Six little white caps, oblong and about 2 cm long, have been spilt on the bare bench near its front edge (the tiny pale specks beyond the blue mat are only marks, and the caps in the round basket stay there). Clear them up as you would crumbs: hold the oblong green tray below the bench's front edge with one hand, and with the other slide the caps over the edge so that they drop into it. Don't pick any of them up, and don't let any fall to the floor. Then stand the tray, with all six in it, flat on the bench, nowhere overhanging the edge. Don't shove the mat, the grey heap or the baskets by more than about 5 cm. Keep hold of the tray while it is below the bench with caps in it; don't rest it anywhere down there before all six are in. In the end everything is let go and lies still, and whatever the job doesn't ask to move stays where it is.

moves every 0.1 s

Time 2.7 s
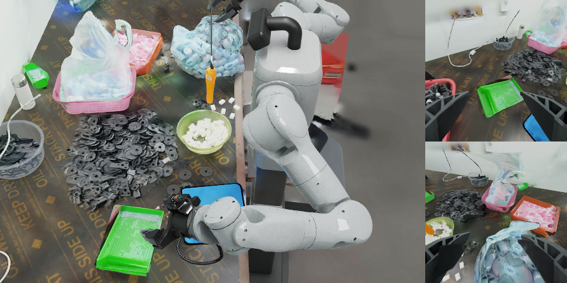C547 R499737629423557471466502594079e599720591 L464738407431557544554500584079e577734401

L498500501e499499499
L494502503499501500500e497498495
L488504508498502499500e495495491
L482507513497502499500e492493486
L479510518497503499500e489490483
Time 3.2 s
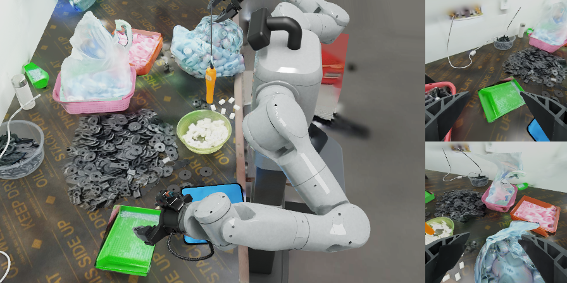C547 R499737629423557471466502594079e599720591 L459739410431558543555503584079e575732397

L477513523496504498500e487488480
L477517527495504497500e483486477
L479521531494504496500e480484477
L482526533493505495500e478483476
L485530534493505494500e475481476
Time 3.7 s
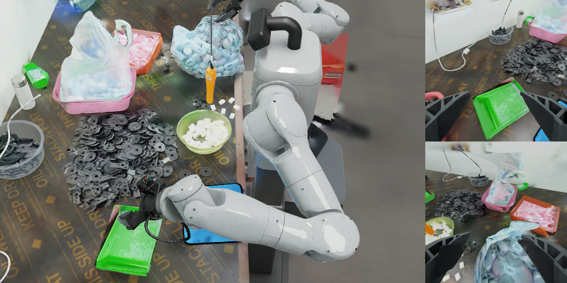C547 R499737629423557471466502594079e599720591 L447749424436566540560509580079e564724386

L491534533492505494500e474480478
L497537532491505493500e473479480
L503539530490505493500e472479482
L508539526489505493500e471480484
L513539521489504492500e472481487
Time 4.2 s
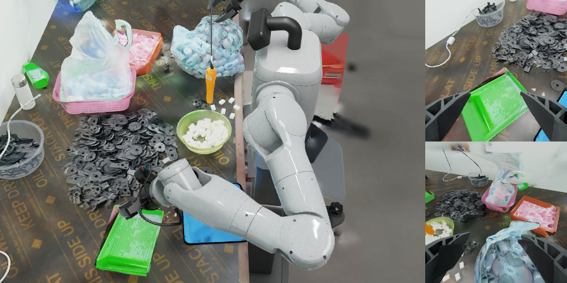C547 R499737629423557471466502594079e599720591 L446766437445578531566518573079e550714377

L516537516488504493500e472481489
L518534512488504494500e475483492
L520530508489504494500e477485494
L518525505491504495500e481487496
L515520502492504496500e484489497
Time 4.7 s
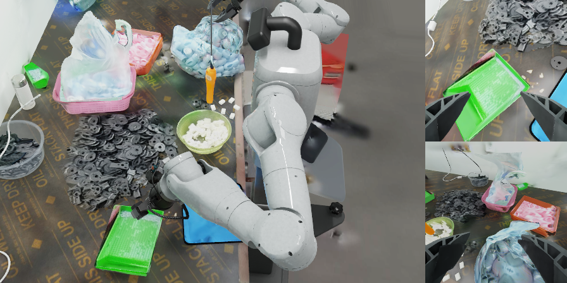C547 R499737629423557471466502594079e599720591 L453780441453586518571526565079e539707374

L513515501494503497500e488492498
L509509501497501498500e493495499
L505504501e497498500
L502502500
hold
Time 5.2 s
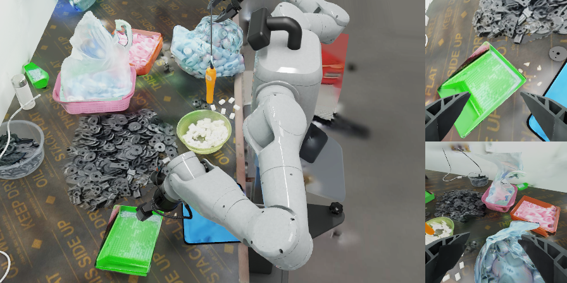C547 R499737629423557471466502594079e599720591 L456783440455588515573527563079e536705374

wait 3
L500500501e499500500
L498500501501499501500e499501500
L496500502502497501500e500503501
L495501503504496501500e500506501
L492501504505494502500e501509502
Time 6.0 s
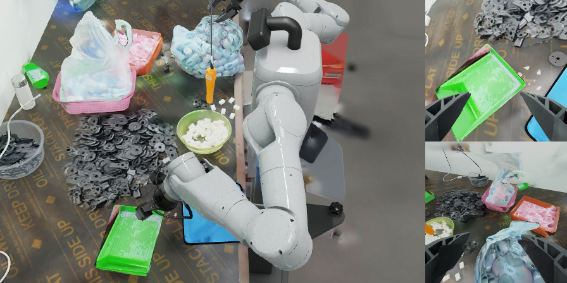C547 R499737629423557471466502594079e599720591 L455784442453587516570525567079e536706374

L490501504506492502500e501511502
L489501507507492502500e500513503
L488501508508491502500e499514503
L487502510509490502500e497516504
L487503512510489501500e495517505
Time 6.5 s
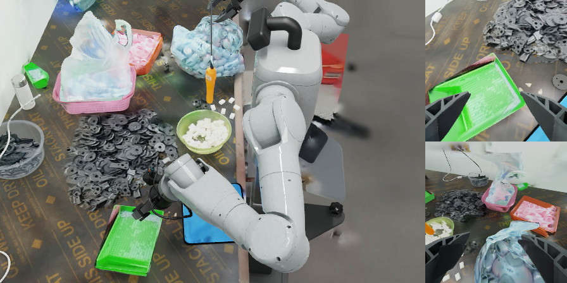C547 R499737629423557471466502594079e599720591 L450784446448583521557516580079e535713376

L487503515510489501500e492518506
L486503517509489501500e489519506
L487504519509490499500e486519507
L488505521509490498500e483519508
L489506522508490498500e480517509
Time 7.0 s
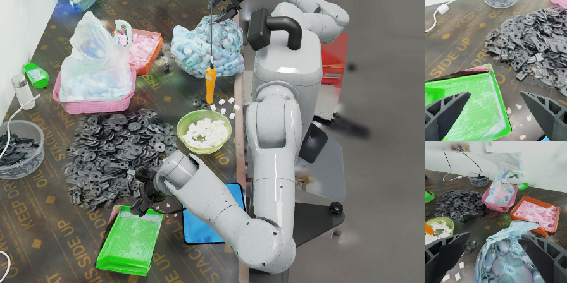C547 R499737629423557471466502594079e599720591 L444787456445580523540501591079e529722379

L492507524507492497500e477515510
L494507524505493496500e474513510
L495507523503493495500e471511511
L497507522501494495500e469508512
L499508519499495495500e468504512
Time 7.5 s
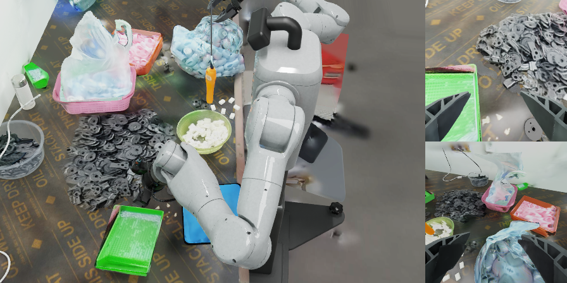C547 R499737629423557471466502594079e599720591 L443791467450584521527492596079e516727385

L501508515497496494500e468500511
L503508510495496494500e468496511
L502506505493496495500e468493511
L503506499491497495500e470490511
L503504494490498496500e472488510
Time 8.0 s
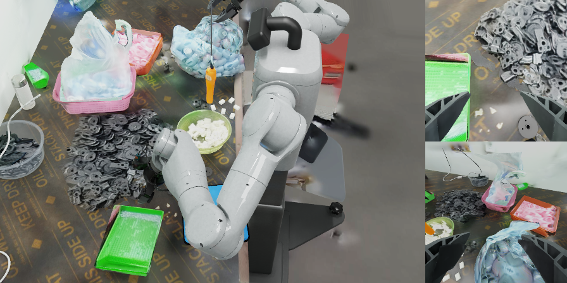C547 R499737629423557471466502594079e599720591 L446795469458590508519500598079e501725391

L502503490489497497500e475486509
L501502487489497497500e477486509
L501500484489498497500e480485508
L500499482489497498500e483486506
L499498484491497499500e486487506
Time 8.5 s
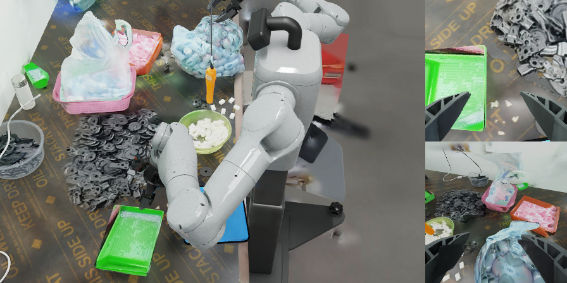C547 R499737629423557471466502594079e599720591 L448796462462592489514518597079e491719395

L499498487492498499500e489489504
L499497488494499499500e492492503
L499498493497499500500e496495501
L498499496e498497501
L499500498
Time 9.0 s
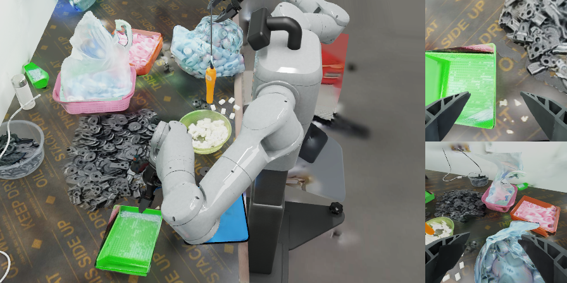C547 R499737629423557471466502594079e599720591 L447796458463591482513524596079e489716396

hold
hold
hold
L497505498499500500460
L495510497499501500460
L495514497500501500460
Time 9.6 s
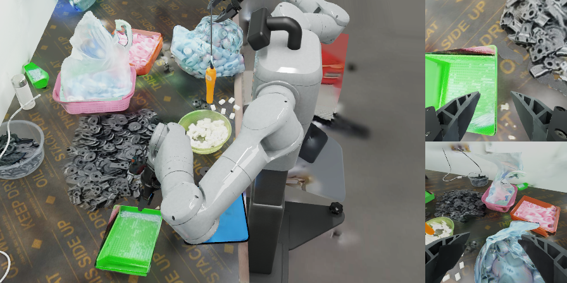C547 R499737629423557471466502594079e599720591 L446797458462591482512525596047e488716397

L496515497500500499473e495496503
L496515497499500499485e493495505
L495509497499500500495
L495510497500500500493
L494512497500500500493
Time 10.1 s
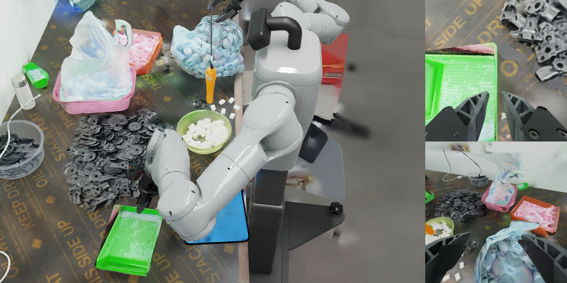C547 R499737629423557471466502594079e599720591 L443804457463591481512525596017e487715398

L496515496499500500495
L497515497e495498504
L499511498e495495503
L498503498500501500485
L499500500500501500485
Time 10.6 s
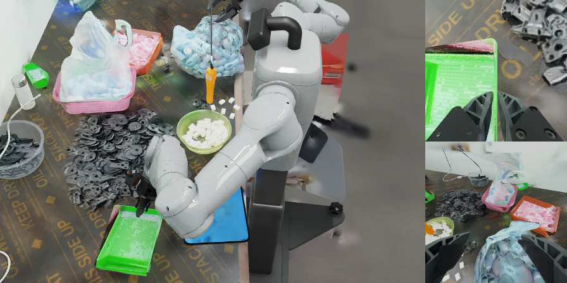C547 R499737629423557471466502594079e599720591 L442808456463591481513525596004e485715399

L500500500500500500495
hold
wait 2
L500494500
L500488500
L507468508
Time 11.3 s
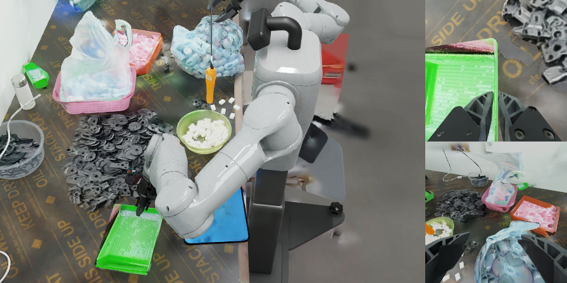C547 R499737629423557471466502594079e599720591 L443805455464591480513526596003e485714399

L514451516
L508465516
L500487507e496490501
Le497493500
hold
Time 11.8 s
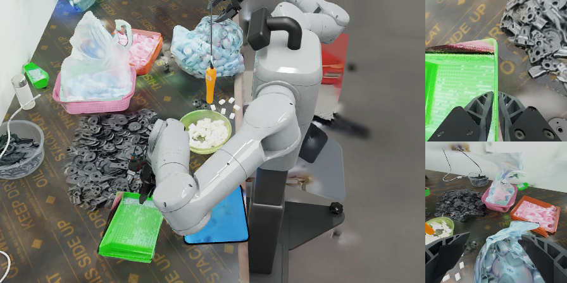C547 R499737629423557471466502594079e599720591 L445795458463591481513526596003e484709398

L500499502
L501499502
L501500502
hold
hold
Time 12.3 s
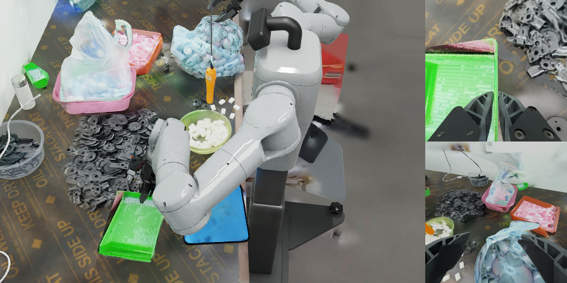C547 R499737629423557471466502594079e599720591 L446794459463591481513525596003e484709399

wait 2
L503499504501508500497
L507497509501517499497
L509497509500520499497
L509496510500520500497
L510497509500519500497e504489493
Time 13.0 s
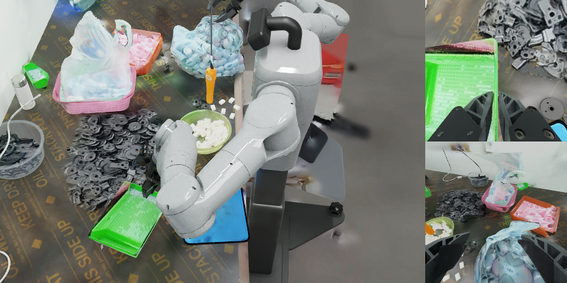C547 R499737629423557471466502594079e599720591 L449793464460591494541524588003e487707395

L510497509500519500497e504489493
L509497508499520501497
L510497509499520500497
L511497509500519500497
L509497508500519500497
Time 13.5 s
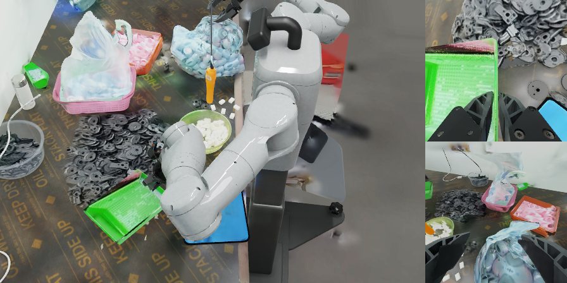C547 R499737629423557471466502594079e599720591 L453792469459591507566524571003e489703391

L510498508500519500497
L510497508500519500497
L511498508499519500497
L510498508499519500497
L510498508500520500497
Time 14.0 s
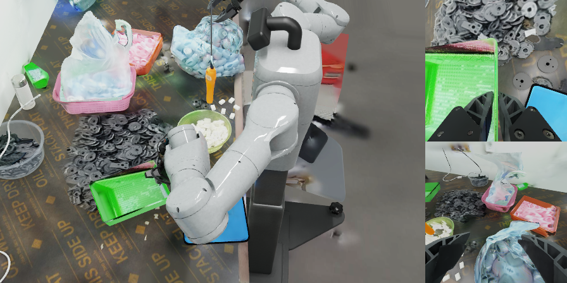C547 R499737629423557471466502594079e599720591 L459791475465591523589524539003e493700388

L509497507500519500497e500483498
L510498506499519500497e497481501
L509497508499520501497
L510498508500519500497
L510497508500519500497
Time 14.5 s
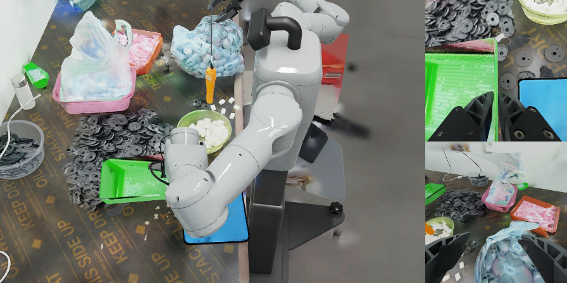C547 R499737629423557471466502594079e599720591 L465790479476591533597524506003e493693388

L508498507499519501497
L508498507499519501497
L509498507500519500497
L508498507500519500497
L507499507499519501497e490484510
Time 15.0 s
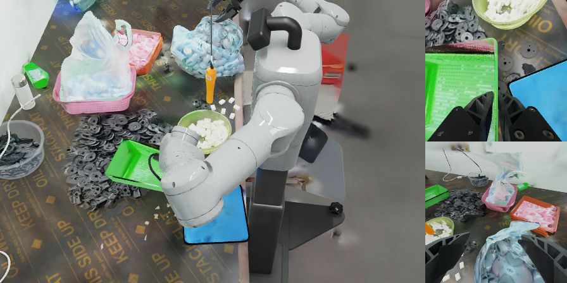C547 R499737629423557471466502594079e599720591 L471788483489591540593524472003e490687391

L508499507499519501497e489485512
L508499506500520501497
L508499506500519500497
L508499506499519500497
L508499507500520501497
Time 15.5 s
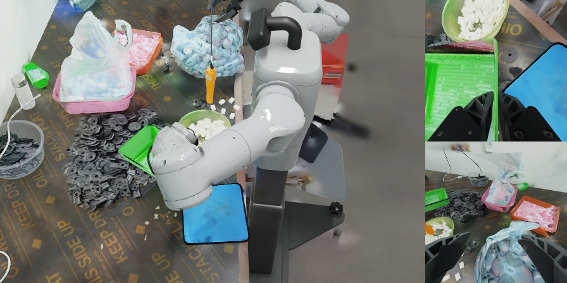C547 R499737629423557471466502594079e599720591 L477788487504591542577524440003e485681397

L508499507500519501497
L508499507499519501497
L508499508500519501497
L508498508500519501497
L509499507500520500497
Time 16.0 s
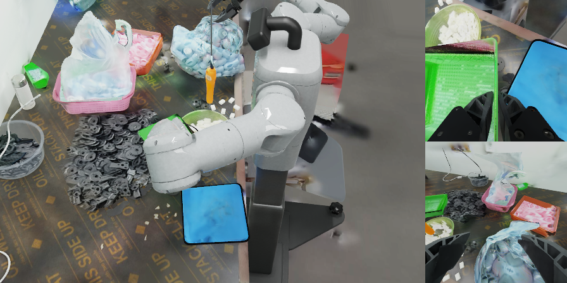C547 R499737629423557471466502594079e599720591 L483787491518591538551524417003e480678404

L508498508500520500497
L508499508500519501497
L509499508500519501497
L511500507500519500497
L509500508500519500497
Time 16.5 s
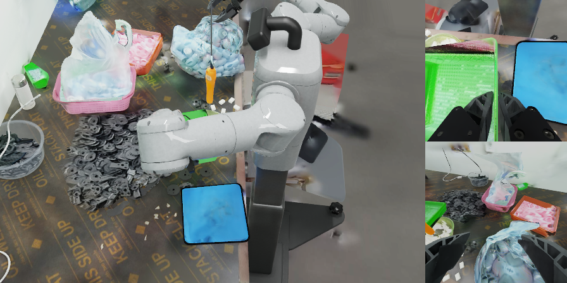C547 R499737629423557471466502594079e599720591 L488787494530591529519524405003e475676414

L505500505500512500497
L504500505501510501497
L507500504501513500497
L508500505500512500497e494497517
L505501505500511500497e494496516
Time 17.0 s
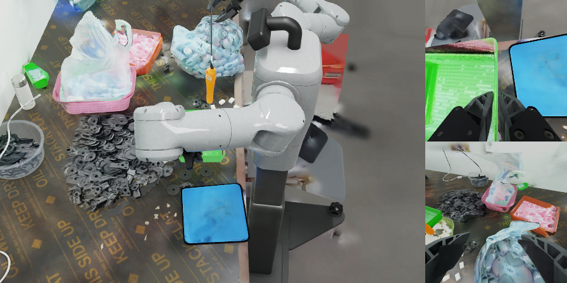C547 R499737629423557471466502594079e599720591 L492787496535591522498525403004e472675421

L505500505500511500497
L504500504500510501497
L505500504500509501497
L505500504500508500497
L504500504501507500497
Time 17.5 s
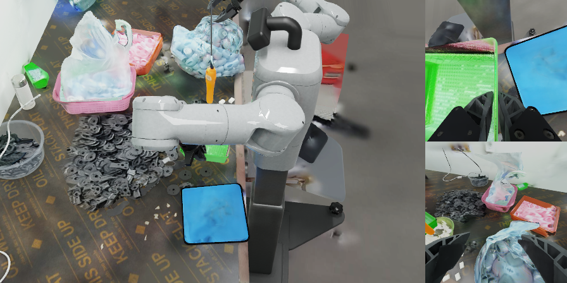C547 R499737629423557471466502594079e599720591 L494786497538591516482524405004e470674427

L503500503501507500497
L504500503500506500497
L503500504500506500497
L503500503500506500497
L502501502500504500497
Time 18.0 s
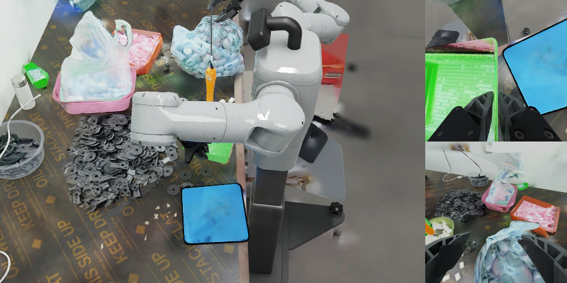C547 R499737629423557471466502594079e599720591 L496786498539591512472524407004e469674430

L502501502500503500497
L503500502500504500497
L503500503501505500497
L503500503501505500497
L503500503500504500497
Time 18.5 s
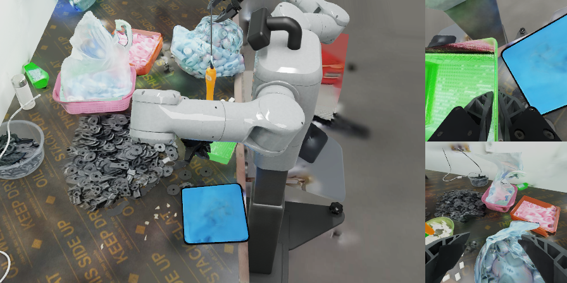C547 R499737629423557471466502594079e599720591 L497786499540591509465524410004e469674432

L503500503500504500497
L502500502500505500497
L502500502501505500497
L502500503501504500497
L502501502
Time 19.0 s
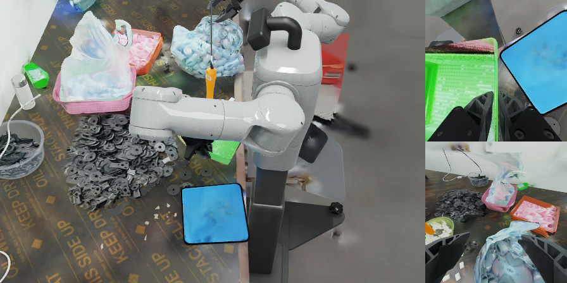C547 R499737629423557471466502594079e599720591 L498786499540591506458524412004e468675435

L501501502
hold
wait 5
L502501503500501500497e499503502
L508503510500504501497e496513505
L516505519501507502497e493526509
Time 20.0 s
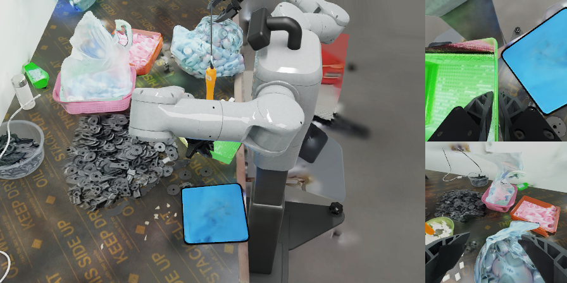C547 R499737629423557471466502594079e599720591 L500787502539592505455524414004e467679437

L525505531502508502497e492539512
L530502540504508503497e493551515
L533495548506506502497e496558516
L533487550507502501497e502562516
L529480549507498500497e507563515
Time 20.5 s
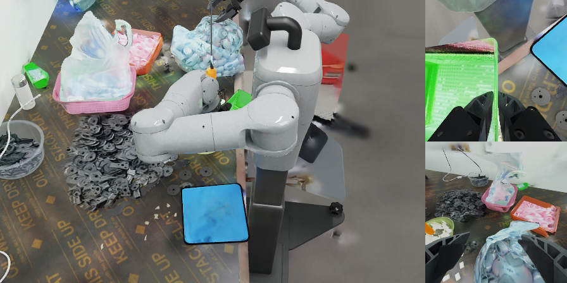C547 R499737629423557471466502594079e599720591 L514786521534594508445526421004e466704444

L525476544507495498497e513560514
L519474536505493496497e516554512
L513477526503492495497e517545510
L508481518502492495497e515534506
L505489510501495497497e510521503
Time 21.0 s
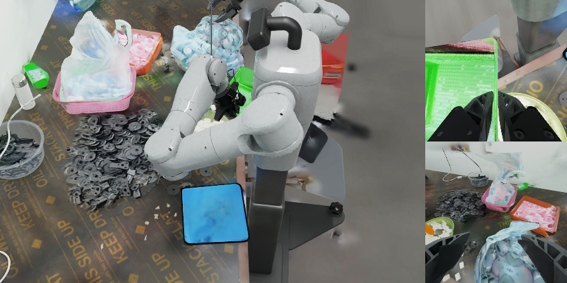C547 R499737629423557471466502594079e599720591 L521776535537591517456533417004e473726449

L502495504e505509501
hold
hold
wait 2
L506504502500499498497e501502501
L521515509498497493497e503505509
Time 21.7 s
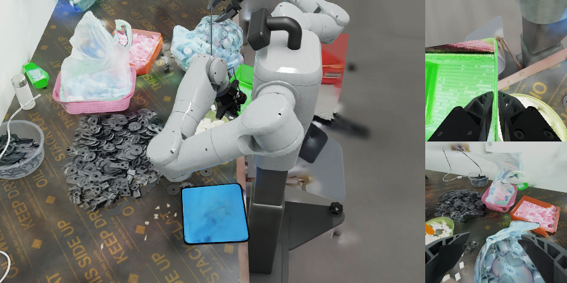C547 R499737629423557471466502594079e599720591 L522775536538591518458535416004e474728449

L540531516495494488497e506508521
L554546520492492486497e510510531
L559559520490490488497e514512537
L557571518489488492497e518512540
L547579514490487498497e520510541
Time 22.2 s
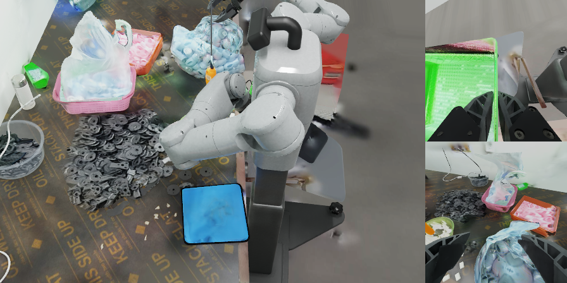C547 R499737629423557471466502594079e599720591 L550802547553583516483529406004e481733466

L532581510492487504497e522508539
L517575508495489509497e522506535
L504564507498491511497e520504529
L496548506500494511497e516502522
L494530502500497508497e510501513
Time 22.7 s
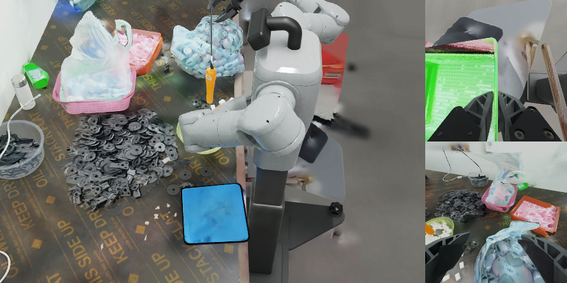C547 R499737629423557471466502594079e599720591 L555831552538590521496524403004e491736480

L498512500500499503497e504500505
L500503499
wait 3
L498500500
L497500500500499500497
L496500500500498501497
L496500500500497501497e501510489
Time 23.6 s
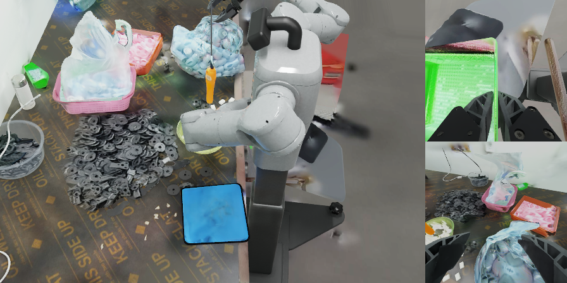C547 R499737629423557471466502594079e599720591 L554834552534592522497524403004e492736481

L497499500e502512487
L500499500500498498497
L499499501501498499497
L498499500
L498499499500498500497
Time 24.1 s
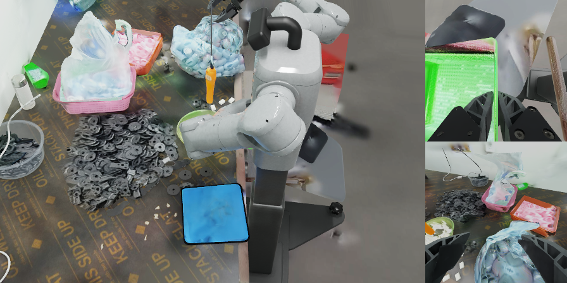C547 R499737629423557471466502594079e599720591 L552834552534591523500525403004e492739477

L497499500e503509490
L497499500500498500497e503510489
L500499500500497498497
L499499500
L497500500500498500497
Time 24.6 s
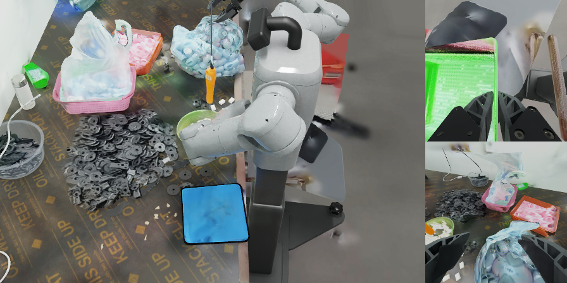C547 R499737629423557471466502594079e599720591 L551834552533591524504524403004e492742474

L498499501
L498499500501498500497
L498499500501497500497e502507491
L497499500e503508491
L499498500500498499497
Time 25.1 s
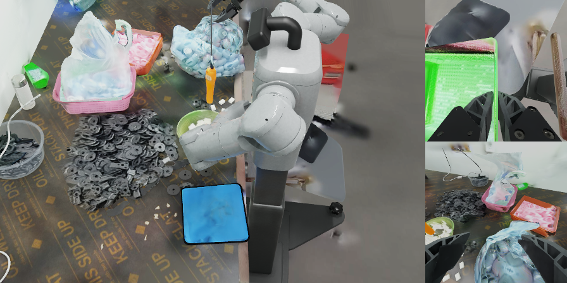C547 R499737629423557471466502594079e599720591 L549834552531591526507525403004e493744471

L498499500
L498500500500498499497
hold
hold
hold
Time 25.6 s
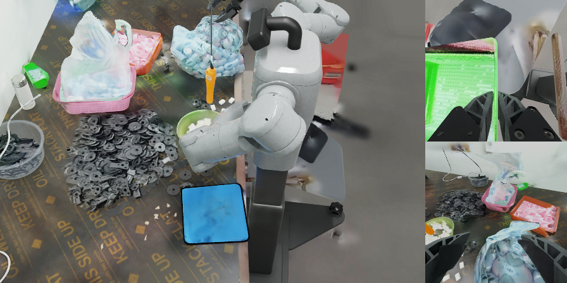C547 R499737629423557471466502594079e599720591 L548834552532591526509525404004e492744470

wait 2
R499500499e501500499
R497500496499502501500e503499498
R493499492498504502500e507498495
R492501488496505501500e510497492
R491502484495507501500e512495491
R491505481494509500500e515494488
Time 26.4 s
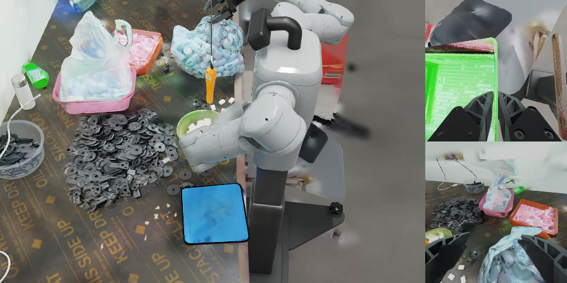C547 R495736625419553475474506596079e602719589 L548834552532591527509525404004e493744470

R493508477493509499500e517492486
R495510474492510497500e517490485
R499514472491510495500e518488484
R503517469491510494500e517487483
R507520468491510492500e517486482
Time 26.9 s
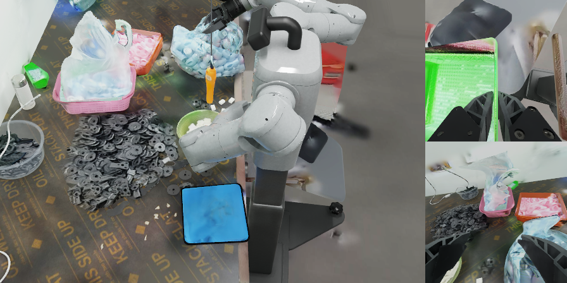C547 R492741612417553484496522597079e610713580 L548834552532591527509525404004e493744470

R510521467491509490500e515485483
R513522467491508489500e513485485
R515521468492507489500e512486485
R515519471494506489500e510487487
R514515475495504491500e508489490
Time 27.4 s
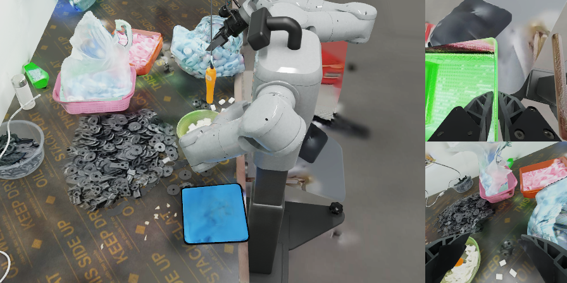C547 R497751597425565487514535593079e616707573 L548834552532591527509525404004e493744470

R511511480496502493500e506491492
R508508488498502495500e503495495
R504504495e502498497
R501501498
hold
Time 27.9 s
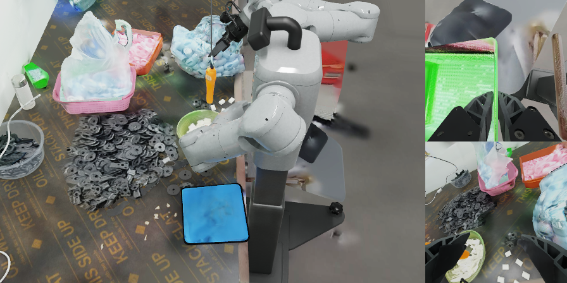C547 R499753593428569487518537591079e617705571 L548834552532591527509525404004e493744470

hold
hold
R499502500e499500501
R495506500e497501506
R489512499498501500500e493504513
R484518499497502499500e489506519
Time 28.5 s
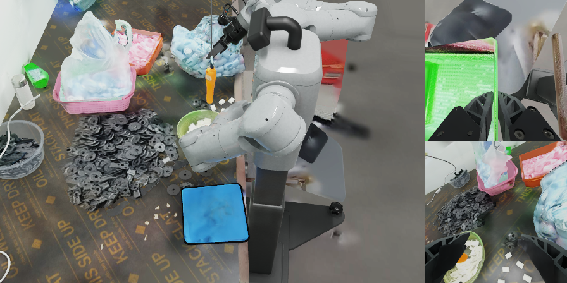C547 R497757593429569487520538590079e615706574 L548834552532591527509525404004e493744470

R481525498497503497500e484507525
R480532496497504495500e480508528
R482538493497504493500e477508530
R485543492498503490500e473507532
R491547492500503487500e470505532
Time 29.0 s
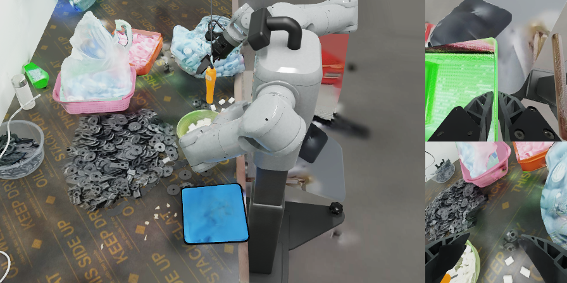C547 R489775592437577490532538587079e605709589 L548834552532591527509525404004e493744470

R498549493502504485500e468503530
R506550494503504484500e468501528
R513548496505503482500e468499526
R520545501507502481500e468498523
R523537505508501483500e470496519
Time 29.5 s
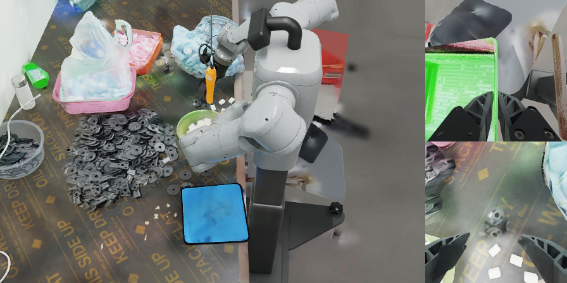C547 R494797591461592499547521586079e591709602 L548834552532591527509525404004e493744470

R525530508508501484500e474495515
R523523509508501486500e478496512
R517516509507501490500e483497509
R510509505504500494500e490498505
R504503502e496499502
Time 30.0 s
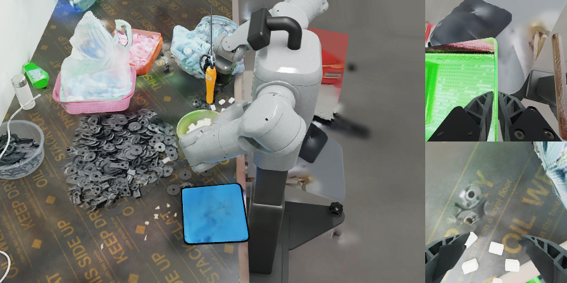C547 R504808595482598510550500586079e582707607 L548834552532591527509525404004e493744470

hold
hold
hold
hold
R500501502500502500460
R501502504500504500460
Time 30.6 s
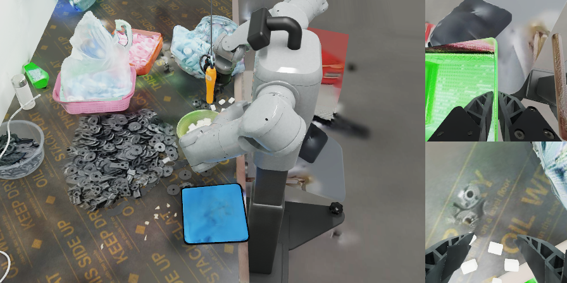C547 R504808595483598511552500586057e582707607 L548834552532591527509525404004e493744470

R501502503500504501460
R500503501500502501462
R500504500500501500474
R500504500500500500489
R499503500
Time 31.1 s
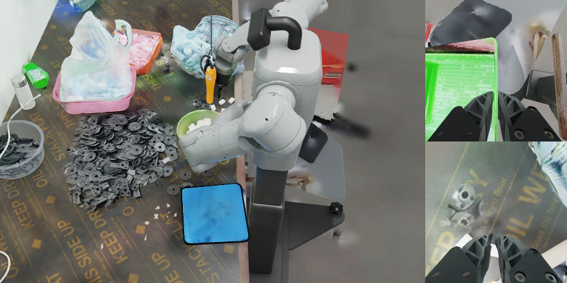C547 R505810596483598511554500584009e581708607 L548834552532591527509525404004e493744470

R499504499
R499504499
R500503500
R499503500
R499504500
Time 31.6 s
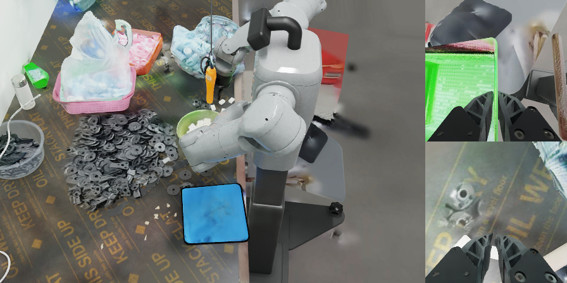C547 R505811596483598511554500584009e580708608 L548834552532591527509525404004e493744470

R499504500
R499503500
R499503500
R499503499
R500500500
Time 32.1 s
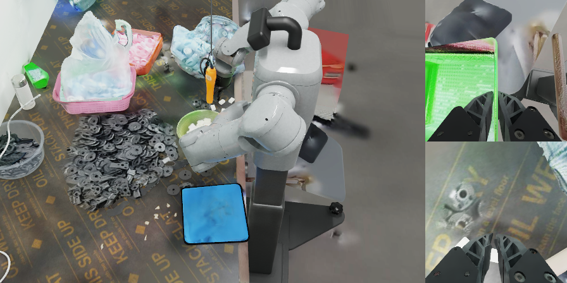C547 R504812596482598512554500584008e579708609 L548834552532591527509525404004e493744470

R500500500
R500502499
hold
hold
hold
R503500497
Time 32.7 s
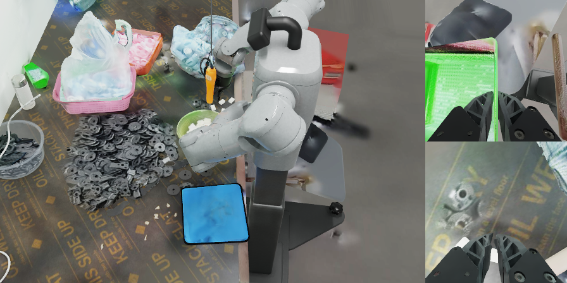C547 R504812596482598512554500584008e579708608 L548834552532591527509525404004e493744470

R506499495
R511499493500499500500
R513499493
R515500492499498499500
R515500493
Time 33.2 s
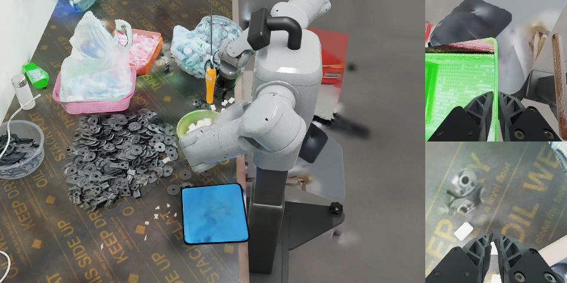C547 R509812592482598511552500585008e584708606 L548834552532591527509525404004e493744470

R515500493500498500500
R515501492e520505488
R510501494e516507489
R509500494
R511499494499500501500
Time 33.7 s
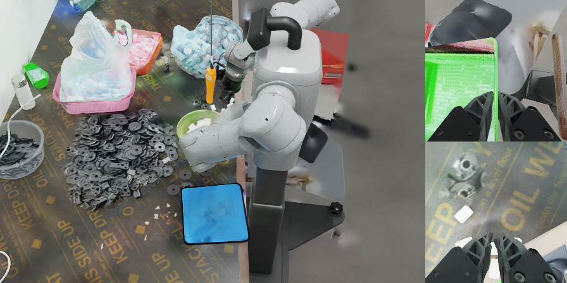C547 R514812589481598510551501586008e591709601 L548834552532591527509525404004e493744470

R515500493
R516500493e522504483
R513500494e521507482
R511500493498500501500
R511499493
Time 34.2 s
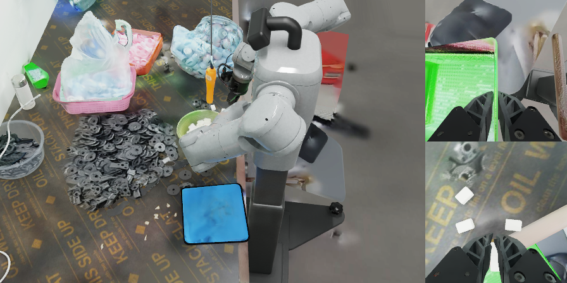C547 R521812586480598509550502587008e600710594 L548834552532591527509525404004e493744470

R515500493499499500500e519500482
R515500492498498500500e521503478
R514500492
R513499493499500501500
R513499494e516498481
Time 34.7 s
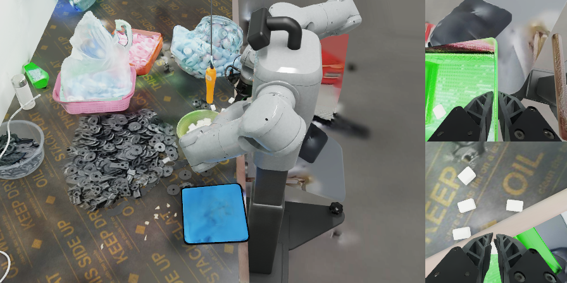C547 R527812582479598506548504588008e607709587 L548834552532591527509525404004e493744470

R512500495499499500500e516502479
R497483504
R484466514501500500500
R485474514503500500500
R493490506
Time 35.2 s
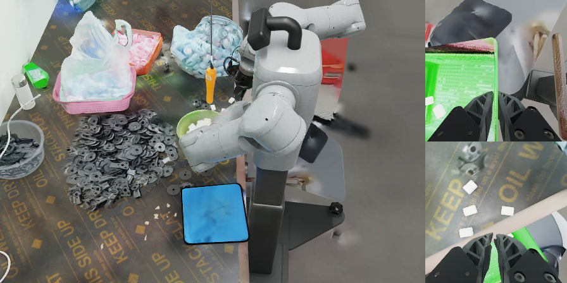C547 R525804585480598506548504588008e610709583 L548834552532591527509525404004e493744470

hold
hold
hold
R495501504501500500500
R492503508502501500500
R490505510502501500500
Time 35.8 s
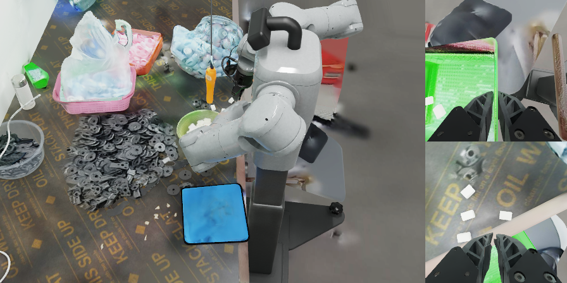C547 R524804587481598508548503588008e608711584 L548834552532591527509525404004e493744470

R489505510502502499500
R489504511
R491502507
R493503507502501500500e489499512
R492504508e486499515
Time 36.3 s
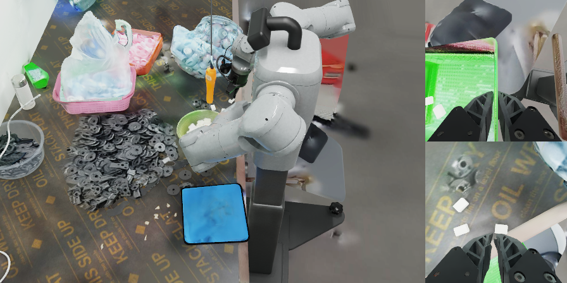C547 R519806592482598511550500586008e603714589 L548834552532591527509525404004e493744470

R491505510502501499500
R490505511502502499500
R489505510502501499500
R492503507e487498511
R493504506e489496511
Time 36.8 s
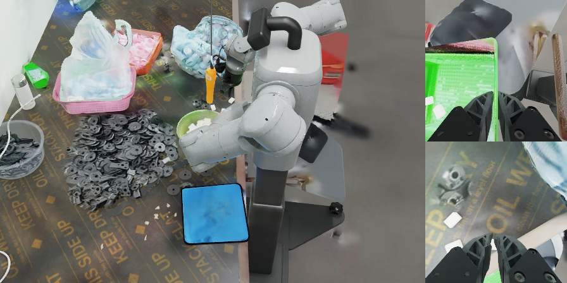C547 R515808596483598514552497585008e597715595 L548834552532591527509525404004e493744470

R495505507
R498508504
R499509501
R502508499
R503505498
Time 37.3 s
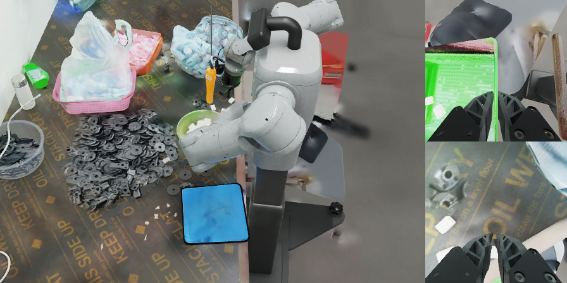C547 R514811598484598514552496586008e595715597 L548834552532591527509525404004e493744470

R507502495
R512501493499500500500e510494495
R515501491498500501500
R515501493
R516501492498500500500
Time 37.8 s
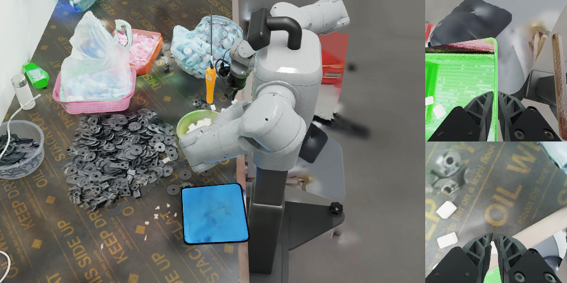C547 R519812594482598513551498586008e599713594 L548834552532591527509525404004e493744470

R513501493
R514501494498500500500e516500485
R514500493e518501482
R514500492498501501500
R514500491
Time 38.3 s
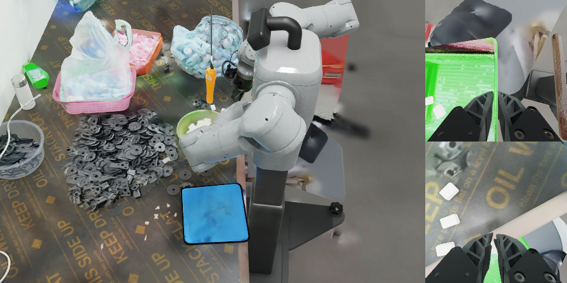C547 R524812591481598510551501586008e606712588 L548834552532591527509525404004e493744470

R516501492498500501500
R514500493e514497483
R506494492498497501500e511500485
R496487488496494502500
R491490489496493502500
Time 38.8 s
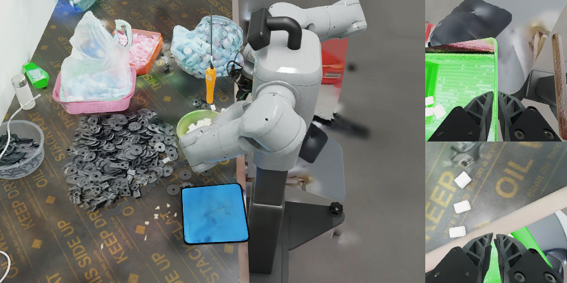C547 R527809585478597504546507589008e610709583 L548834552532591527509525404004e493744470

R491497491496493501500
R490500490496492501500
R490499492497493501500
R490499492497493501500e492504508
R490500491497492501500
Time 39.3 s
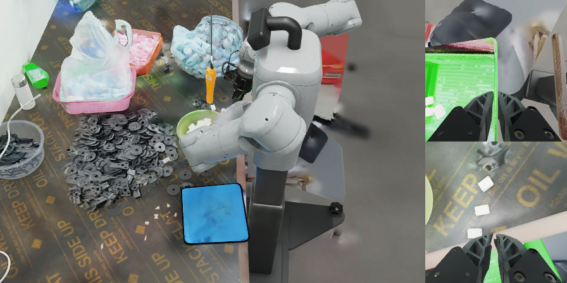C547 R522808581476597494533514593008e606709588 L548834552532591527509525404004e493744470

R489500491497492501500
R490500491497493501500
R490500491497493501500
R490500490496492500500
R490499490496492501500
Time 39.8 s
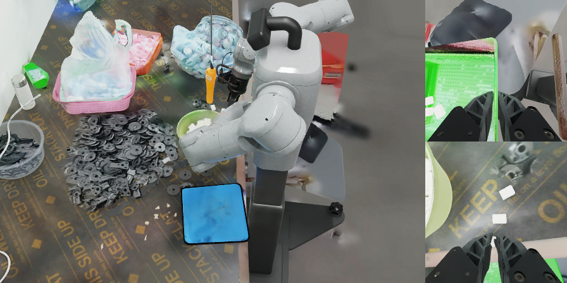C547 R516808576475596485520520596008e601710593 L548834552532591527509525404004e493744470

R490499492497493501500
R492503493499496500500e486498512
R493505493e486500511
R497508495
R500509498
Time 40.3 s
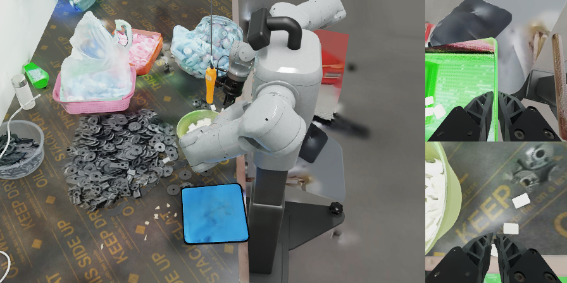C547 R513810573476595482516522596008e596709598 L548834552532591527509525404004e493744470

R503507500
R504505500
R508503498499495500500
R513502497499489500500
R514501498499487499500
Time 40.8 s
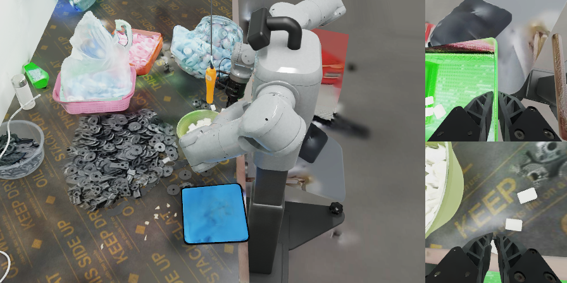C547 R516811571477595479505523597008e595707599 L548834552532591527509525404004e493744470

R515501498499487499500
R516501501500491499500e507494496
R518502502500495499500e514498490
R516501502499497500500
R515500502500497500500
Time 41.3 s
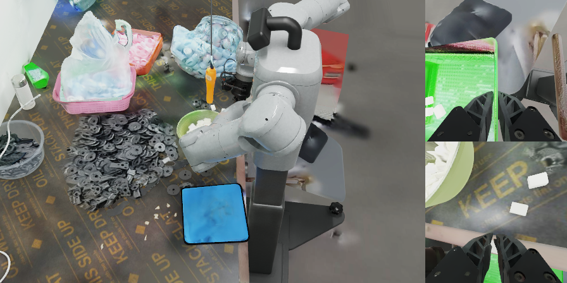C547 R522811571480595475493524597008e597704598 L548834552532591527509525404004e493744470

R516500503500497499500e514498489
R515500501500497499500e516502486
R510500502500499500500
R496483507502504501500
R485467513504510501500e519508479
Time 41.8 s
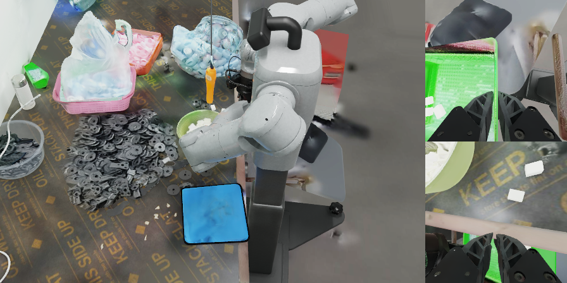C547 R527808574482596477493522597008e603703593 L548834552532591527509525404004e493744470

R485475510503507502500e514509483
R491490504501502502500
hold
hold
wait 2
R494501501500502500500
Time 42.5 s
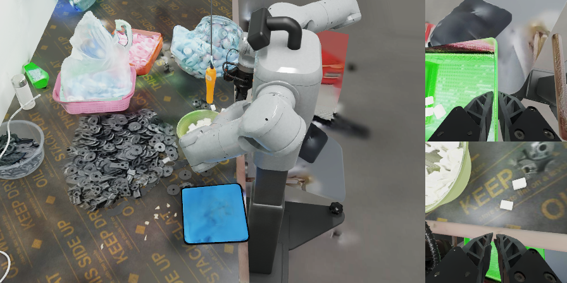C547 R524803576480596480497520598008e606705589 L548834552532591527509525404004e493744470

R488502502501504500500
R485503504502504500500
R484503503502504500500
R484503504502504500500e487506511
R484503503501504501500e485501514
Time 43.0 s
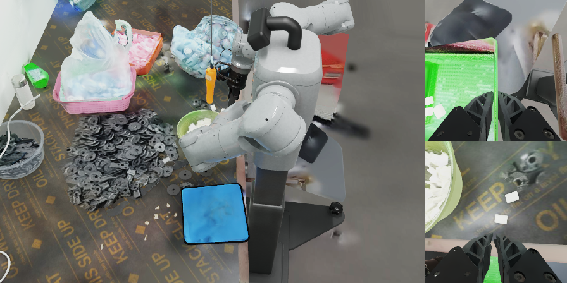C547 R517804577478596484505518598008e603712591 L548834552532591527509525404004e493744470

R489503504502503500500
R489503504502504499500
R486503503502504500500e484501513
R484503504502504501500e481494518
R489504505502503499500
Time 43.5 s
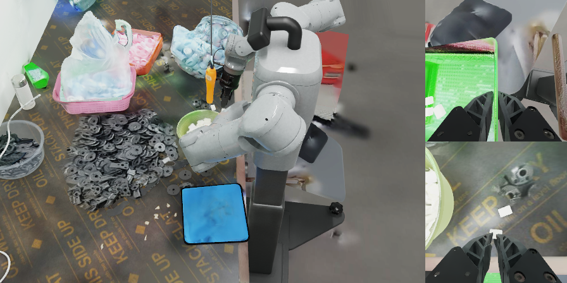C547 R510805580478597489512514598008e595713597 L548834552532591527509525404004e493744470

R488504504502503499500
R485503504502504500500e479496516
R487502503501503500500e477488519
R490503505502502499500
R490504505503504499500
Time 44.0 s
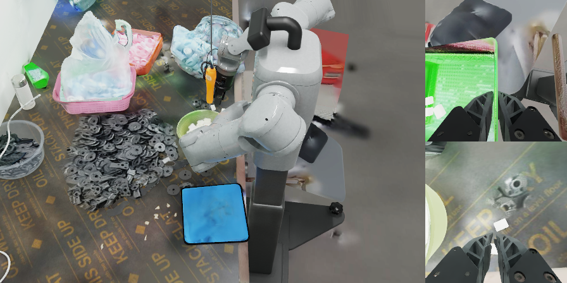C547 R504807582478597493519511598008e587711604 L548834552532591527509525404004e493744470

R486503504503504499500e475492514
R485503503502504500500e472488516
R486503506503503499500
R488504505502503499500
R487502505502503500500
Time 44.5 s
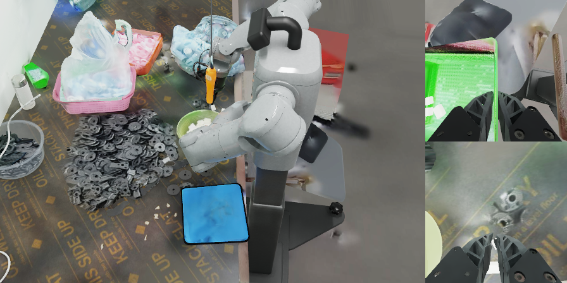C547 R497808583478598497526508596008e576708610 L548834552532591527509525404004e493744470

R490504504
R490505504
R494508503
R498509502
R503507501
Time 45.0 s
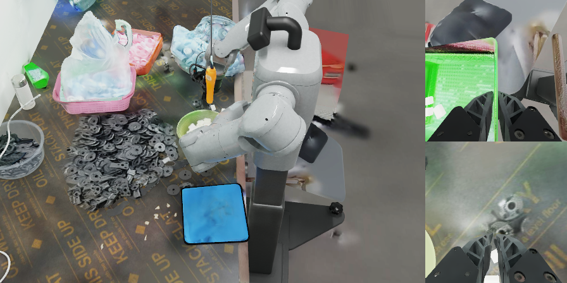C547 R494811585478598498527508596008e569706612 L548834552532591527509525404004e493744470

R504504500
R509503498
R514502496499501500500
R517501495498502500500
R517501495
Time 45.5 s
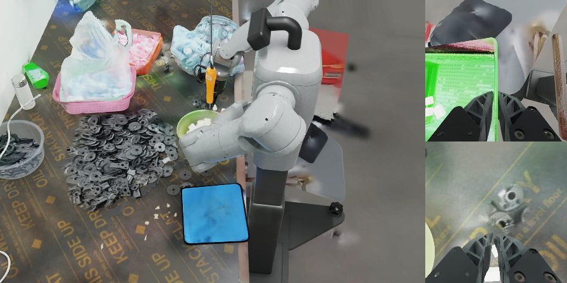C547 R498811583477597498528509596008e575708610 L548834552532591527509525404004e493744470

R517501495498502500500
R517501495
R517502496498502499500
R516501495
R516501496498500500500
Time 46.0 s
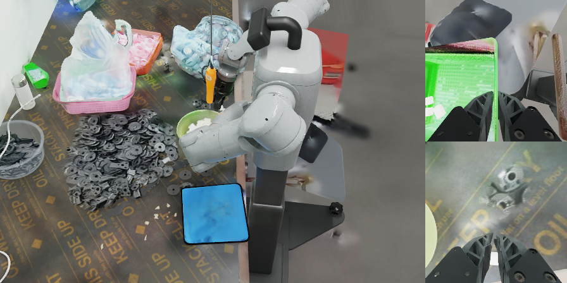C547 R505811581477597495529512595008e584709606 L548834552532591527509525404004e493744470

R517501495
R518501497498500500500
R512501497
R513501498e517505489
R514500497499500500500e520505486
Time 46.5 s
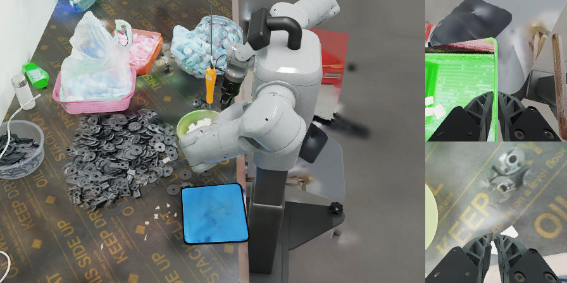C547 R512812579476597493528514595008e591709602 L548834552532591527509525404004e493744470

R515500495497500500500
R516501497
R512501498e515502488
R512500497499500500500e516503486
R512500496497500501500
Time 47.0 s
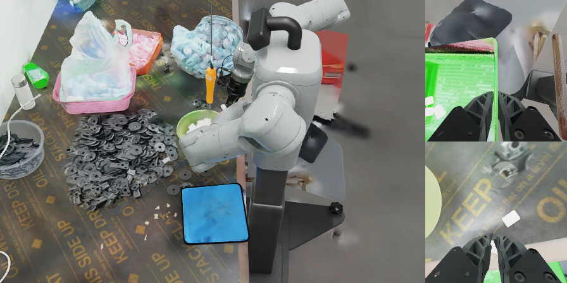C547 R516811577475596491527516595008e598709596 L548834552532591527509525404004e493744470

R516501496497499500500
R517501497
R512500498e515501486
R512500497498500500500e516502483
R511500497497500501500
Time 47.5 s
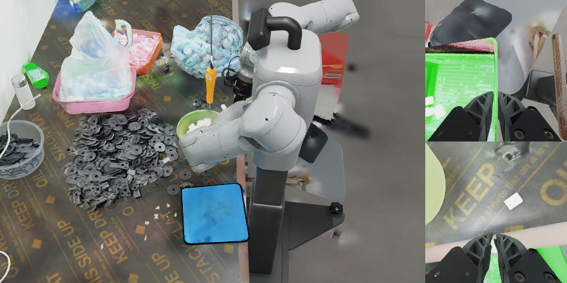C547 R523811575475596486525521594008e605707590 L548834552532591527509525404004e493744470

R515501498498499500500
R516501498498499500500e513496486
R513501498e514500484
R496484505501501499540
R481467511504500499540
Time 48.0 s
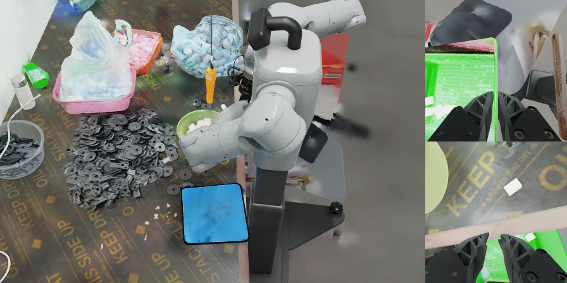C547 R527808575477596484525522594030e609706585 L548834552532591527509525404004e493744470

R481474510504500502540
R491491504502500502539
R500500500500500500527
R501500500500500500512
hold
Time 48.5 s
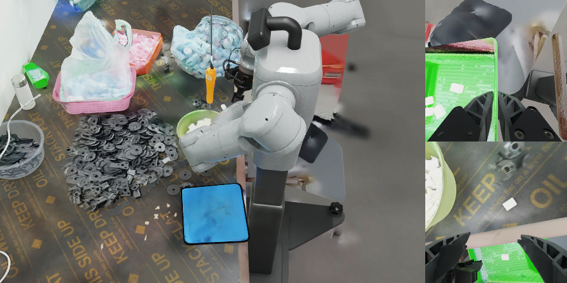C547 R523803576475596487524520595078e609707585 L548834552532591527509525404004e493744470

hold
hold
hold
R494502502501497500460
R489504504503493500460
R486504505504490500460
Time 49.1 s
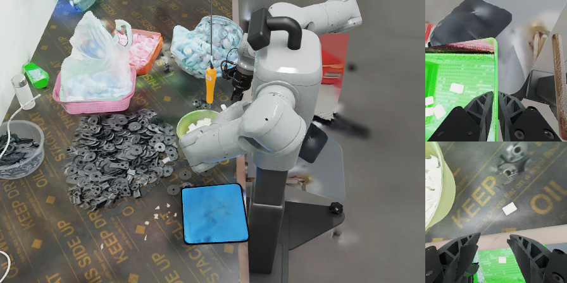C547 R521804578476596488518517597041e606707588 L548834552532591527509525404004e493744470

R486504504503490499462
R491503503502494499475
R490503503502494500490e483496516
R489504504503492500500e479494520
R488505505503491500500
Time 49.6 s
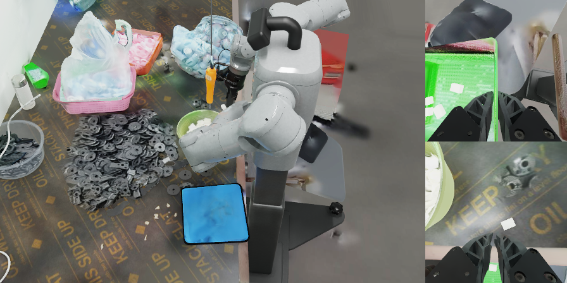C547 R515806580478597489505512599008e598707597 L548834552532591527509525404004e493744470

R488505505503491499500
R491503503502494500500
R490503503502494500500
R489505504503492500500
R486504505504491500500
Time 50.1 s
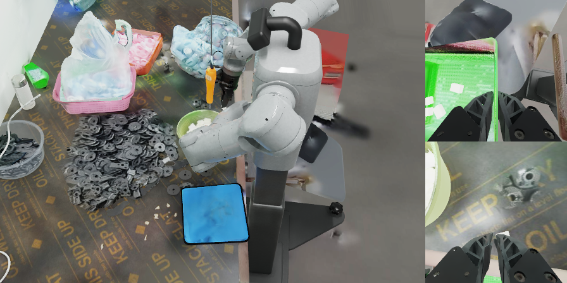C547 R510807582479597491493508599008e590706603 L548834552532591527509525404004e493744470

R486504504503491500500
R490503503502494500500e481494510
R492504504
R493505504
R496507503
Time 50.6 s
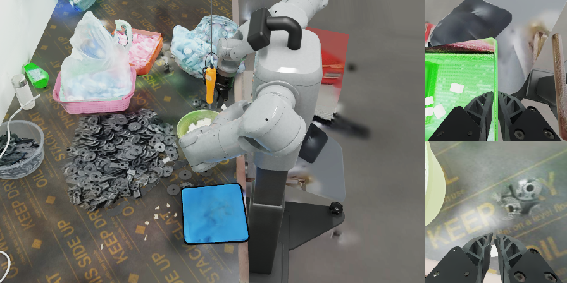C547 R505809583480598491485506599008e581705608 L548834552532591527509525404004e493744470

R498509502
R502508501
R503505502
R508502502
R514501503500502499500
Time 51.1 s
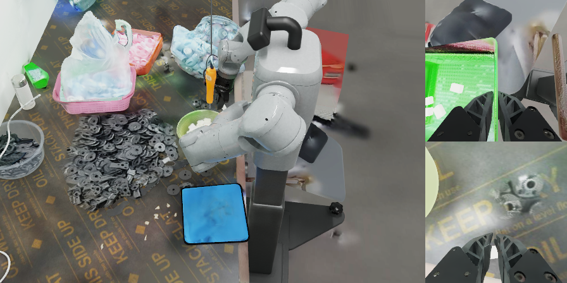C547 R507812584480598492486505599008e581704608 L548834552532591527509525404004e493744470

R517500502
R516500502500502500500
R516500502
R512501501500502500500
R512501501500503499500e518505489
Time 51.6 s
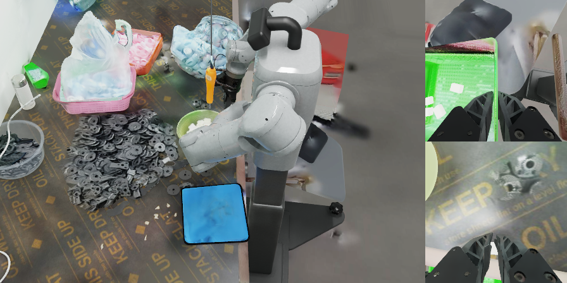C547 R514812585480598493489505599008e589704604 L548834552532591527509525404004e493744470

R514500502e521506486
R514499500499503500500
R514499501499504500500
R516500501500504500500
R511501501
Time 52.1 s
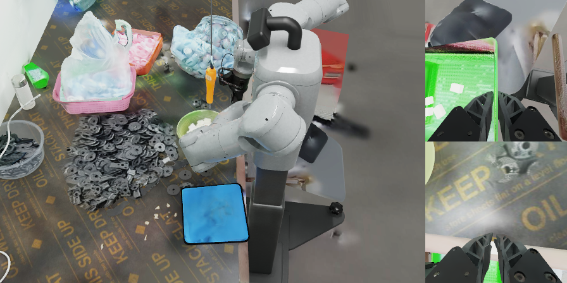C547 R521812585480598493494505600008e597704598 L548834552532591527509525404004e493744470

R511501501e514503488
R512500502500502500500e518503485
R514499501499504500500
R514499501500504500500
R514500502
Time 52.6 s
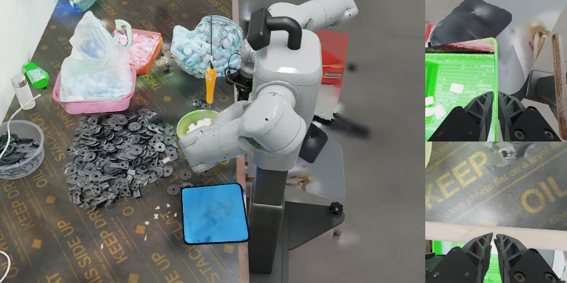C547 R527812586480598494498505600008e604704592 L548834552532591527509525404004e493744470

R511501501500502500500e513502485
R495484502500504500540e512510485
R478467502500507500540
R477473503501504502540
R488490502500501502539
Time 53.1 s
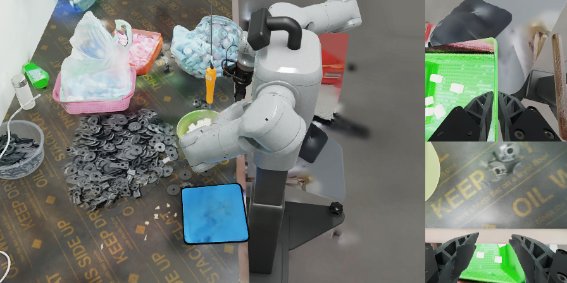C547 R523804586480598496504505600060e607707587 L548834552532591527509525404004e493744470

R499499501500500500527
R500500501500500500512
hold
hold
hold
R496499501e498500502
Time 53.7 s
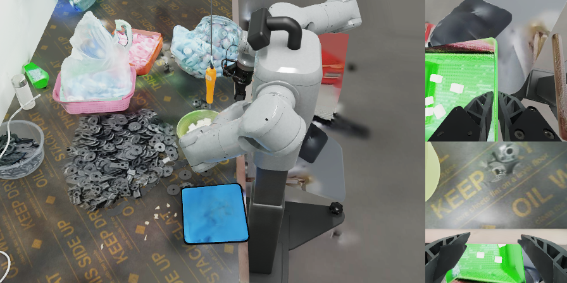C547 R523804586480598495504506600078e606707588 L548834552532591527509525404004e493744470

R487497502500501502500e493500508
R476494504501502504500e487500515
R467491506501502505500e480499520
R462488506501502505500e475499524
R461487506502503504500e471498525
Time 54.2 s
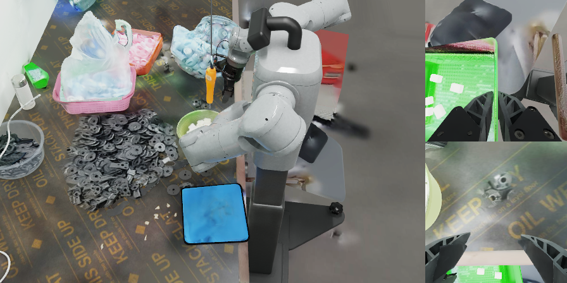C547 R510800589473596497509505599078e599707596 L548834552532591527509525404004e493744470

R463487505502503503500e471497523
R468488503502502503500e473496519
R476490503502502502500e478496514
R486494501e486497509
R493497501e494499504
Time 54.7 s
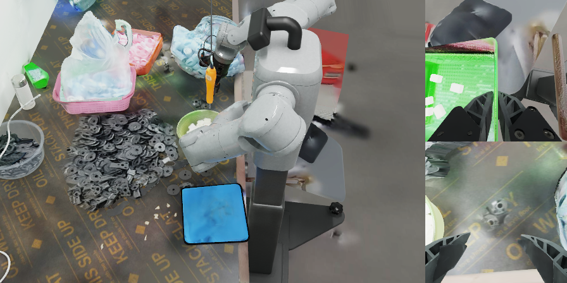C547 R499795590471596500512504599078e589705604 L548834552532591527509525404004e493744470

R498499501
hold
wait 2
L506499499500505500497
L512499498500509500497
L514499498499511501497
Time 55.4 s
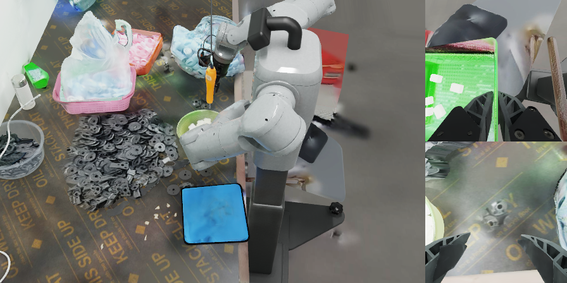C547 R498795590471596500512503599078e588705604 L552834552534591524502525403004e493743472

L510500498499509501497
L507486497500508501497
L506473494500508501497e492494497
L502458495501508500497e487490495
L497452496501507499497
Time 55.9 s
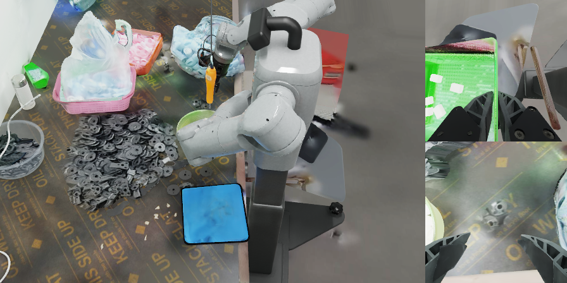C547 R498795590471596500512503599078e588705604 L555822549537591518487524404004e490740473

L492451496501507500497
L492451496501507501497
L485456493501507501497
L479462492501507500497
L474466490500507500497
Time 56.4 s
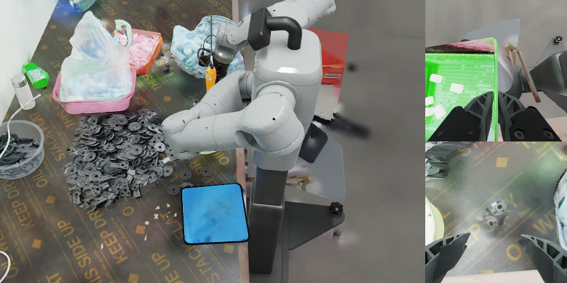C547 R498795590471596500512503599078e588705604 L548801545539591513475524406004e480729470

L474465491500507501497
L470458491501508501497
L467452491501509500497e482471486
L477469496501505501497
L490489501
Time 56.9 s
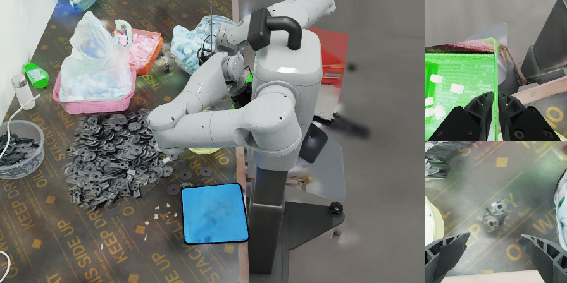C547 R498795590471596500512503599078e588705604 L536784541540591509465524410004e473719465

hold
hold
hold
L495502496e498498495
L481506485500502502497e493491484
L462511470499503503497e487481468
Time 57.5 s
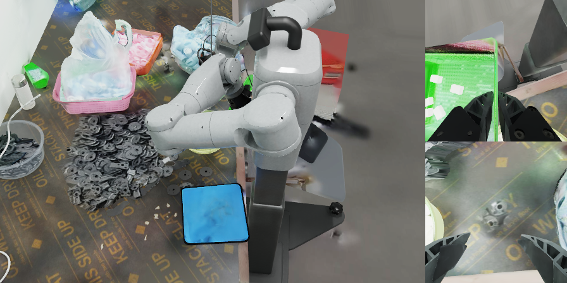C547 R498795590471596500512503599078e588705604 L531785537539592508462524411004e471715460

L447511455499504504497e485471454
L441507444499504504497e487463443
L443499436499503502497e493457437
L450490434500502500497e501455434
L459482437501500498497e510457435
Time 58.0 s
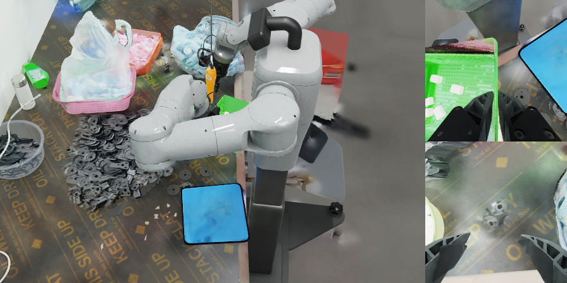C547 R498795590471596500512503599078e588705604 L504785509537593506456523413004e467698433

L472478444503500496497e517463441
L483477455504499496497e520470450
L491480467503499497497e518479463
L497487482502500498497e512488478
L500495493e505495491
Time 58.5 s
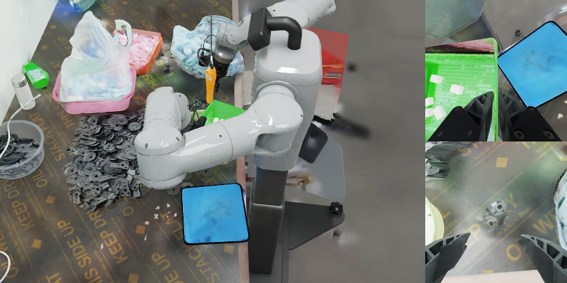C547 R498795590471596500512503599078e588705604 L497776492542590510457529414004e473686412

hold
hold
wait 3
L491503495500496500497e503500494
L466512480500486500497e512498481
L436523454498474502497e524496465
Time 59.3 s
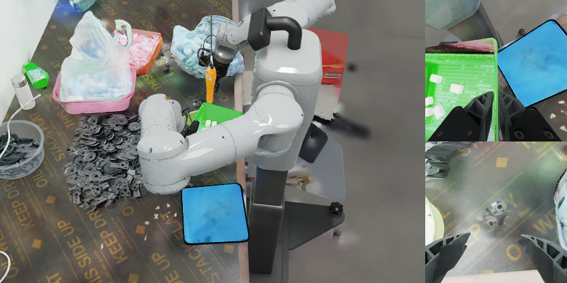C547 R498795590471596500512503599078e588705604 L488779487541590516469530410004e477686406

L419532421496465503497e537497454
L422537391496459502497e548500449
L442540370497457501497e556505451
L472541364497460499497e558510457
L501539377498465497497e554514467
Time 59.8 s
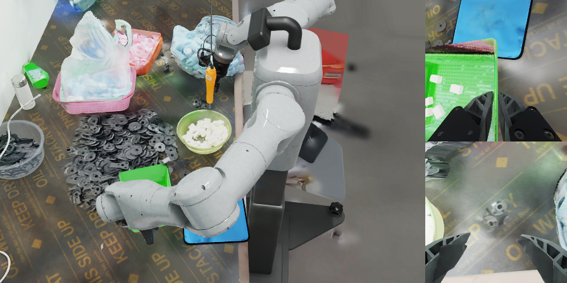C547 R498795590471596500512503599078e588705604 L459795438524591533526527407004e498687384

L517532406499473497497e544514478
L518521443499483498497e528510488
L508508478500493499497e511504496
L500501495
L498500498
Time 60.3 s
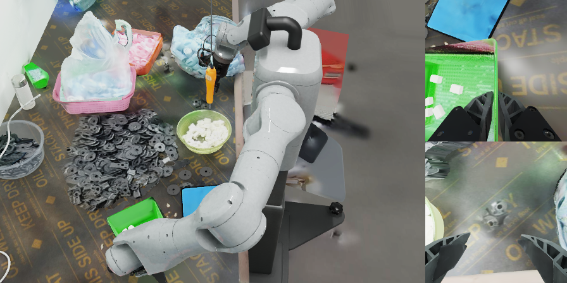C547 R498795590471596500512503599078e588705604 L464804413517591538550525417004e510691378

hold
hold
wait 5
L499505500
L499510500
L500510499
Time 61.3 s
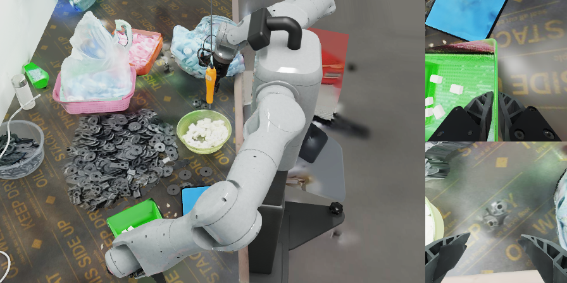C547 R498795590471596500512503599078e588705604 L463806413517591538550525417004e508691379

L501508498
L500504499499500500519
L500501499499500500519
L500500499499500500515
hold
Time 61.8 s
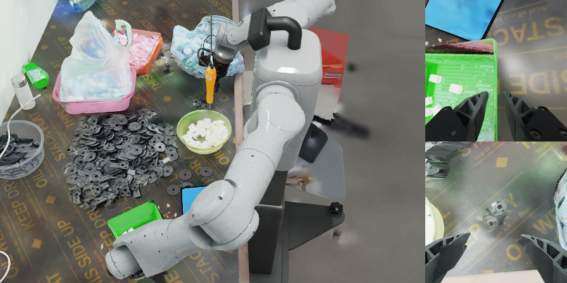C547 R498795590471596500512503599078e588705604 L463808412517591537550524417021e507691379

hold
hold
hold
L497483493500500500513
L494466486500500500513
L490462486501500501540
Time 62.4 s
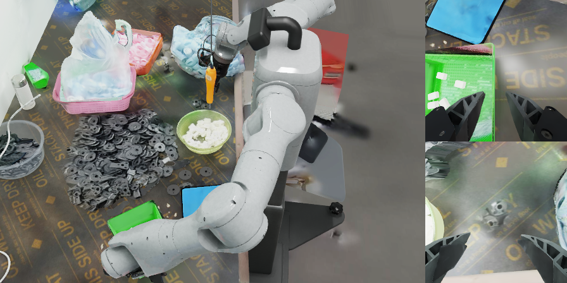C547 R498795590471596500512503599078e588705604 L462800408518591536550523417039e512691377

L490467489501500501540
L492470488500499501533
L492470487500499501515
L494482494500500502505
L495493498
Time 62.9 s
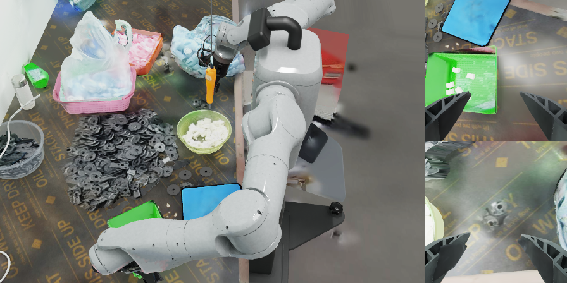C547 R498795590471596500512503599078e588705604 L459787404517591537550524417077e519692375

Le498496501
Le496494501
hold
hold
hold
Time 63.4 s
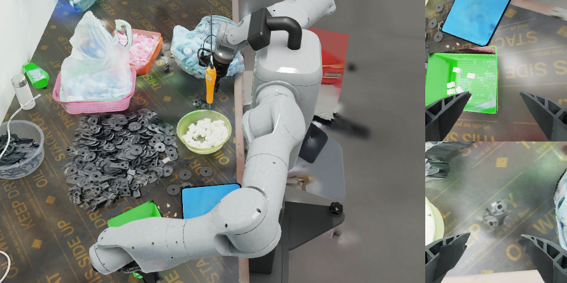C547 R498795590471596500512503599078e588705604 L459787404517591537550524417077e519691375

hold
hold
hold
hold
hold
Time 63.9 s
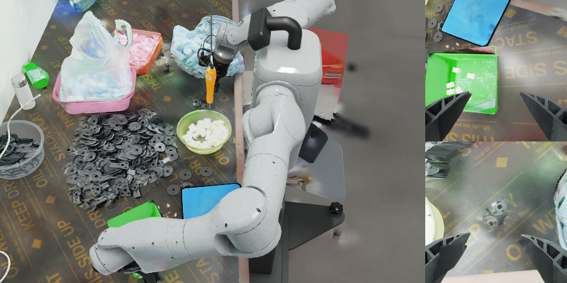C547 R498795590471596500512503599078e588705604 L459787404517591537550524417077e518691375

hold
hold
hold
hold
hold
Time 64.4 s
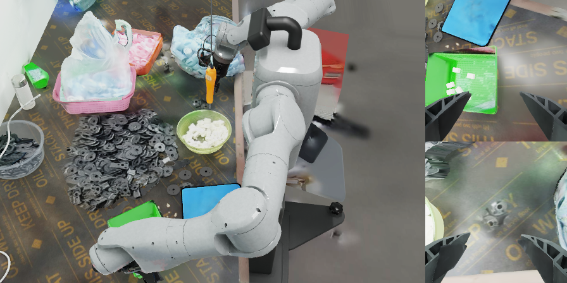C547 R498795590471596500512503599078e588705604 L459787404517591537550524417077e518691375

hold
hold
hold
hold
hold
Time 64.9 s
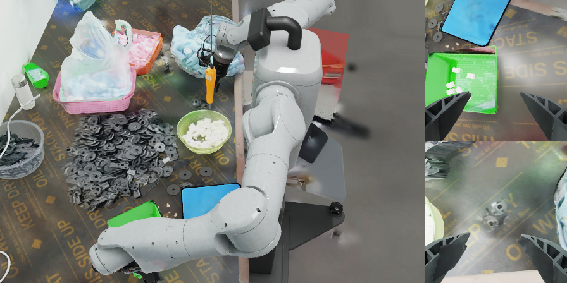C547 R498795590471596500512503599078e588705604 L459787404517591537550524417077e518691375

done
